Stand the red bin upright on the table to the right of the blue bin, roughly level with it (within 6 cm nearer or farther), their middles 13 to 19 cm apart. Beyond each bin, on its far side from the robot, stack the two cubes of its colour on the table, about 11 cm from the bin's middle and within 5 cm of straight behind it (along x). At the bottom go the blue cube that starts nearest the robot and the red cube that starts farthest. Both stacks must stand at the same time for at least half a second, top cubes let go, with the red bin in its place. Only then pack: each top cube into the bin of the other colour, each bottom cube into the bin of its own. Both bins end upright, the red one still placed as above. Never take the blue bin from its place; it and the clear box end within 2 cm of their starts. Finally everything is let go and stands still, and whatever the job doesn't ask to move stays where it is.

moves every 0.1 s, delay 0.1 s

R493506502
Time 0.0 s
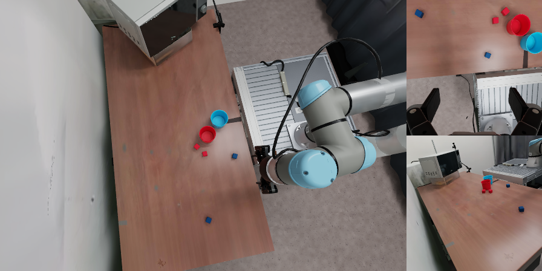C575 R535681269488599509487490599088

R474524510499499497500
R449550524497498495500
R429576542495498492500
R420597560493498492500
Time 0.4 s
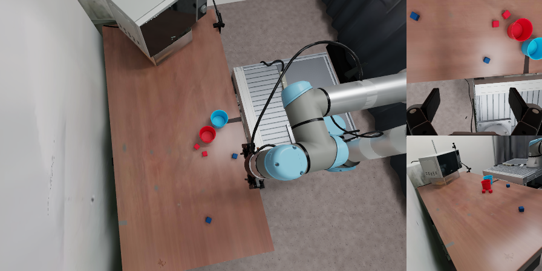C575 R520696276493600506485493599088

R422613577492497491500
R453576554494498495500
R463579561493498496500
R470587571491499497500
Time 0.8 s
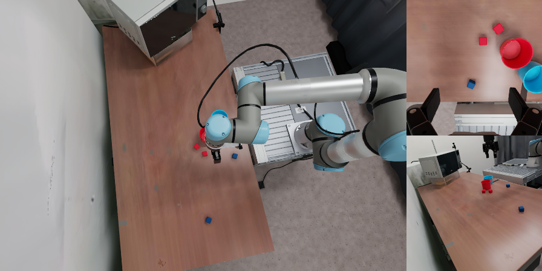C575 R499726297501600497482503598088

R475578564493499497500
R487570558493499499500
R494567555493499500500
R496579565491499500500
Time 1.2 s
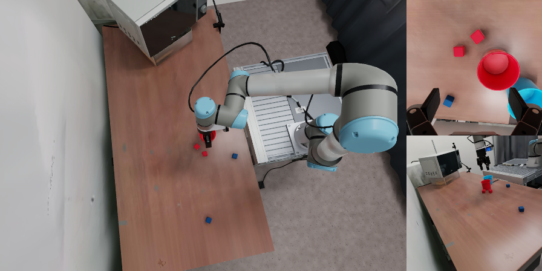C575 R492757323504599487481514597088

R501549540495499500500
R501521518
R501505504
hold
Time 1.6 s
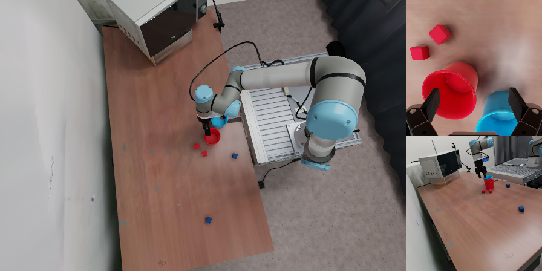C575 R492769333504598483480518596088

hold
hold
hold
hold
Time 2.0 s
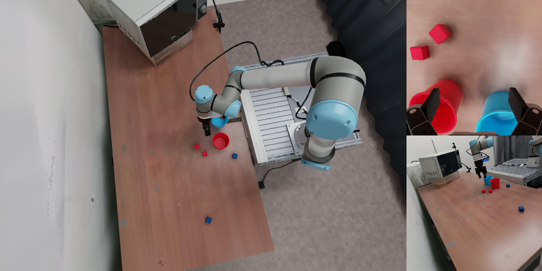C575 R492770333504598483480518596088

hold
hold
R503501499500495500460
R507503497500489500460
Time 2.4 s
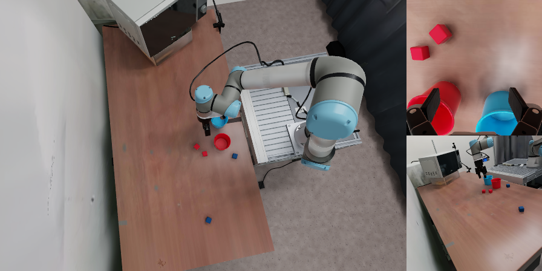C575 R492770332504598483479518596086

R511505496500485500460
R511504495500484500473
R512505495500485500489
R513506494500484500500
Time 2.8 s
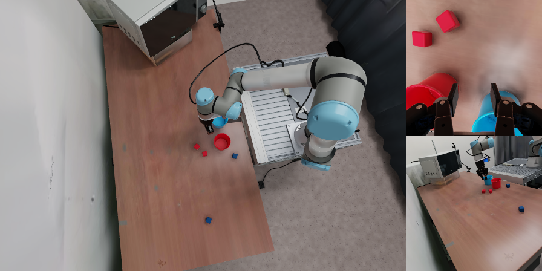C575 R496771331508598484461518590043

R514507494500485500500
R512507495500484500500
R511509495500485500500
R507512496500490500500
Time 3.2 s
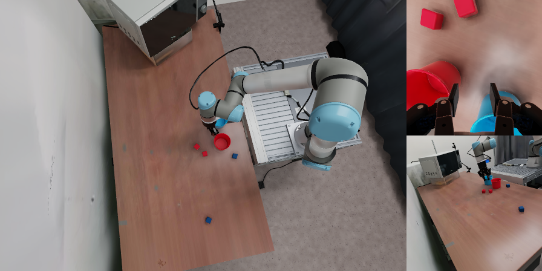C575 R501774329511598485444518581044

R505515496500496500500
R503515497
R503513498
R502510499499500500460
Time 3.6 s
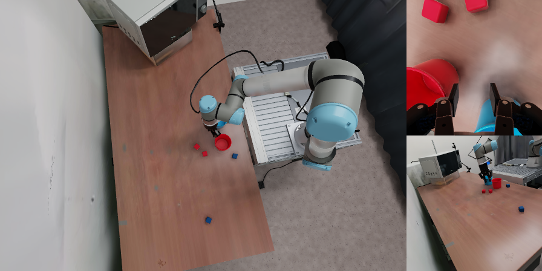C575 R502779328511598486442518579044

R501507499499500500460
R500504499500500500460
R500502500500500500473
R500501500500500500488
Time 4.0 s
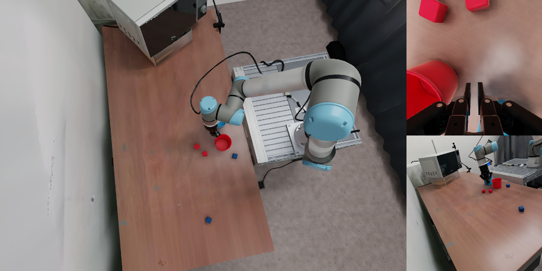C575 R502781327511598486441518579002

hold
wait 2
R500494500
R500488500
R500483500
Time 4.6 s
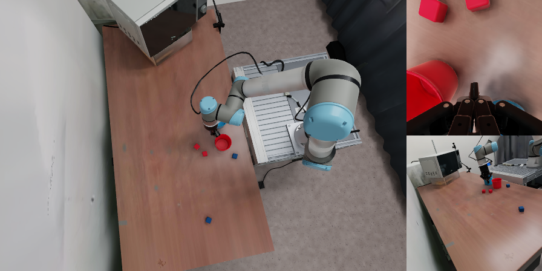C575 R503780327511598485442519579000

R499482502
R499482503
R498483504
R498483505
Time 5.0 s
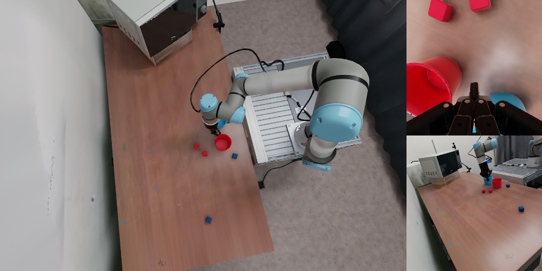C575 R503774328511598485442519579000

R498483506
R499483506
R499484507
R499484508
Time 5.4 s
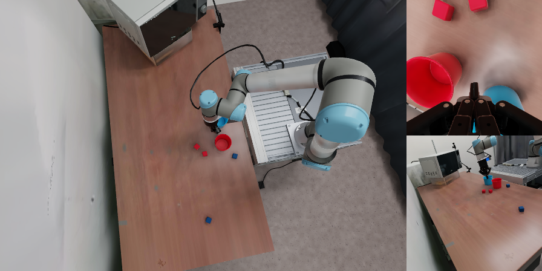C575 R502769330511598485442519579000

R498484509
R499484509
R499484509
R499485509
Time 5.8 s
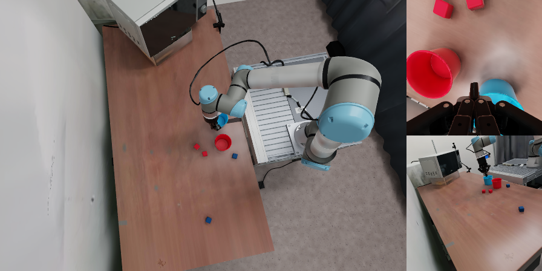C575 R502764333511598485442519579000

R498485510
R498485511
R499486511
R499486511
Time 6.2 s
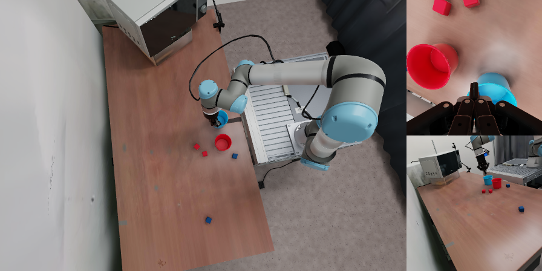C575 R502759336511598485442519579000

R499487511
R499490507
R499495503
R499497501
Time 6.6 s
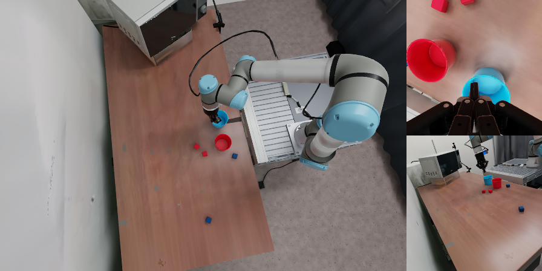C575 R502756339511598485442519579000

R499498501
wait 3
R503501495500500500540
R506503490500500500540
R508506486500500500540
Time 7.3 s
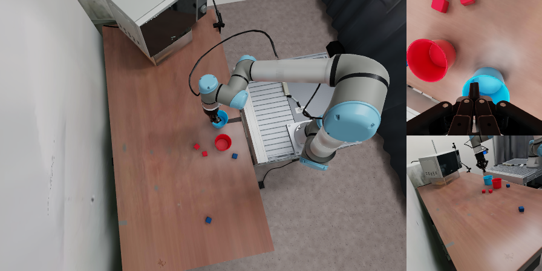C575 R503756337511598485441518579014

R507506487500500500530
R507507487500500500518
R507507487500500500506
R507508486
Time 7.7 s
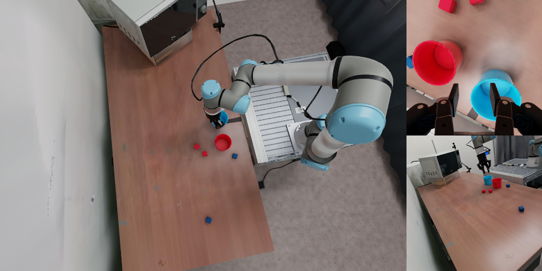C575 R505759333511598486441518579044

R507508487
R507508488
R505506492
R504507493
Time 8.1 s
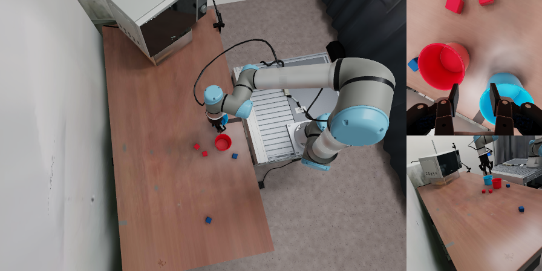C575 R507761329511598486441518579044

R504507493
R504508492
R504507493
R503507494
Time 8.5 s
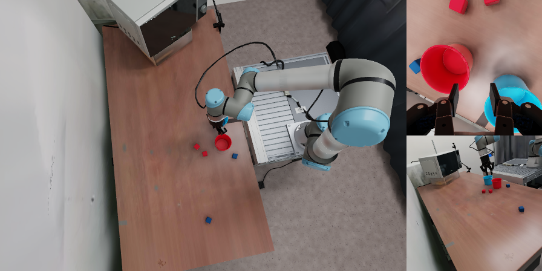C575 R508763327510598486441518579044

R503506495
R503506496
R503506497
R503507496
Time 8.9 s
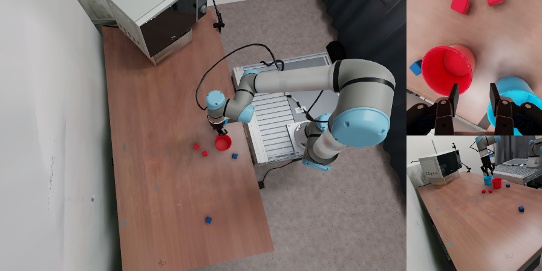C575 R509765326510598486441518579044

R502507496
R502506496
R502506497
R502505498
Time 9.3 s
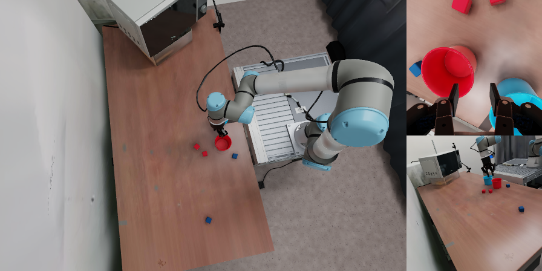C575 R509766325510598486441518579044

R502505498
R502504498
R502505498
R502505498
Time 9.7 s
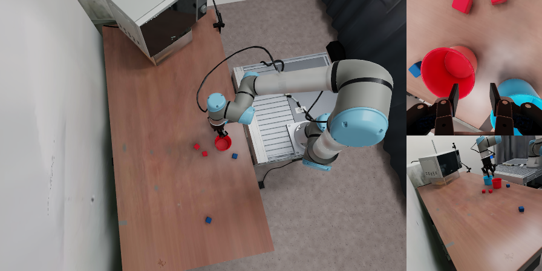C575 R510767325510598486441518579044

R501505498
R501504498
R501505498
R502505498
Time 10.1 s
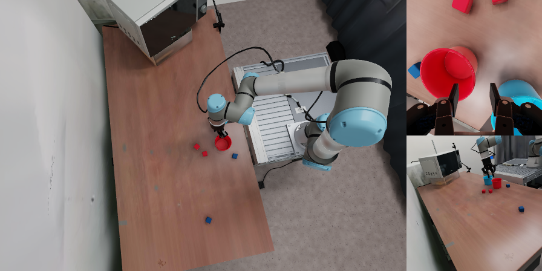C575 R510768324510598486441518579044

R502505498
R502504498
R501504498
R501504498
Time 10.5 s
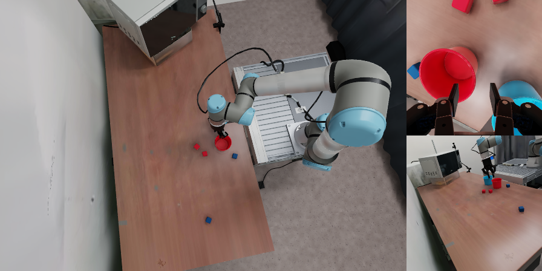C575 R510769324510598486441518579044

R501503499
R502503499
R502502499
R501502499
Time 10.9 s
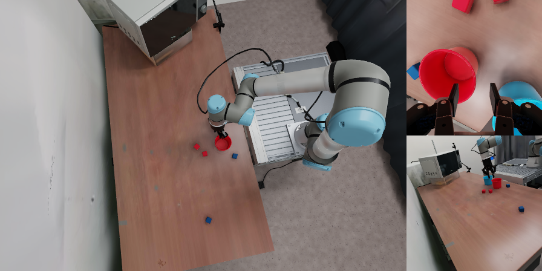C575 R510770324511598486441518579044

hold
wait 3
R501506499
R501512498
R502516497
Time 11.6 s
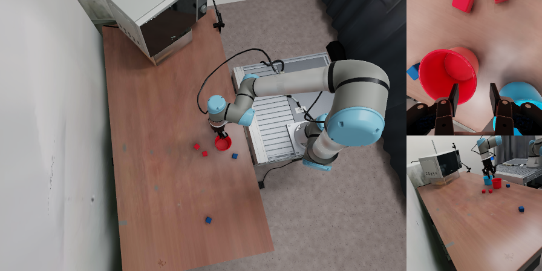C575 R510772324511598485441518579044

R502516497
R503517497
R502517498
R502514498
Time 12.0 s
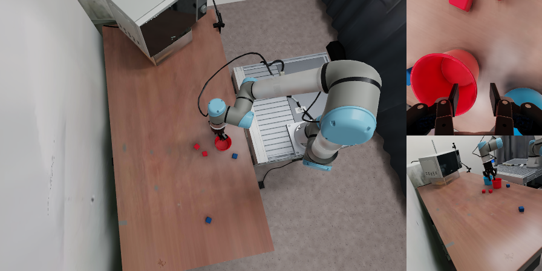C575 R511777323511598485441518579044

R502511498
R502508498500500500460
R501506499500500500460
R501503500500500500460
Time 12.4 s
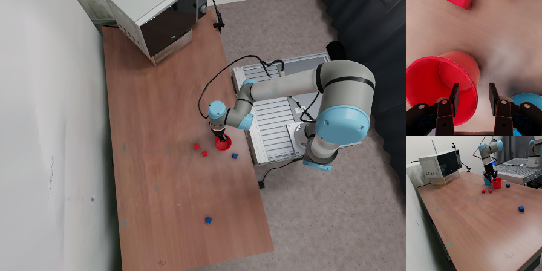C575 R511781322511598486441518579026

R501501500500500500474
R501500500500500500488
R500500500500500500493
R500500500500500500494
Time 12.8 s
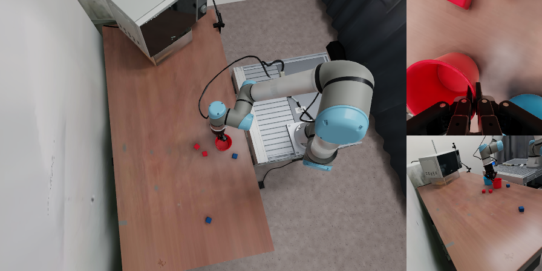C575 R511781322511598485441518579006

R500500500500500500493
R500494500
R500488500
R500483500
R499482501
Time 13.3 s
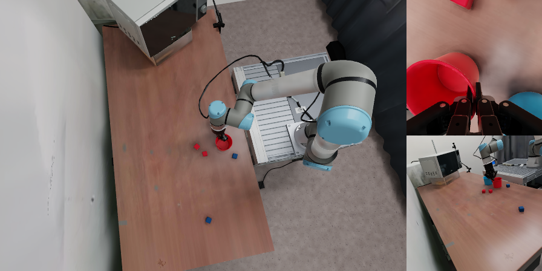C575 R512778322511598485441518579006

R499482501
R498482502
R498483502
R498483503
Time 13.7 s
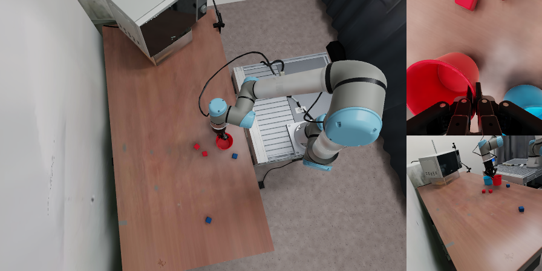C575 R512772322511598485441518579006

R498482503
R498482504
R498482504
R498483505
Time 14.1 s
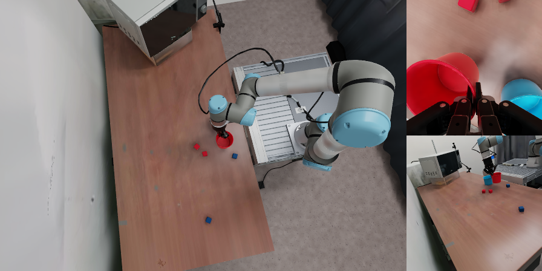C575 R512766323511598485441518579006

R498483506
R498483507
R498483507
R497484508
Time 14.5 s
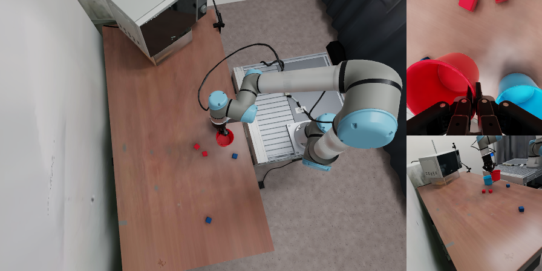C575 R511761325511598485441518579006

R497485509
R497485510
R498490507
R499495504
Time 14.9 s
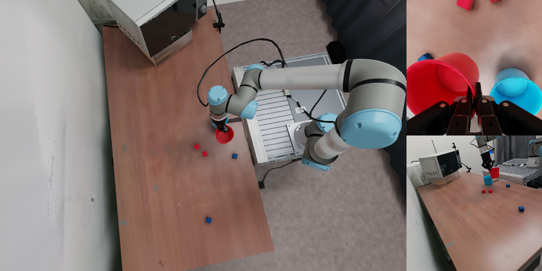C575 R511756328511598485441518579006

hold
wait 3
R491499519
R474502566
R460507626
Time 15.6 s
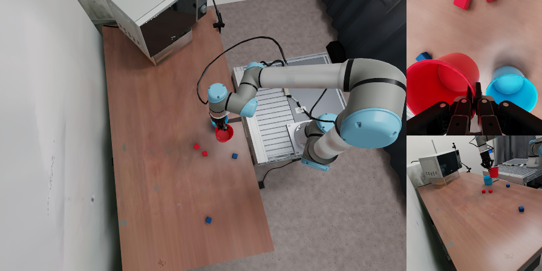C575 R507756336510598486441518579006

R472508601
R482512616
R495515618
R495512605
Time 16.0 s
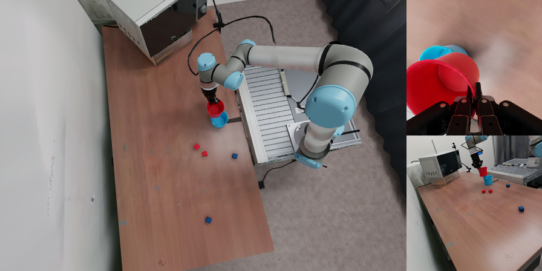C575 R498759381510598486441518579006

R503510559
R502504519
R501504516
hold
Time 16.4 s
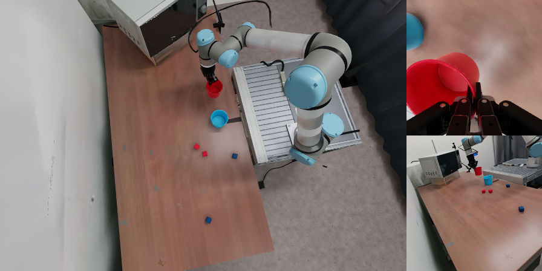C575 R499761396510598486441518579006

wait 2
R500507500
R500513500
R500517500
R501518499
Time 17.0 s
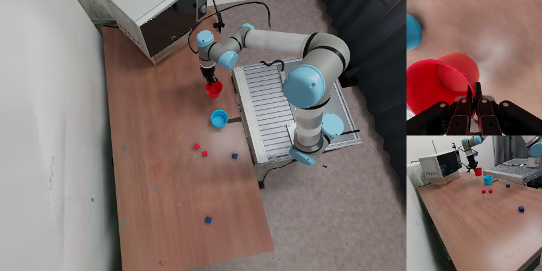C575 R499765396511598485441518579006

R501517499
R500517500
R500517500
R500518500
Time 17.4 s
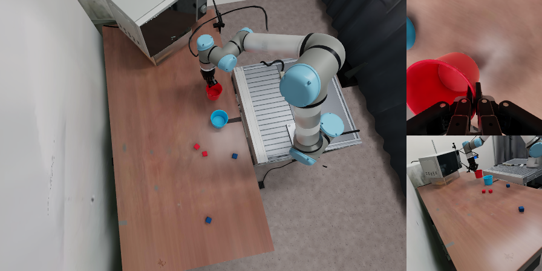C575 R499770396511598486441518579006

R501518499
R501518500
R501517499
R500516500
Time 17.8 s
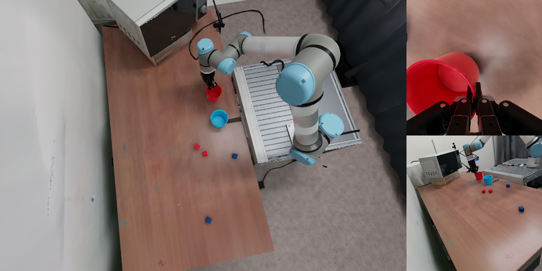C575 R499777396511598485441518579006

R500512500
R500508500
R501504499500500499529
R501503499500500499529
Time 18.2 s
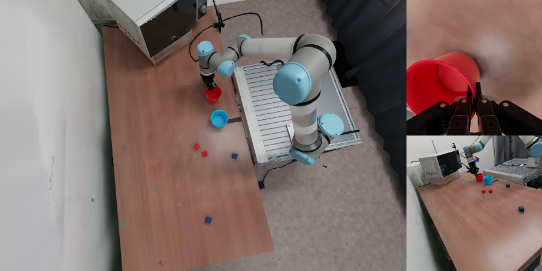C575 R499780396511598486441518579006

R500496500500500500528
R498489501500500500517
R498483502500500500505
R497482500500500500518
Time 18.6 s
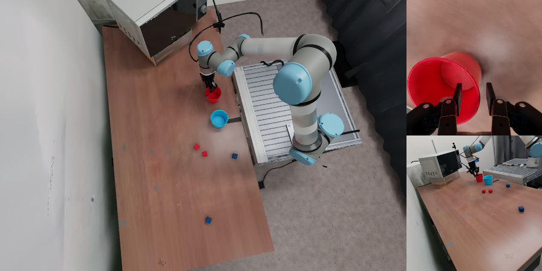C575 R499777396512598485442519579035

R497483497500500501518
R496484495500500501516
R495485493
R495485492
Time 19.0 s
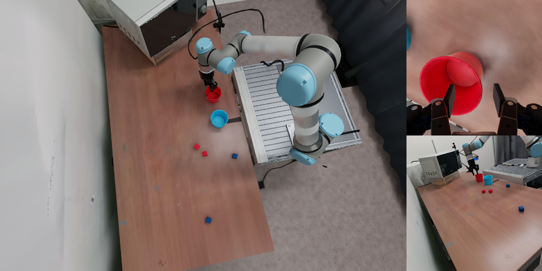C575 R498772395511598485441519579053

R495485492
R497490495
R498495498
hold
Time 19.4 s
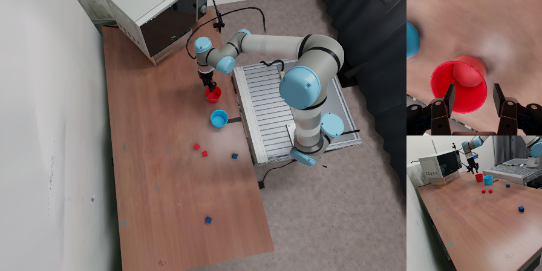C575 R497769393511598485441518579053

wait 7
R495502491501499500500
R482508466503496501500
R467516431505492502500
R460523398506489504500
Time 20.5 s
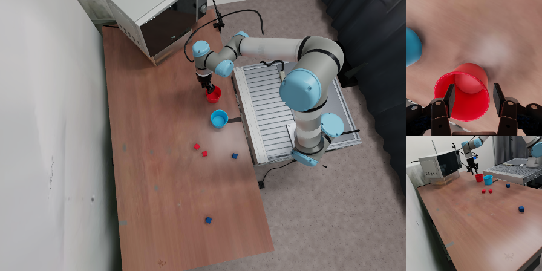C575 R490770382510599489438515577053

R462526377507487505500
R471527368507487506500
R482524374506488506500
R492520395504490505500
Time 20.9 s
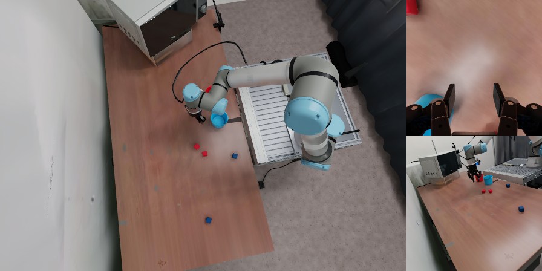C575 R478778337503600499426503567053

R499513431502493503500
R502508468501497501500
R502504492
R502503500
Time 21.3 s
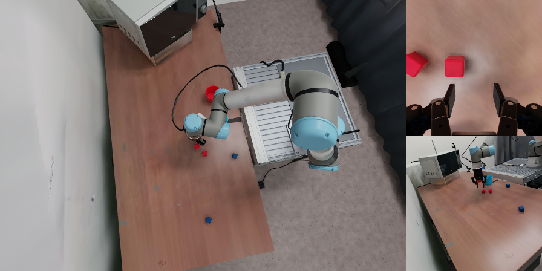C575 R478781319500600501422499562053

R501503500
R501503500
R501503500
hold
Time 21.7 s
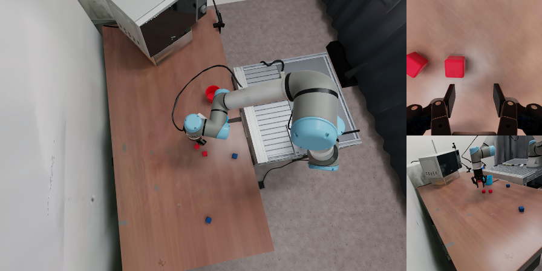C575 R478782319500600501422500562053

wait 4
R502501495
R503503489
R504504484
R503505485
R503506485
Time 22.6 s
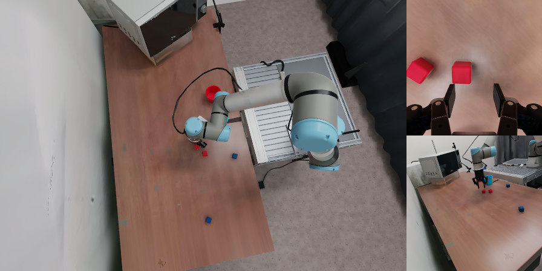C575 R479783315500600501422500562053

R502504491
R502506493
R502508494
R502509494
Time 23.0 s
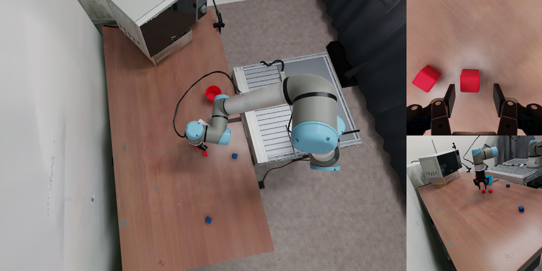C575 R480785312500600501422500562053

R501508497
R501509499
R500509500
R500507500500500500460
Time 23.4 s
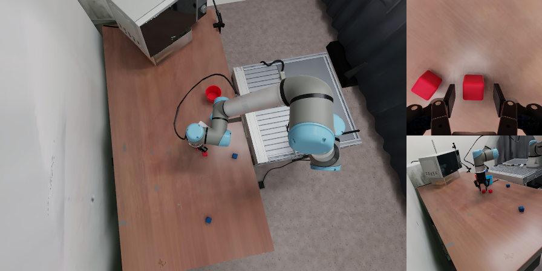C575 R480788311500600501422500562053

R500505500500500500460
R500503500500500500460
R501502500499500500465
R501501500499500500473
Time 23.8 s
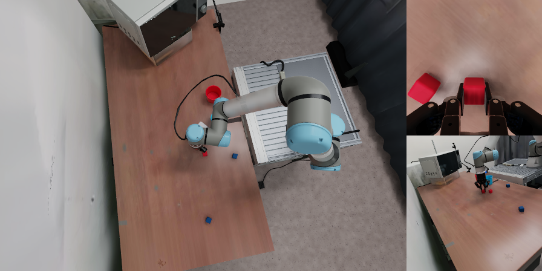C575 R480789311500600501422499562027

R501501500500500500473
R501495501500500500473
R501489503
R501486503
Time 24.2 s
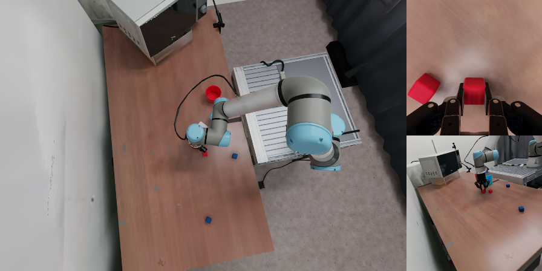C575 R480788311500600500422500562027

R500486506
R499486508
R499490507
R498494503
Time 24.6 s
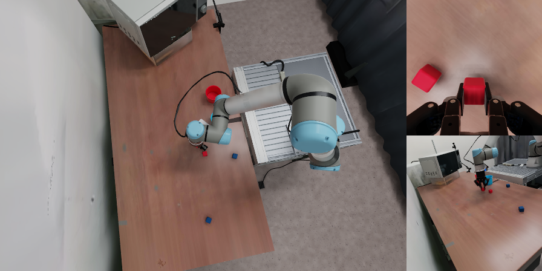C575 R480784313500600500422500562027

R499498501
R499498501
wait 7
R496500514500504500490
R489500552500516500490
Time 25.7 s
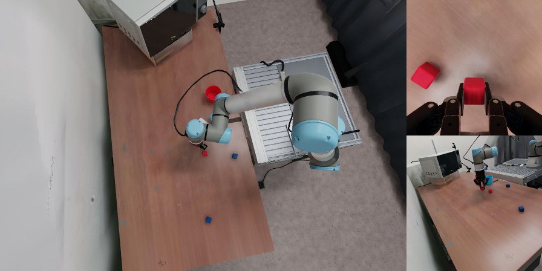C575 R480784314500600500422500563027

R482500602500531500490
R486502641500542499490
R496502653500544499490
R507502639500540499490
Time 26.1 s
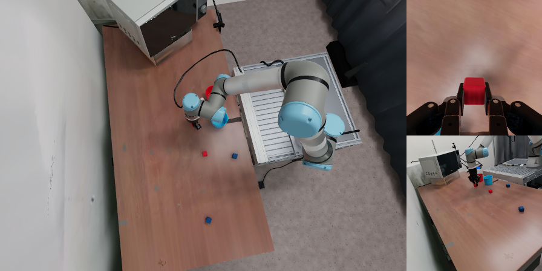C575 R475783358500600500457500591027

R511502596500527500490
R507502545500513500490
R502503511500503500490
R499502500
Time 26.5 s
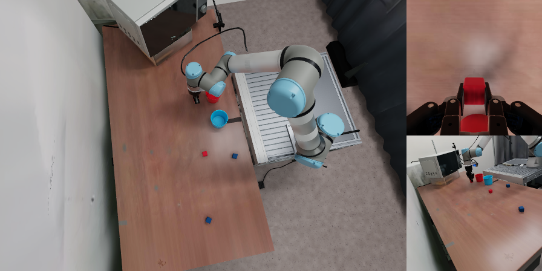C575 R477783382500600500480500598027

R500502500
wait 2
R500506503
R500510506
R500513505
R499511503
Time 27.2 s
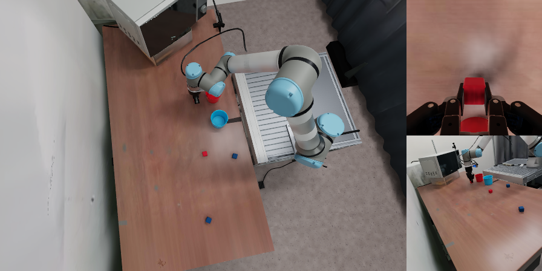C575 R477786383500600500480500598027

R499509500
R500507500
R500503500500500500526
R501502500500500500526
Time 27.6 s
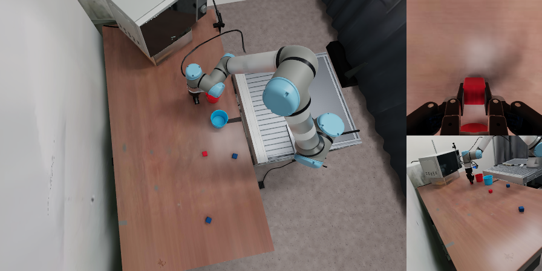C575 R477789383500600500480500598027

R501495499500500500526
R501489499500500500517
R500484499500500500505
R500484496
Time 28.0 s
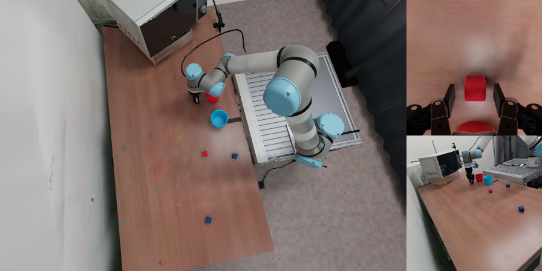C575 R478786383500600500480500598052

R500484493
R501485490
R502486490
R501491493
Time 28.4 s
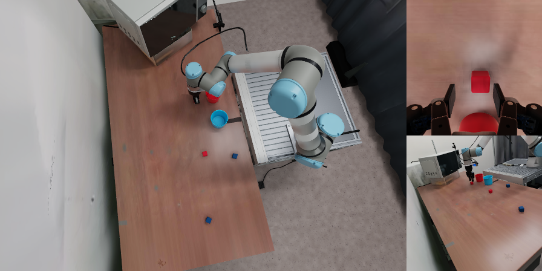C575 R478781380500600500480500598052

R501495497
hold
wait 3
R501499478
R507501422500499500500
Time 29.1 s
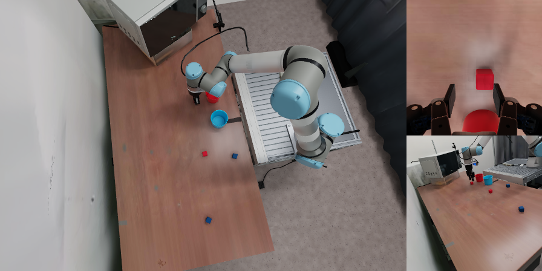C575 R478780378500600500480500598052

R522502358500498500500
R520502389
R536502385500498500500
R547503391
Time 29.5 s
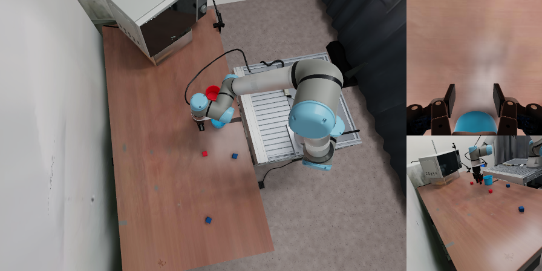C575 R485781339500600500478500598052

R544503404
R527501449500499500500
R509501483
R508501486
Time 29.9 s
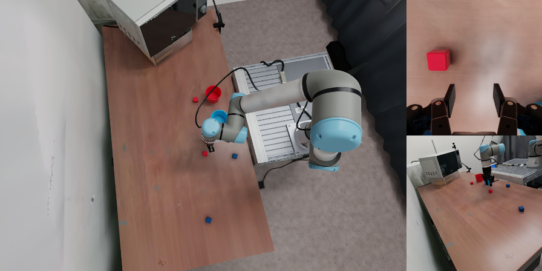C575 R499782311501600500476500597052

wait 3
R496500495
R493500490
R490501486
R491503486
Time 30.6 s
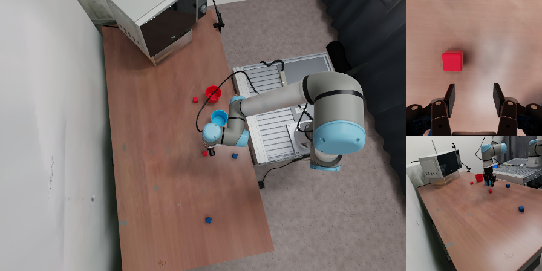C575 R497782308500600500477500597052

R491504486
R492504486
R492506487
R492507488
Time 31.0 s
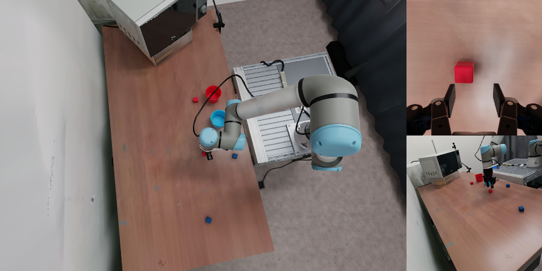C575 R493783303500600500477500597052

R495506492
R496507495
R497510496
R497511496
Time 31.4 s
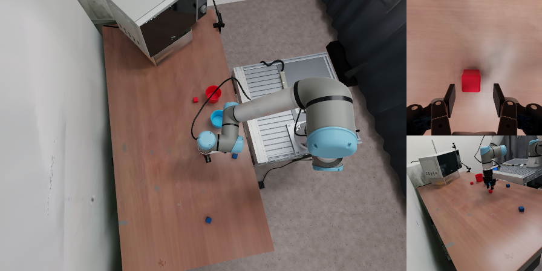C575 R492785301501600500477500597052

R499510497
R500509499
R500508500
R501507500500500500460
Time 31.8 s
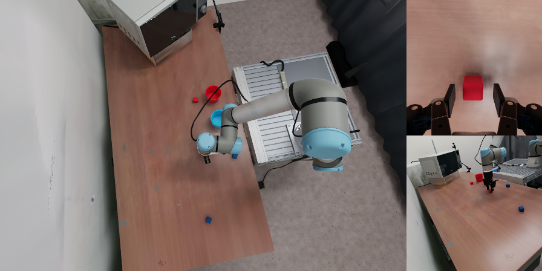C575 R491788300500600500477500597052

R501506500500500500460
R501504500500500500460
R500503500500500500465
R501502500500500500474
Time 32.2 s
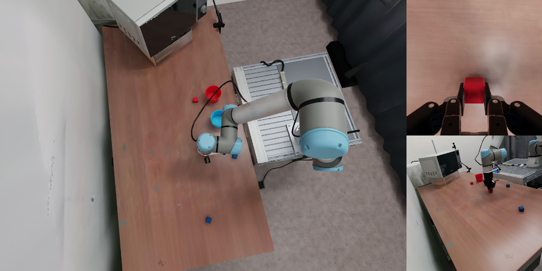C575 R491789300500600500477500597026

R501502500500500500474
R501496501500500499474
R501490502
R500487503
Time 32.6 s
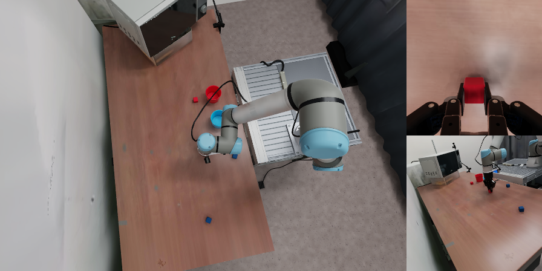C575 R492788301501600500477500597026

R498487505
R498488508
R498492507
R499496503
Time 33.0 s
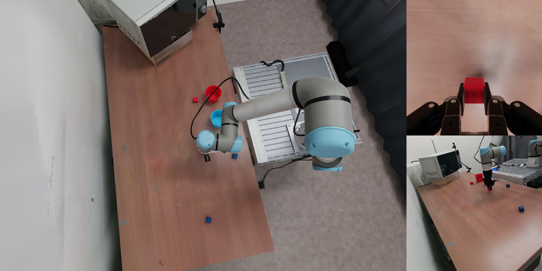C575 R491784303501600500477500597026

hold
hold
R492498516
R475494557
R459490613500502500490
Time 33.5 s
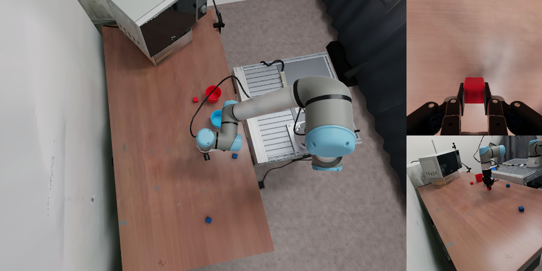C575 R488783309500600500476500597026

R458488659
R476493613
R489492616500501500490
R500493611
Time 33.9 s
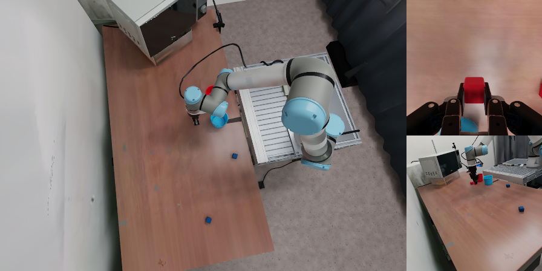C575 R477779352500600500478500598026

R502491617500502500490
R504498554
R501500513
hold
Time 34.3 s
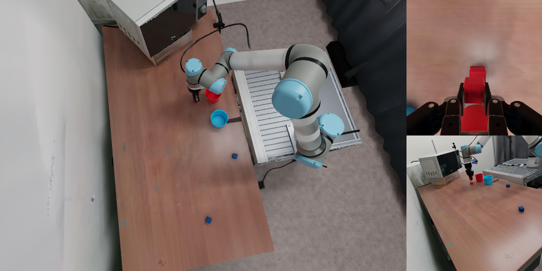C575 R477777382500600501480499598026

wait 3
R500506503
R499511506
R499513506
R499511503
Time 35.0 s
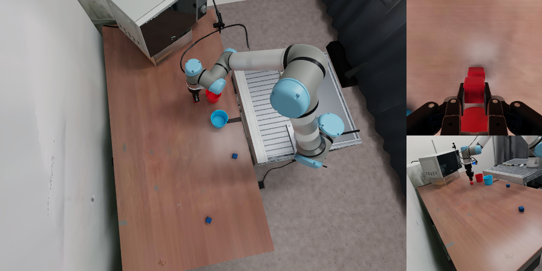C575 R477780383500600500480500598026

R500508500
R501507500
R501504500500500500526
R501503500500500500526
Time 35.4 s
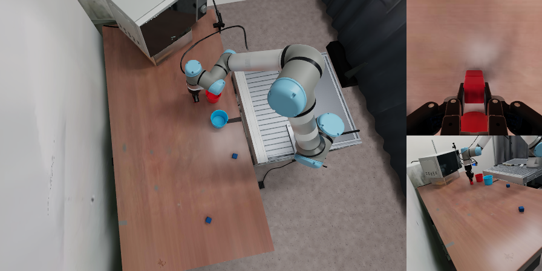C575 R477782383500600500480500598026

R501495499500500500526
R502489499500500500518
R502484499500500500506
R502484497
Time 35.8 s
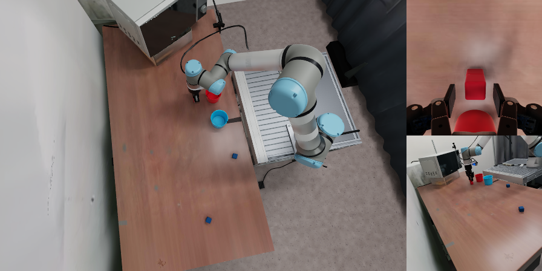C575 R477779383500600500480500598052

R504485494
R505485492
R506486491
R504491494
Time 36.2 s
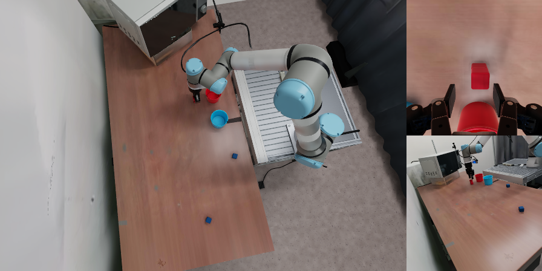C575 R479774381500600500480500598052

R502495497
hold
hold
R502498493500501500500
R509496475500503500500
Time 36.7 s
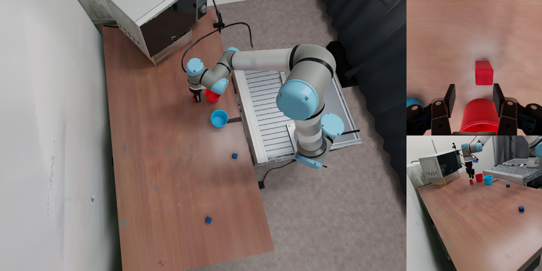C575 R479773380500600500480500598052

R519493449500507500500
R531491425500510500500
R544491408500513500500
R558493399500514500500
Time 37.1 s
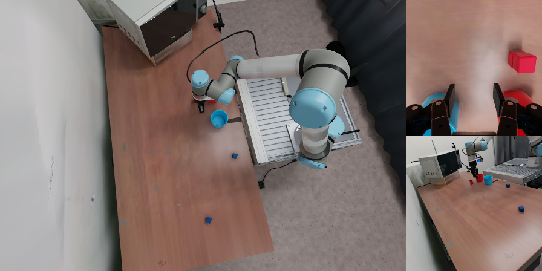C575 R489771356501600500491500600052

R571495397500516500500
R580499402500516500500
R585502412500515500500
R584506425500514501500
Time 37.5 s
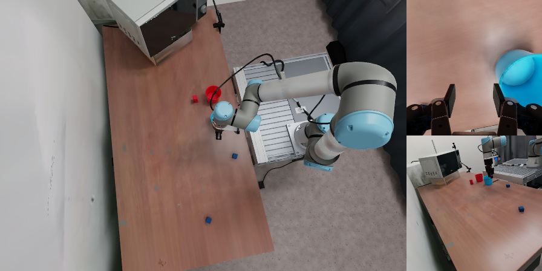C575 R517770320501600500511500599052

R576507441500512501500
R561507458500510500500
R539504475500506500500
R517502489
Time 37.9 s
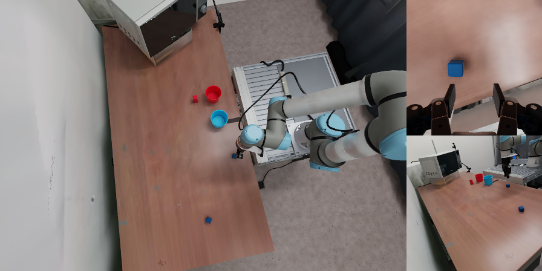C575 R541773303501600500524500597052

R504500498
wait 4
R496504497
R492508495
R489511493
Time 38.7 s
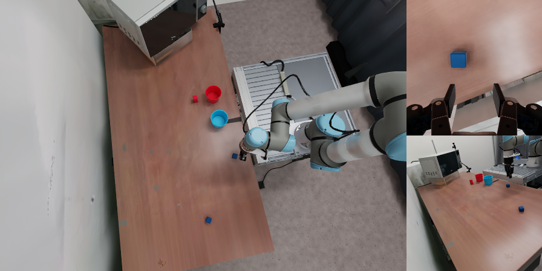C575 R541774301500600500524500597052

R490512494
R491512494
R491513494
R492513494
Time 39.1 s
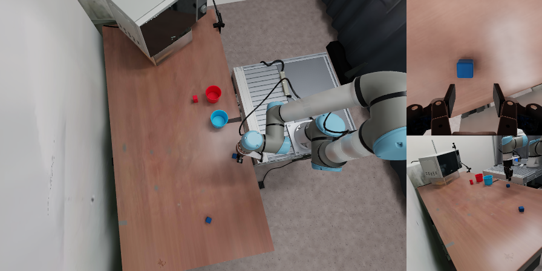C575 R537778299500600500524500597052

R492515495
R493515496
R495515497
R497514498
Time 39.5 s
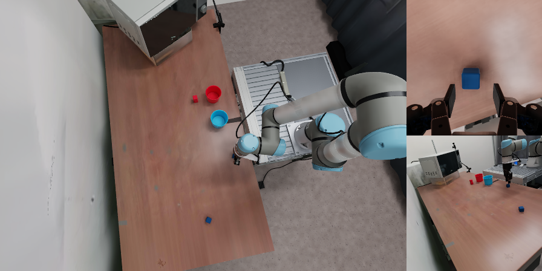C575 R535783298500600500524500597052

R498511499
R500510499
R500510499
R501511500
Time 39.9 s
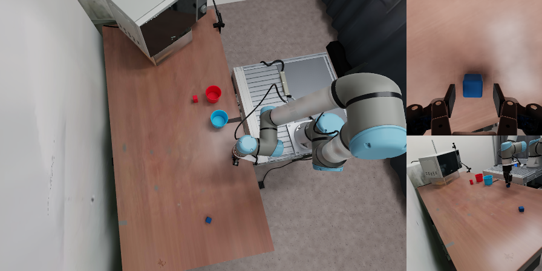C575 R534787297500600500524500597052

R501509500500500499460
R501506500500500500460
R500503500500500500460
R500502500500500500465
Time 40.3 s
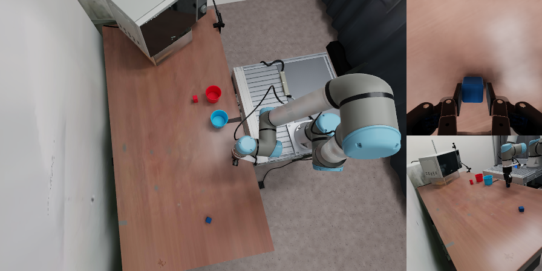C575 R534789297500600500524500597026

R501502500500500499474
R501502500500500499474
R500496501500500500474
R499490501
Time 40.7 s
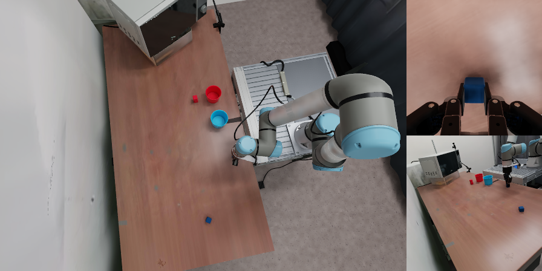C575 R534789297500600500524500597026

R499486502
R496487504
R494488506
R494492504
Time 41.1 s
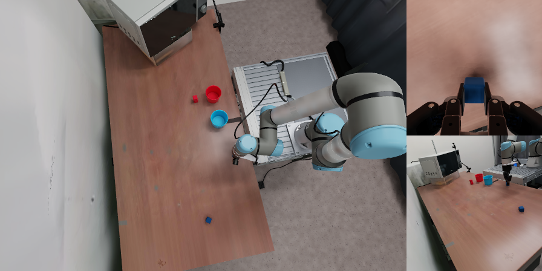C575 R533784299500600500524500597026

R497496502
hold
hold
R495500502500499500490
R483500510500496500490
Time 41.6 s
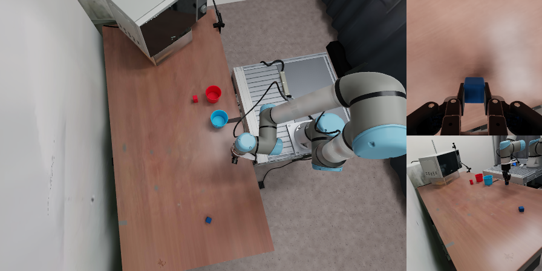C575 R532783299500600500524500597026

R467499521500492500490
R452499533500488500490
R442499543500486499490
R437501551500484499490
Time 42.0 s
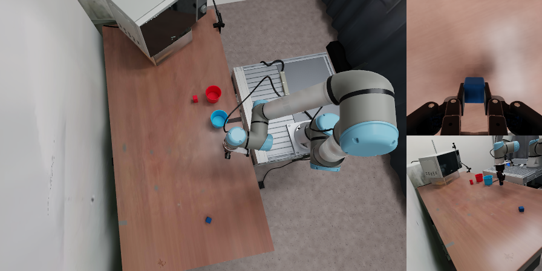C575 R517783310500600500511500599026

R437501558500483500490
R441502561500483500490
R447503561500484500490
R456504555500486499490
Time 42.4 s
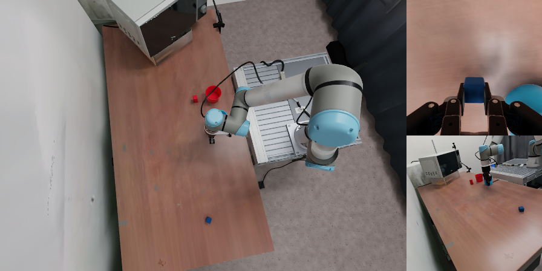C575 R495783331500600500490500600026

R468504545500489500490
R481502529500493500490
R493502513
R499501503
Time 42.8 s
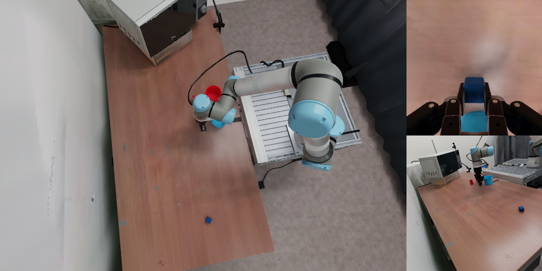C575 R486783343500600500480500598026

hold
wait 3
R498506502
R496510504
R495512504
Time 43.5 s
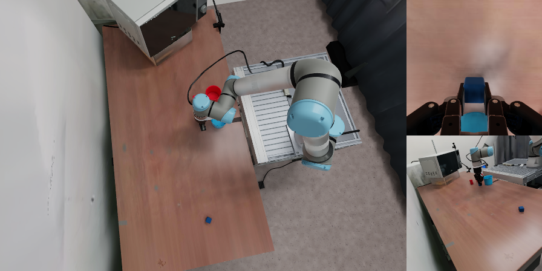C575 R486785344500600500480500598026

R497511502
R499508500
R499506500
R500503500500500500526
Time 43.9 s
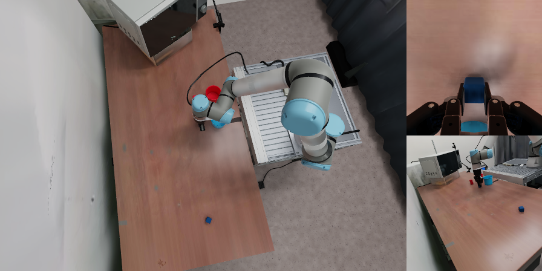C575 R485788344500600500480500598026

R500502500500500500526
R500494499500500500526
R500488499500500500518
R500483498500500500507
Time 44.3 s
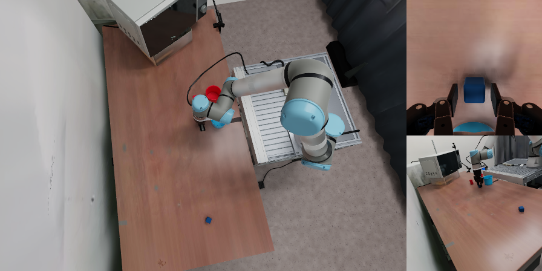C575 R486788344501600500480500598052

R499483496
R499483493
R499484491
R499485490
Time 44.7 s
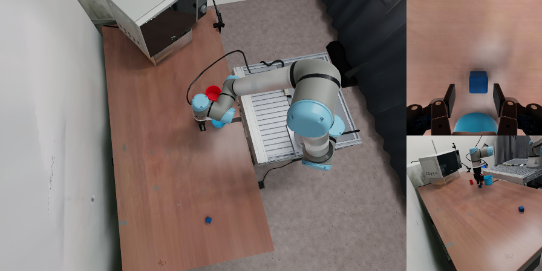C575 R486782342501600500480500598053

R499490493
R499494497
R498497500
R499497500
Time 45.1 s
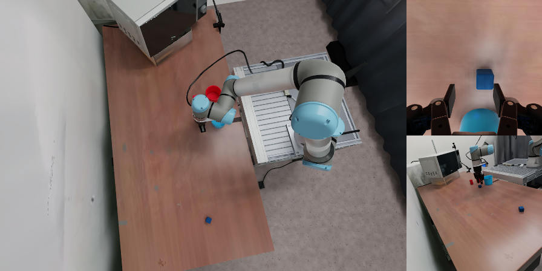C575 R486780340501600500480500598053

R499498500
hold
hold
R498500492500499500500
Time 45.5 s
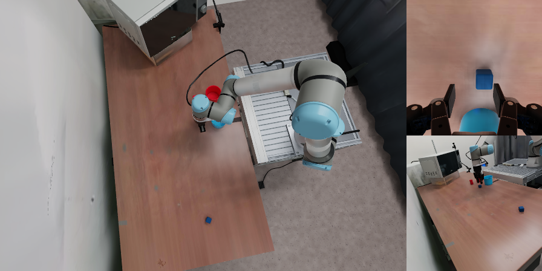C575 R486780340500600500480500598053

R494501469500493500500
R489501437500486500500
R488502404500478500500
R493503378500472500500
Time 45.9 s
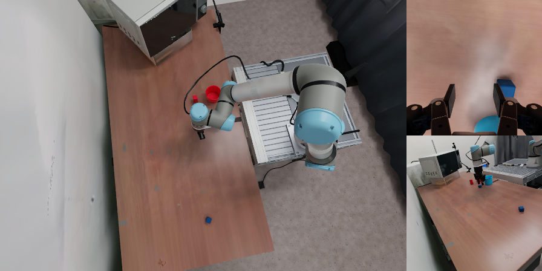C575 R482780321500600500466500594053

R503504359500468500500
R517504349500466499500
R531504347500466499500
R525503403500478500500
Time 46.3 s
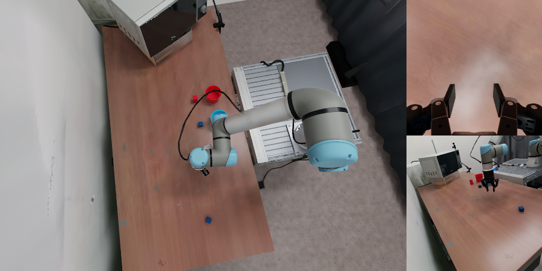C575 R487780268500600500431500572053

R532503410500479500500
R539503410500478500500
R554503387501473500500
R547504416500479500500
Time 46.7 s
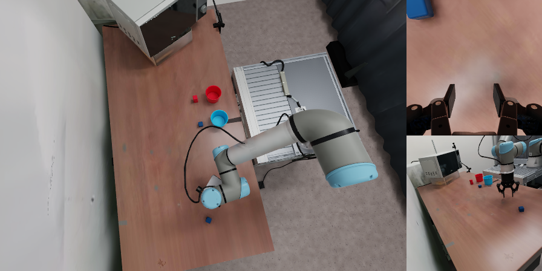C575 R501781233500600500413500549053

R532503448500487500500
R514502478500494499500
R504501495
hold
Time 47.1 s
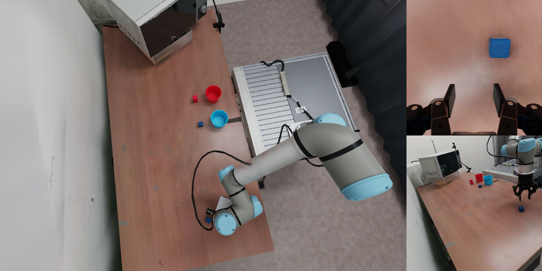C575 R509781220500600500408500539053

R500502501
hold
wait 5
R495500497
R490500493
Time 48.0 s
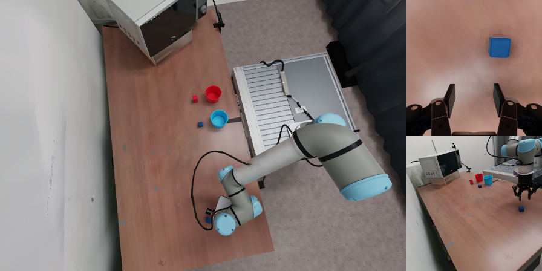C575 R509782220500600500408500539053

R486500491
R487501490
R487502491
R487502490
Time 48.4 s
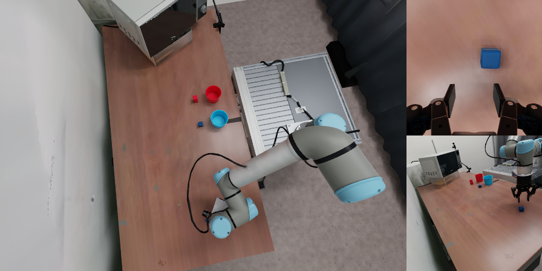C575 R504782217500600500408500539053

R487503491
R487504490
R488505491
R491507493
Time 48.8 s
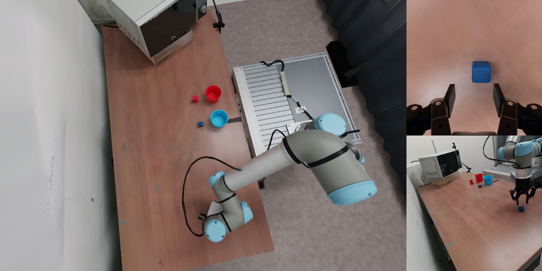C575 R500783214500600500408500539053

R494510495
R495511496
R496509496
R498507498
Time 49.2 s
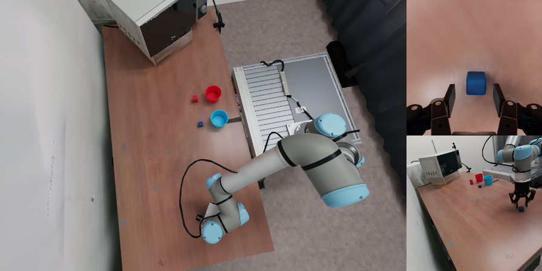C575 R497787212500600501408500539053

R500507499
R500506499500500501460
R500505499500500500460
R501503499500500500460
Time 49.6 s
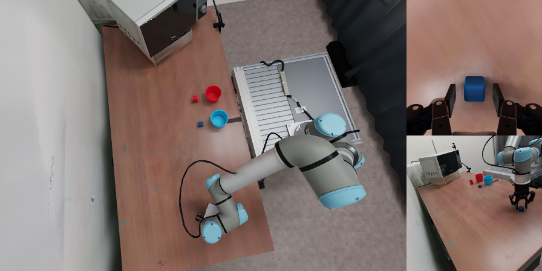C575 R497789212500600500408500539043

R501502500500500500464
R501501500500500500474
R501501500500500500474
R501495502500500499474
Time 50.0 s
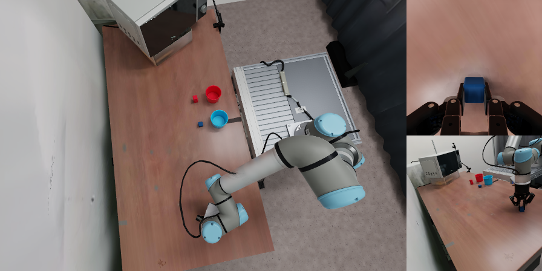C575 R497789212499600500408499539026

R501489503
R501485503
R499485504
R499487507
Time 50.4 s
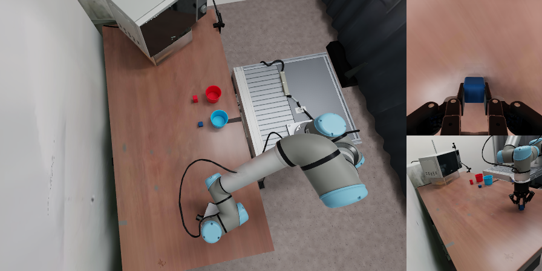C575 R497786213500600500408500539026

R499491506
R500494503
R501497500
R501498500
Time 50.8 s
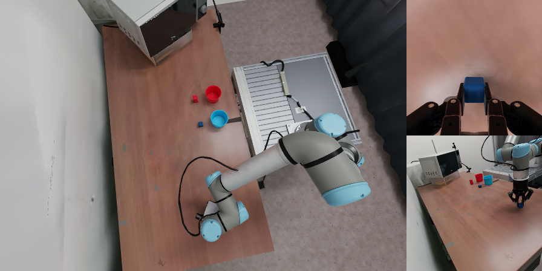C575 R497784215500600500408500539026

R501498500
R500498500
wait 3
R495499508500502500490
R483498532500507500490
R468496567500515500490
R457494603500522500490
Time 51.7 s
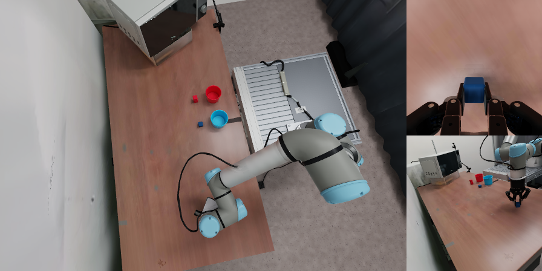C575 R491783225500600500411500546026

R455492631500528500490
R462491651500531500490
R479494601500521500490
R489495606500522500490
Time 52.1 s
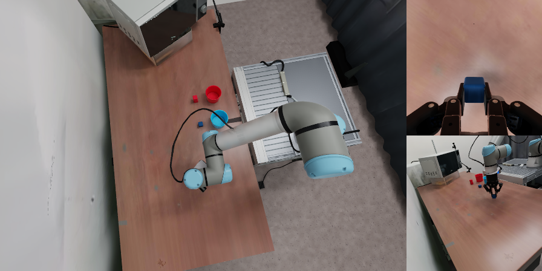C575 R477780273501600500432500574026

R497495619501525500490
R499495606501523500490
R507495596500521500490
R515496596500522501490
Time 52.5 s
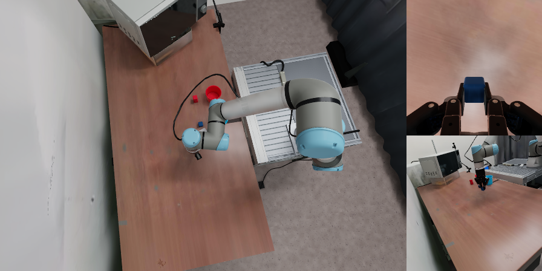C575 R477779305501600501452500588026

R524495620500527501490
R524496589500521500490
R517498555500513500490
R508499524500506500490
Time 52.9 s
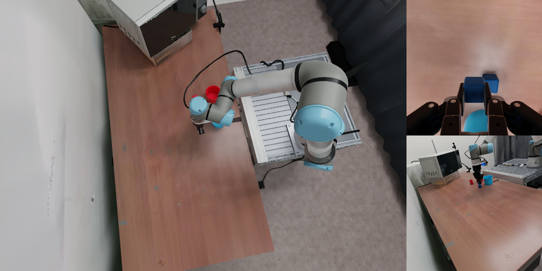C575 R485777341500600500479500598026

R503500506
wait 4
R500505503
R499510506
R499513505
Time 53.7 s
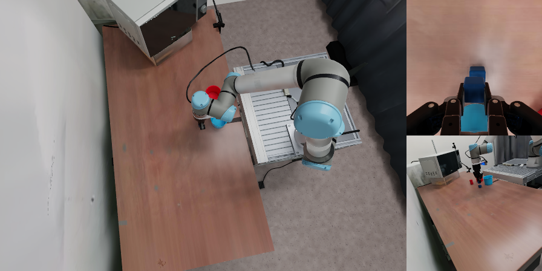C575 R485778344500600501481499598026

R500514502
R501510500
R501508500
R501505500500500499526
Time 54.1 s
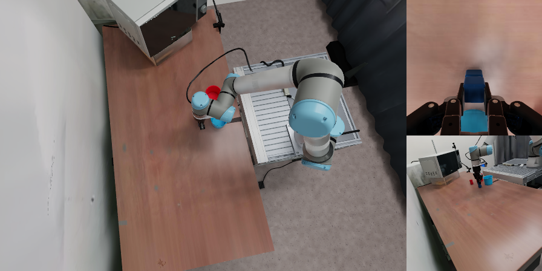C575 R485781344500600501481499598026

R500504500500500499526
R500496500500500500526
R499489500500499500518
R500485501500499500506
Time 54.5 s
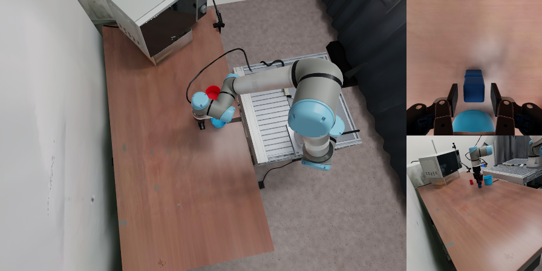C575 R485780344500600501480499598052

R499485504
R498486507
R497486510
R497487510
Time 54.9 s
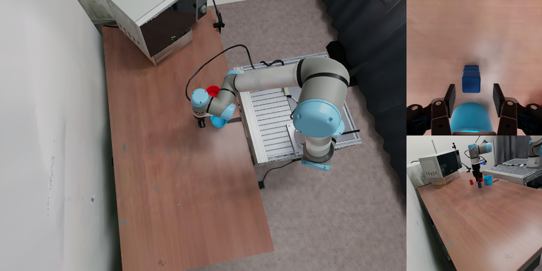C575 R485775346501600501480500598052

R498492507
R498496503
hold
hold
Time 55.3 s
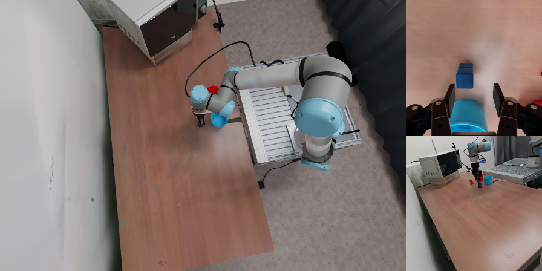C575 R484773348500600501480499598052

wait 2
R498501523
R498502573
R503505620
R509505613
R508504561
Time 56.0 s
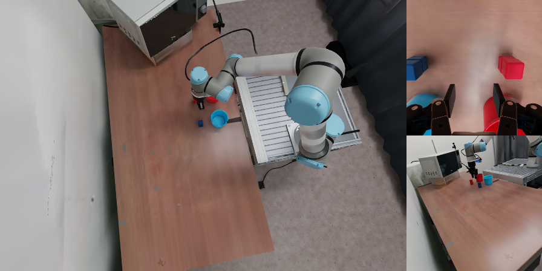C575 R485774381500600501480499598052

R503502516
R500502499
R500502499
R500502499
R500502499
hold
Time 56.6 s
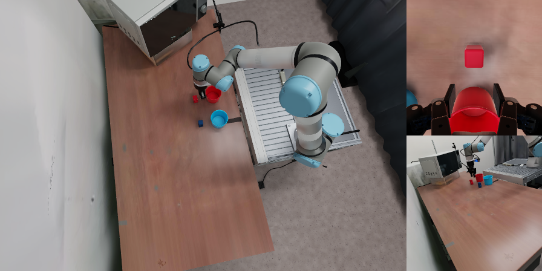C575 R486774385500600501480499598052

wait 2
R495502499
R489504498
R485506497
R485507497
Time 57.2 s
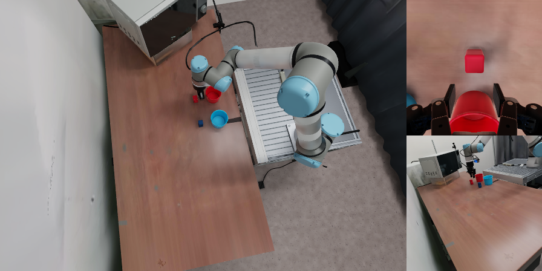C575 R483775384500600501480499598052

R486507497
R487508498
R489510498
R493507499
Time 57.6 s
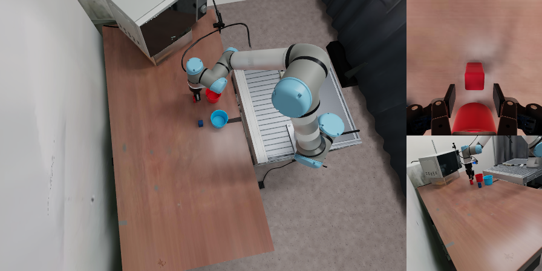C575 R478779383500600501480500598052

R497507500
R499507500
R500509500500500500460
R501507500500500500460
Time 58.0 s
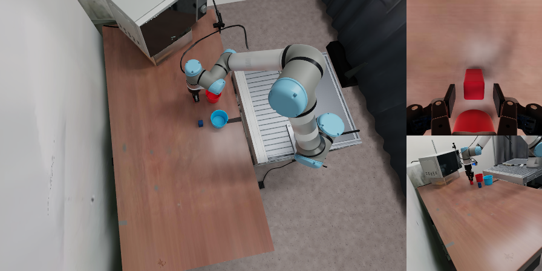C575 R477781383500600501480499598050

R501504500500500500460
R500501500500500500465
R501501500499500500474
R501501500499500500474
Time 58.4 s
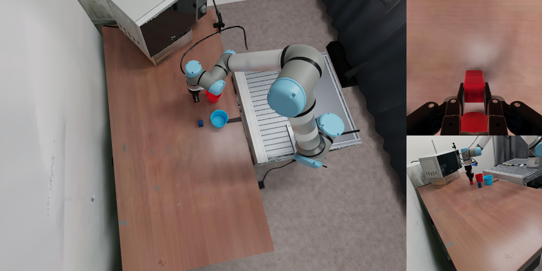C575 R477782383500600501480499598026

R501495500500500500474
R501489499
R501485500
R500483499
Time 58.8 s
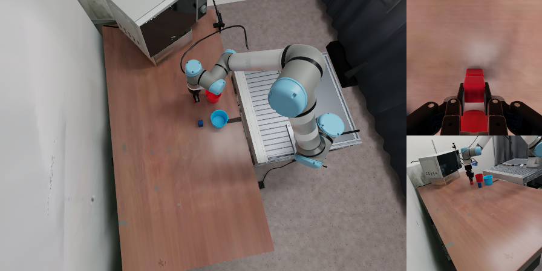C575 R478780383501600500480500598026

R500483499
R502483497
R504484496
R504489497
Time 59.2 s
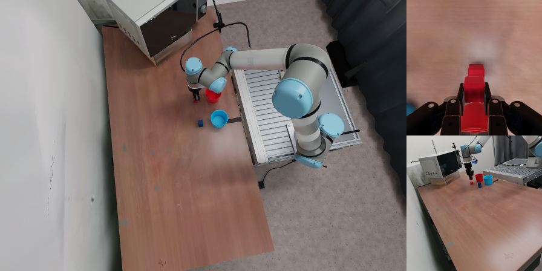C575 R478775382500600500480500598026

R502494498
R500498500
R500498500
R499498501
hold
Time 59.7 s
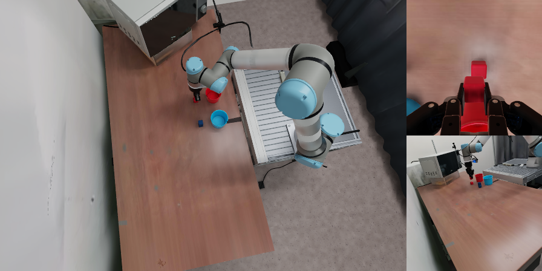C575 R479773382500600501480500598026

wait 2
R505497493
R521491476
R542484454
R560482439
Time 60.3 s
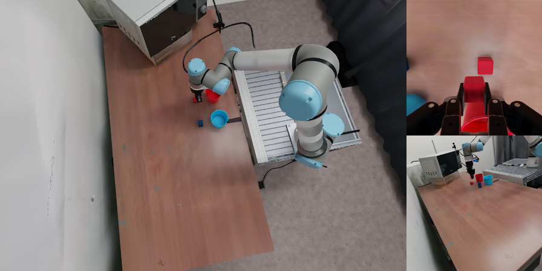C575 R485771374500600501480499598026

R567484435
R562490443
R544494461
R521499482
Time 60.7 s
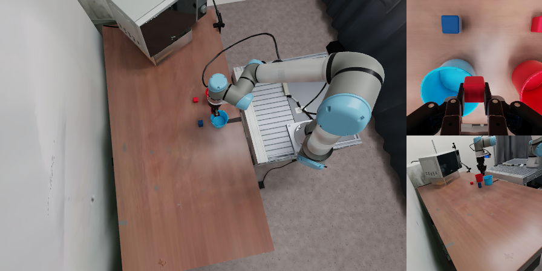C575 R507766354500600501480499598026

R506500495
hold
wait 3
R503506497
R505511495
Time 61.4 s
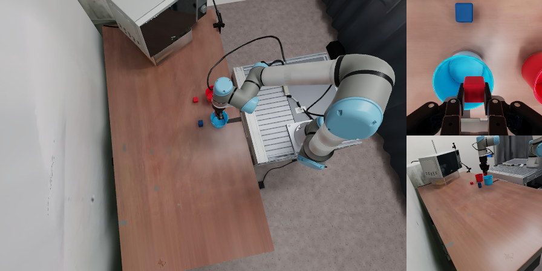C575 R509766353500600501480499598026

R506515494
R506515494
R505516495
R505516495
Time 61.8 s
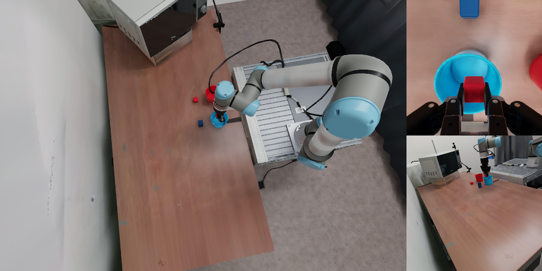C575 R511770351500600501480499598026

R504517496
R503516497
R502517498
R502517499
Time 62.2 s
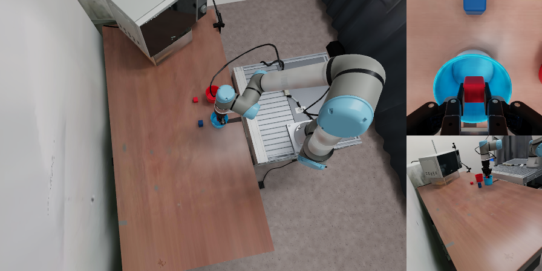C575 R512777349500600501480499598026

R501517499
R501515499
R500511500
R501507500
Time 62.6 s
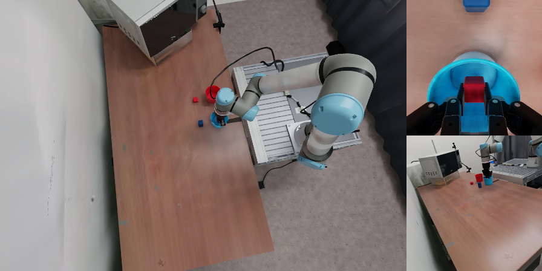C575 R512782349500600501480499598026

R500504500500500500514
R500502500500500500509
R500496500500500500509
R500489500
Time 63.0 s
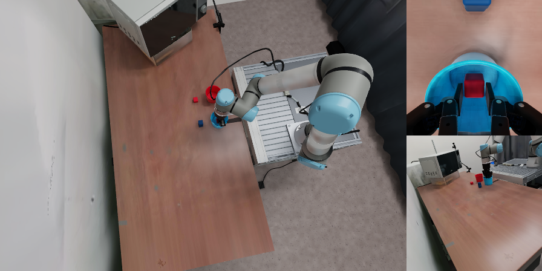C575 R512783349500600501480499598037

R500483500
R499482501
R499483501
R499483501
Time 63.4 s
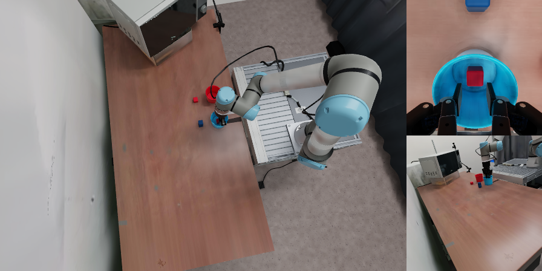C575 R513777349500600501480499598035

R499483501500500500517
R499482501500500500517
R499488501500500500516
R499494501
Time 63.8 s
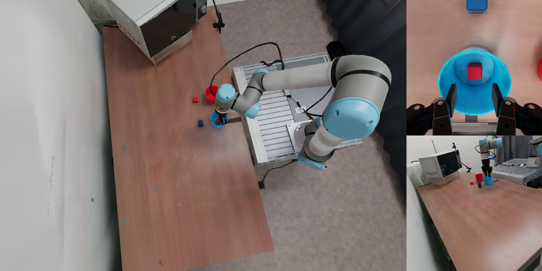C575 R512771349500600501480500598052

hold
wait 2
R488500499
R463500495
R440502489
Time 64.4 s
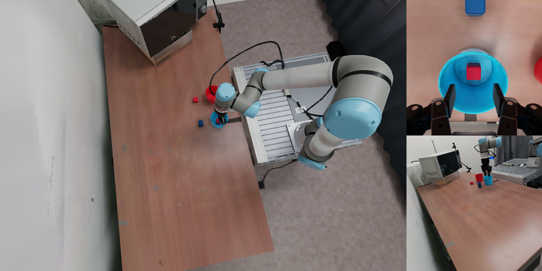C575 R508771349500600501480499598052

R444503488
R470503492
R493501497
hold
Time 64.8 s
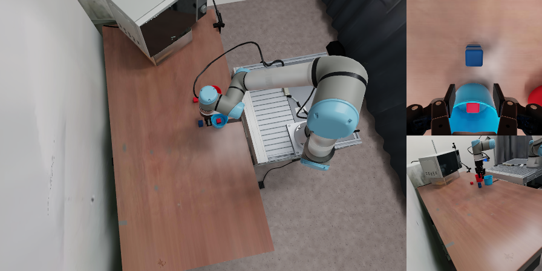C575 R494771346500600501480499598052

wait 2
R495504498
R490506497
R485509497
R486509498
R486510498
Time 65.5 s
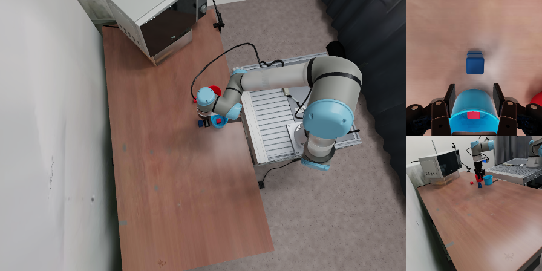C575 R490774345500600501480499598052

R487510498
R491507498
R494508499
R495510499
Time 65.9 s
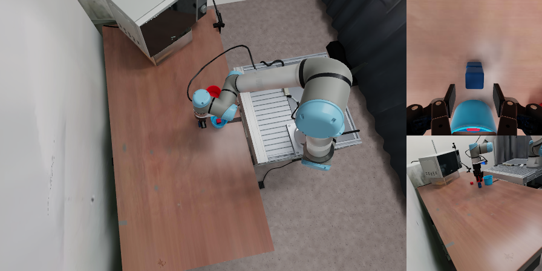C575 R487776344500600501480499598052

R495510499
R496510499
R498509500
R499510500
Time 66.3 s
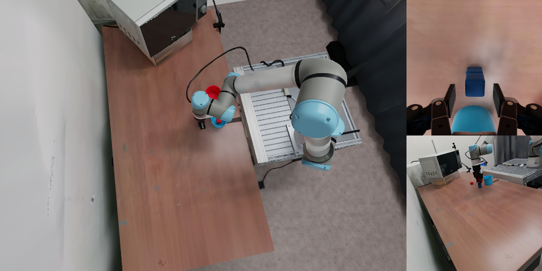C575 R485780344500600501480499598052

R500507500500500500460
R500507500500500500460
R500504500500500500460
R500503500500500500465
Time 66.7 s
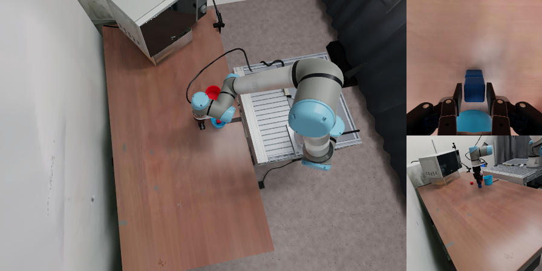C575 R485782344500600501480499598026

R501502499500500499474
R501502499500500499474
R502496500499500500474
R502490502
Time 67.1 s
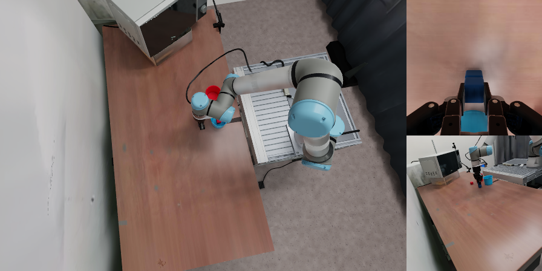C575 R485782344500600501480499598026

R502487502
R501486505
R502487508
R501490507
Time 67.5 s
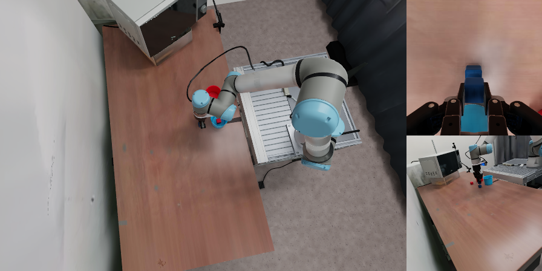C575 R486777346500600500480500598026

R500495504
hold
hold
R506490525
R525472577
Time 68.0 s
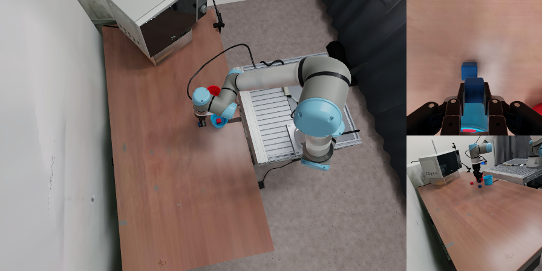C575 R487776348500600500480500598026

R548455622
R539467590
R531478558
R512492520
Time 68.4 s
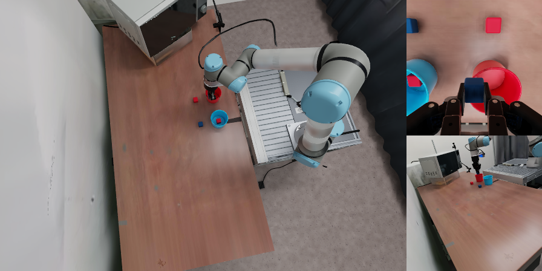C575 R499764380500600500480500598026

R510493516
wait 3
R502505503
R503510506
R504514509
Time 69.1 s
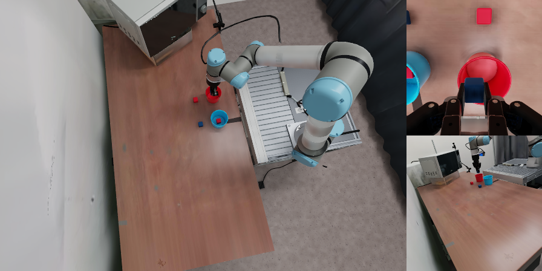C575 R502764385500600500480500598026

R504516508
R504516508
R504517507
R503517506
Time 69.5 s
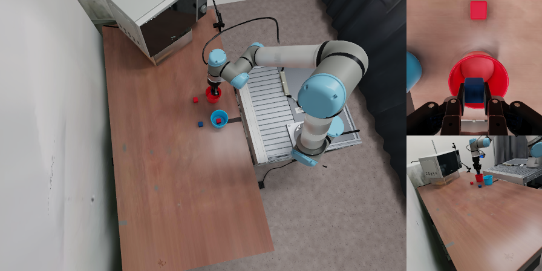C575 R503769388500600500480500598026

R503517505
R502517504
R502518503
R501519501
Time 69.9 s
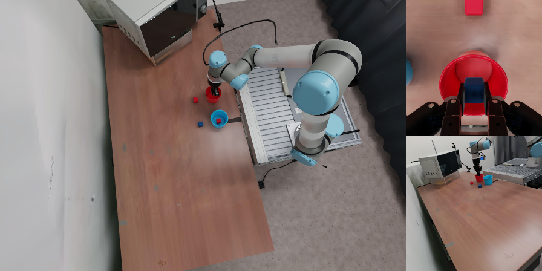C575 R504774389500600500480500598026

R501518501
R501517500
R501517500
R501514500
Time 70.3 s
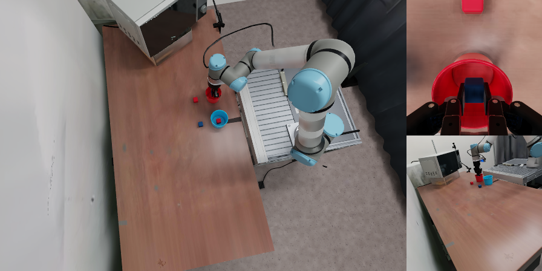C575 R504780389500600500480500598026

R500510500
R501505500500500499514
R501503500500500499509
R501496500500500499509
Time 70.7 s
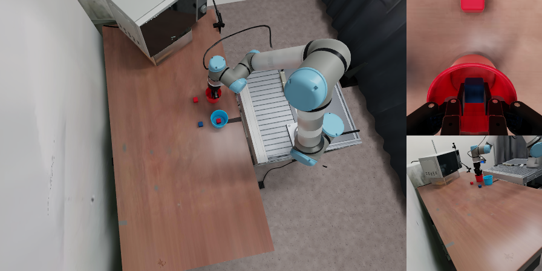C575 R504782389500600500480500598032

R500490500
R500484500
R499482500
R499482501
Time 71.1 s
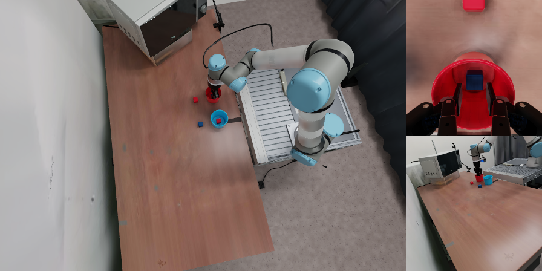C575 R504778389501600500480500598035

R499483501
R499483501500500501518
R500483501500500501518
R500489501500500500516
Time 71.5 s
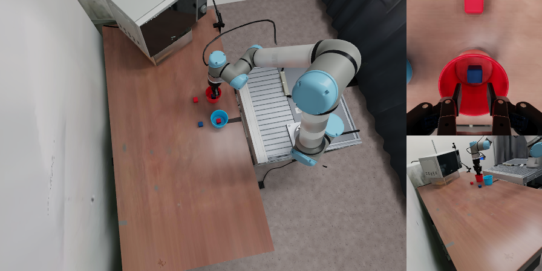C575 R504772389500600500480500598048

R500495501
hold
hold
R480500497
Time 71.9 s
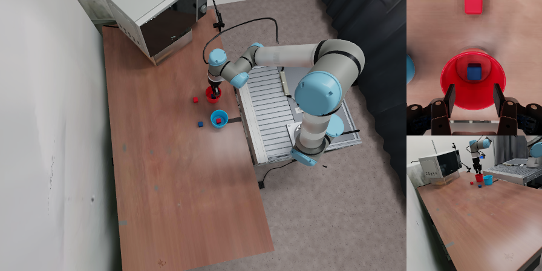C575 R504770389501600500480500598052

R445498489
R431498484
R455500488
R487502495
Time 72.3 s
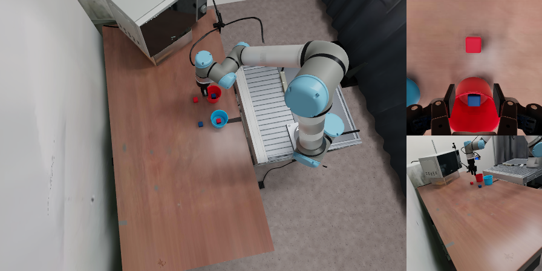C575 R486770385500600500480500598052

hold
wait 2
R497505499
R492509499
R488512498
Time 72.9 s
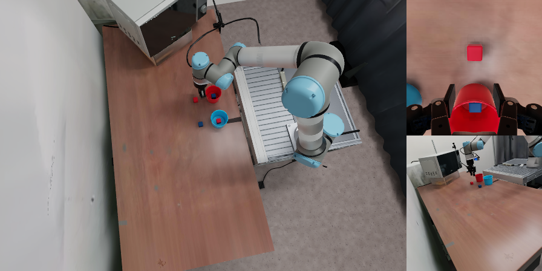C575 R485771385501600500480500598052

R488512498
R489512498
R490512499
R491513499
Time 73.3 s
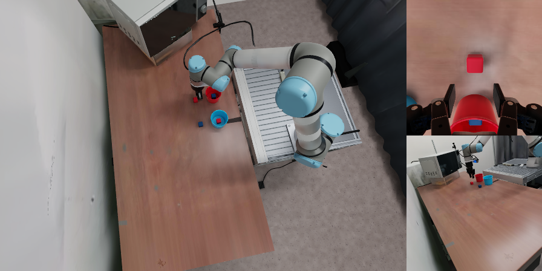C575 R481776384501600500480500598052

R492514499
R492514498
R493514499
R494515499
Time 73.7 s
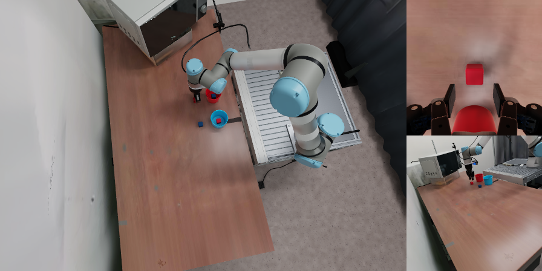C575 R478781383501600500480500598052

R496516500
R497516500
R498515500
R499514500
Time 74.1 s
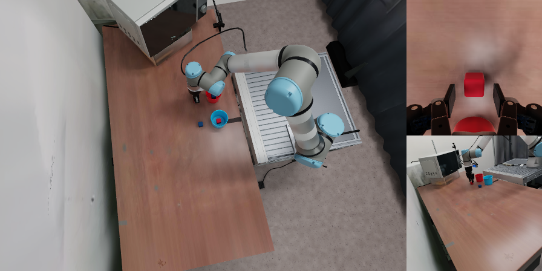C575 R477787384501600500480500598052

R500510499500500500460
R500506499500500500460
R500503500500500500460
R500502500500500500465
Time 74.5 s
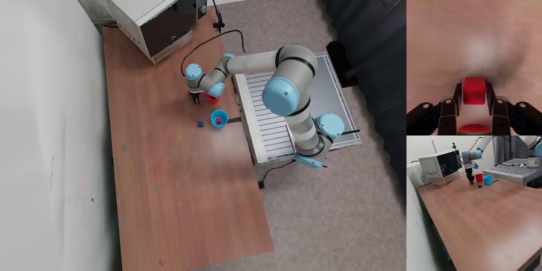C575 R477789383501600500480500598027

R500501500500500500473
R500501500500500500473
R500495500500500500473
R500489500
R501484499
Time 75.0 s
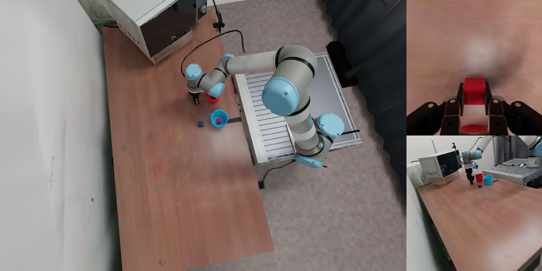C575 R478789383501600500480500598027

R499480500
R499480501
R499481501
R498481501
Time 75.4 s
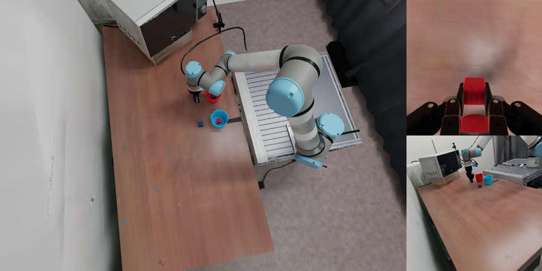C575 R478783383501600500480500598027

R498480501
R498486501
R499492501
R499497501
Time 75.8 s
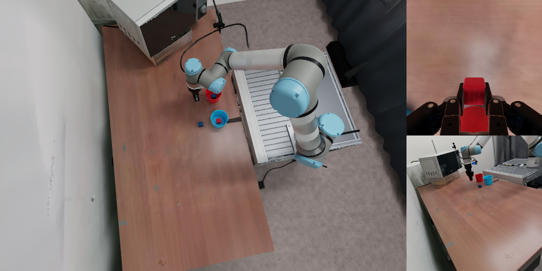C575 R477779383501600500480500598027

R499497501
R499497500
R499498500
hold
hold
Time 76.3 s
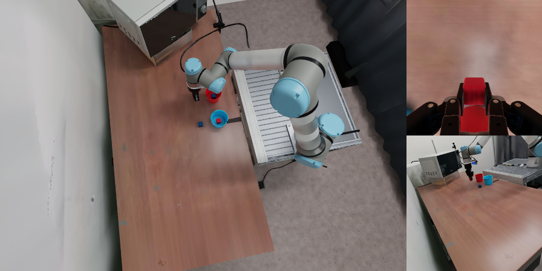C575 R477778383500600500480500598027

hold
R517484505
R550458512
R565449513
R544468508
R514491502
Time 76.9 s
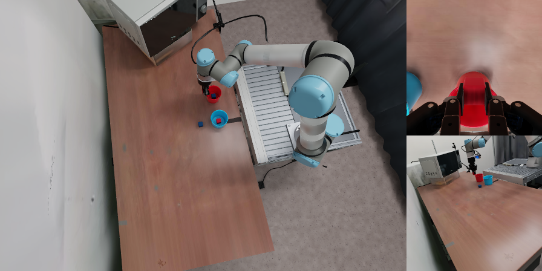C575 R494764387500600500480500598027

hold
R501502499
R501502500
R501502500
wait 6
R505503501
R509507502
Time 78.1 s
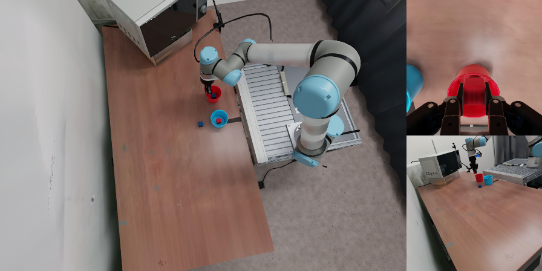C575 R495764387500600500480500598027

R513509503
R512508503
R512508503
R511508503
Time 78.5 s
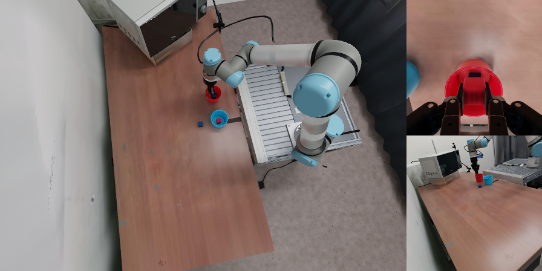C575 R499769388501600500480500598027

R510509503
R510510502
R509511502
R507514501
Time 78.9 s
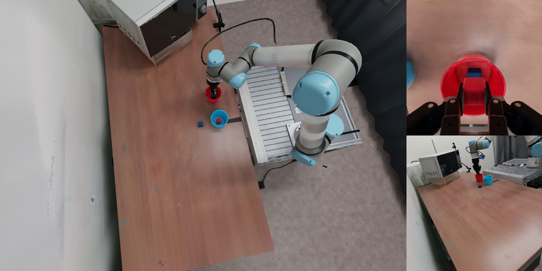C575 R503772389500600500480500598027

R503515501
R502516500
R501510501
R501509500
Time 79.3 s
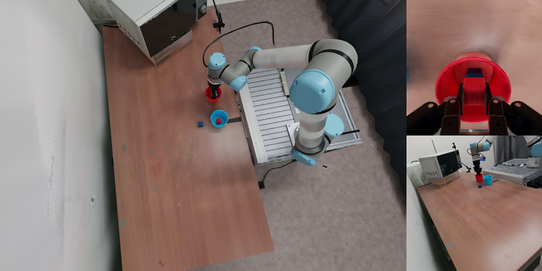C575 R504778389500600500480500598027

R499509500
R499509500
R500506500
R500504500
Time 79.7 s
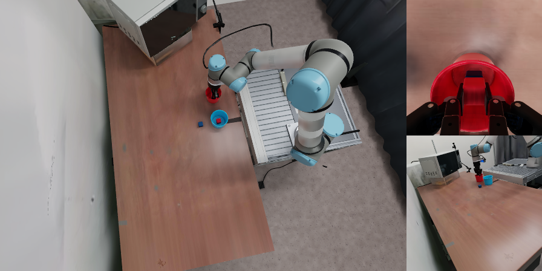C575 R504780389500600500480500598027

R500503500500500500514
R500501500500500500508
R500494500500500500508
R500488500
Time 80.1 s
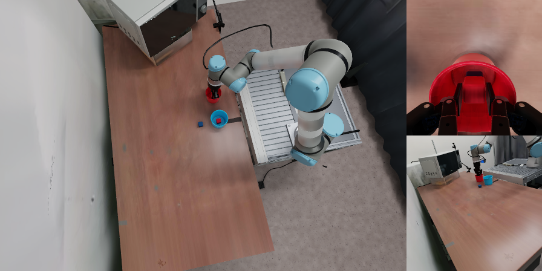C575 R504781389501600500480500598036

R499482500
R498480501501500501517
R499481501501500501517
R499481501501500500516
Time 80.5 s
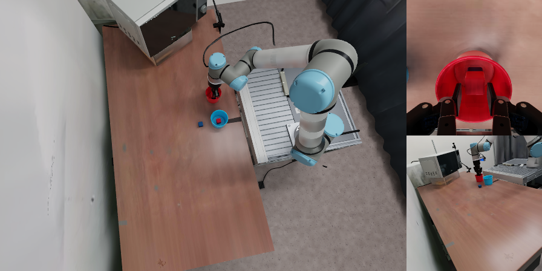C575 R504775389500600500480500598049

R499488500
R498493501
R499498500
R499498500
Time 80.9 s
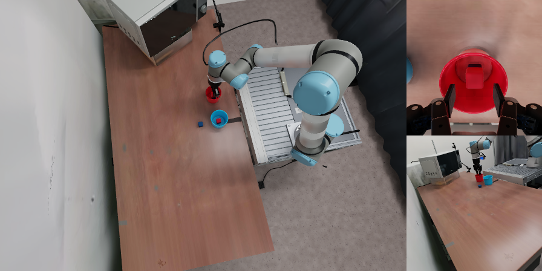C575 R504772389501600501480500598052

hold
R488498478
R466495427
R452493379
R461493384
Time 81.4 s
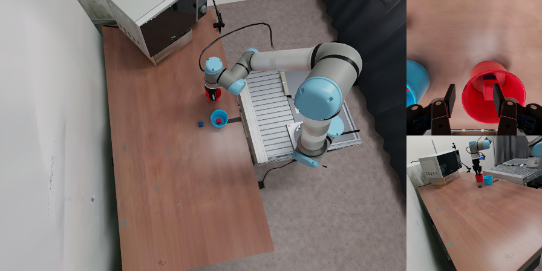C575 R495771367501600501480499598052

R482497436
R496499482
hold
hold
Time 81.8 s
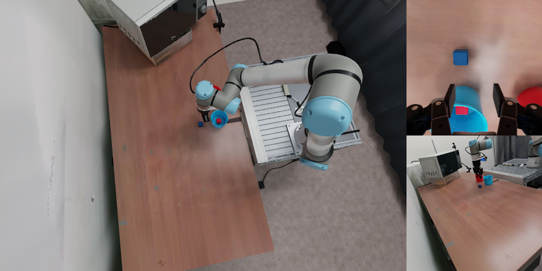C575 R490770351501600501480499598052

hold
R498504497
R495508493
R493512490
R494514490
R494515491
R494515492
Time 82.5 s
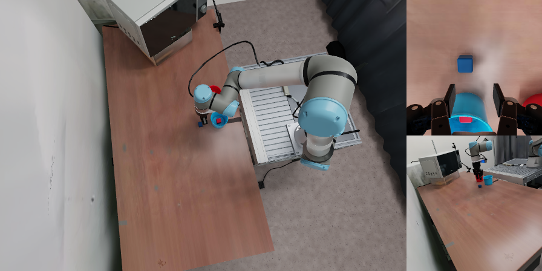C575 R488774348500600501480499598052

R495515492
R496516493
R496516493
R497517494
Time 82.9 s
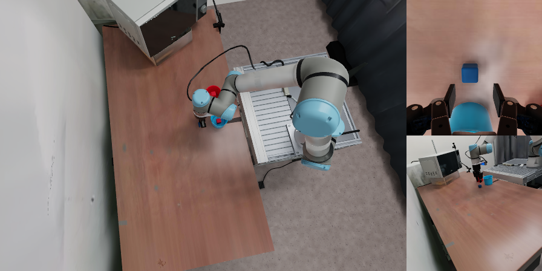C575 R486779346500600501480499598052

R498516495
R499512497
R500511498
R500512499
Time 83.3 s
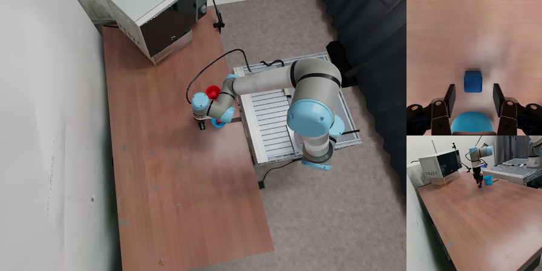C575 R485783345500600501480499598052

R500513499
R501512498
R501511498
R502511499
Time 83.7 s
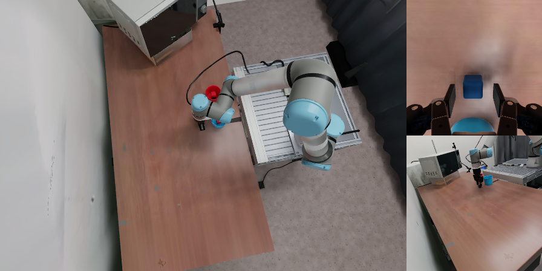C575 R485787344500600501480499598052

R501509499499500500460
R502507499499500500460
R501505499499500500460
R502504499500500499465
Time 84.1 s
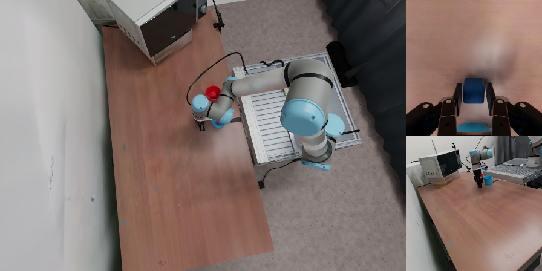C575 R485789344500600500480500598026

R501503499500500499474
R502503500500500499474
R502497500500500500474
R502491499
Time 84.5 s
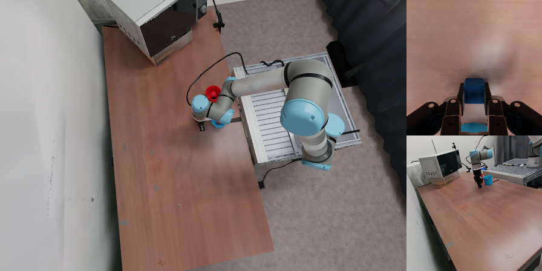C575 R485789344500600500480500598026

R501486499
R500484499
R500489500
R500495500
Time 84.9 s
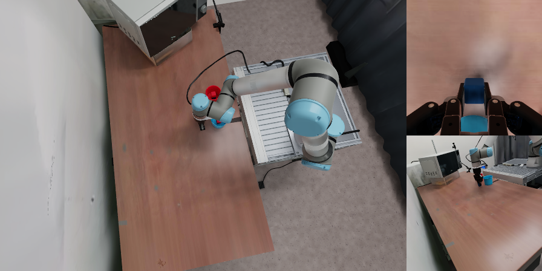C575 R485784344500600500480500598026

hold
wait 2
R509485503
R529453507
R550426510
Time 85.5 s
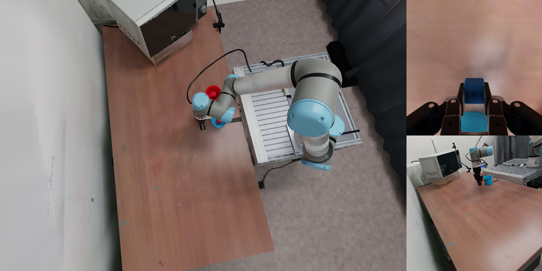C575 R488778345500600500480500598026

R549432507
R528465503
R508491500
hold
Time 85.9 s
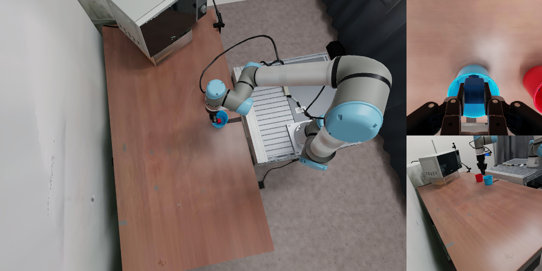C575 R501761347500600501480499598026

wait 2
R505505501
R510508501
R514511502
R513510502
R512510503
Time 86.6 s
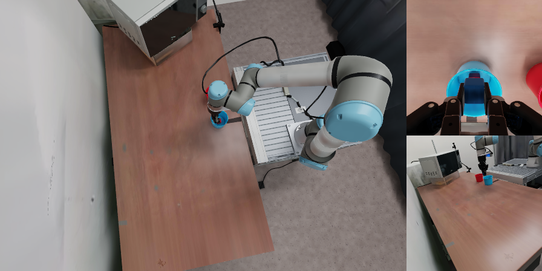C575 R504764348500600500480500598026

R512510502
R511511502
R510512502
R510512502
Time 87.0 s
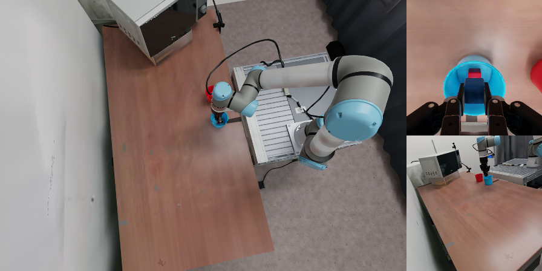C575 R508768348500600501480499598026

R509514501
R508515501
R507516501
R506516501
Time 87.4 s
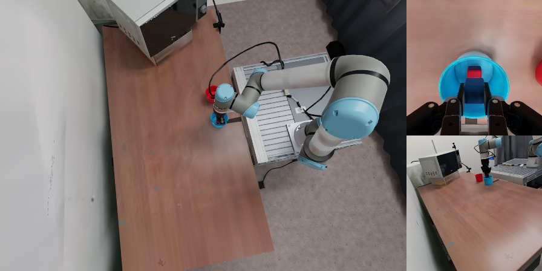C575 R511773349500600501480499598026

R504517500
R502517500
R502514500
R501510500
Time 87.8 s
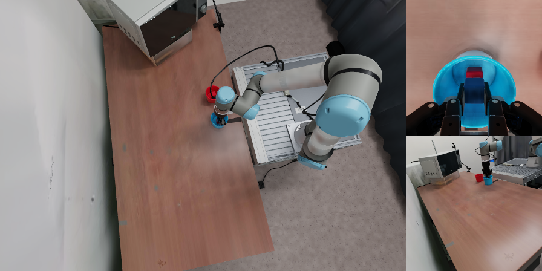C575 R512778349500600501480499598026

R501507500
R501506500
R501504500500500500514
R501502500500500500509
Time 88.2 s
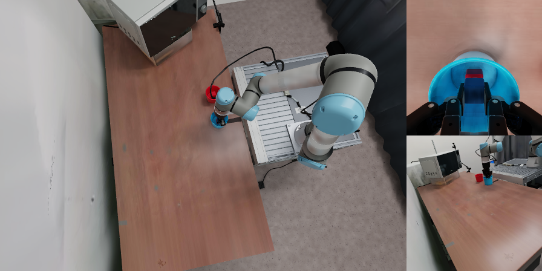C575 R512781349500600501480499598026

R500495500500500500509
R501489500
R500484500
R500483500500500500540
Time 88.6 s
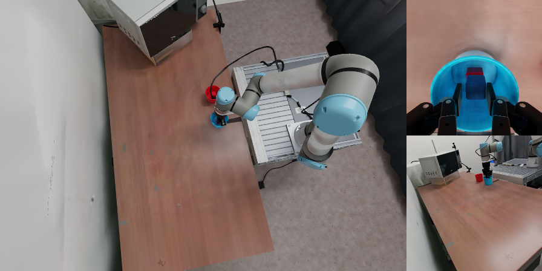C575 R513778349500600500480500598035

R499482500500500500540
R499482500500500500540
R499483500500500500538
R499483500500500500526
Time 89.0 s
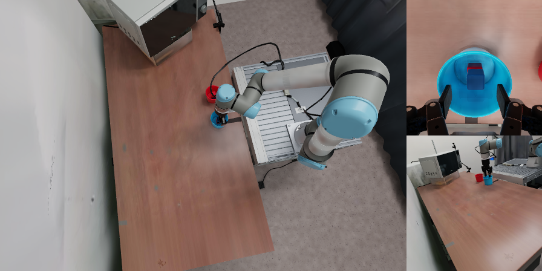C575 R512772349501600500480500598073

R499489500500500500514
R499494500
hold
hold
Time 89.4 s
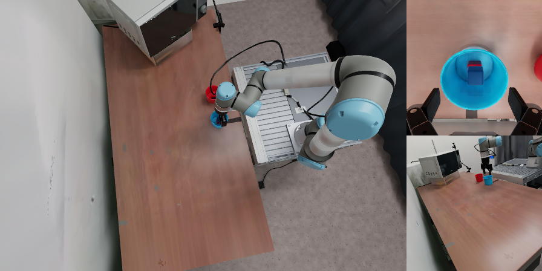C575 R512769349501600500480500598087

R507492503
R524475509
R547456514
R561448514
R561454509
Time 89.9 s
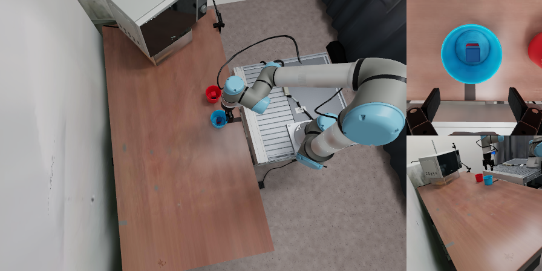C575 R526757353501600500480500598087

R545470504
R522487501
R506498500
hold
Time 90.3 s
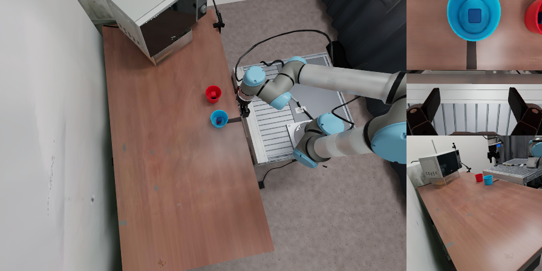C575 R537749354500600500480500598087

hold
hold
hold
hold
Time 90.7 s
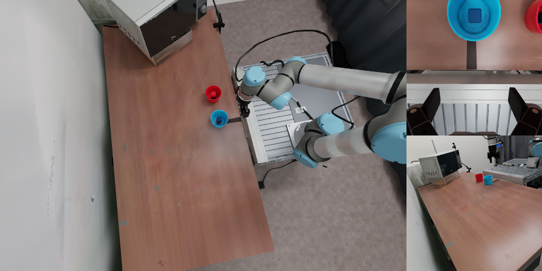C575 R537749354500600500480500598087

hold
hold
hold
hold
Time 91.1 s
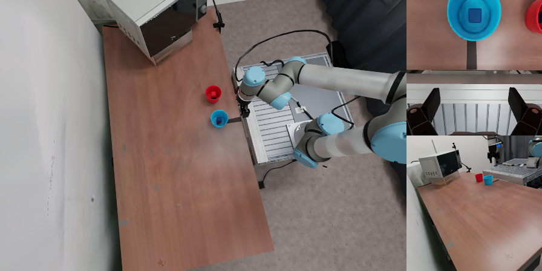C575 R537749354501600500480500598087

hold
hold
hold
hold
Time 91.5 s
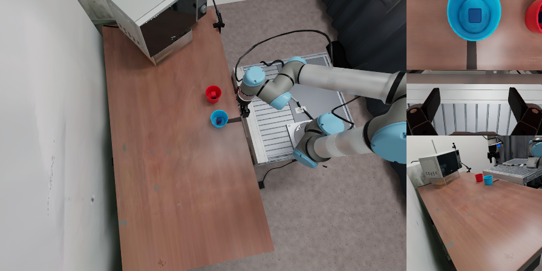C575 R537749354501600500480500598087

done
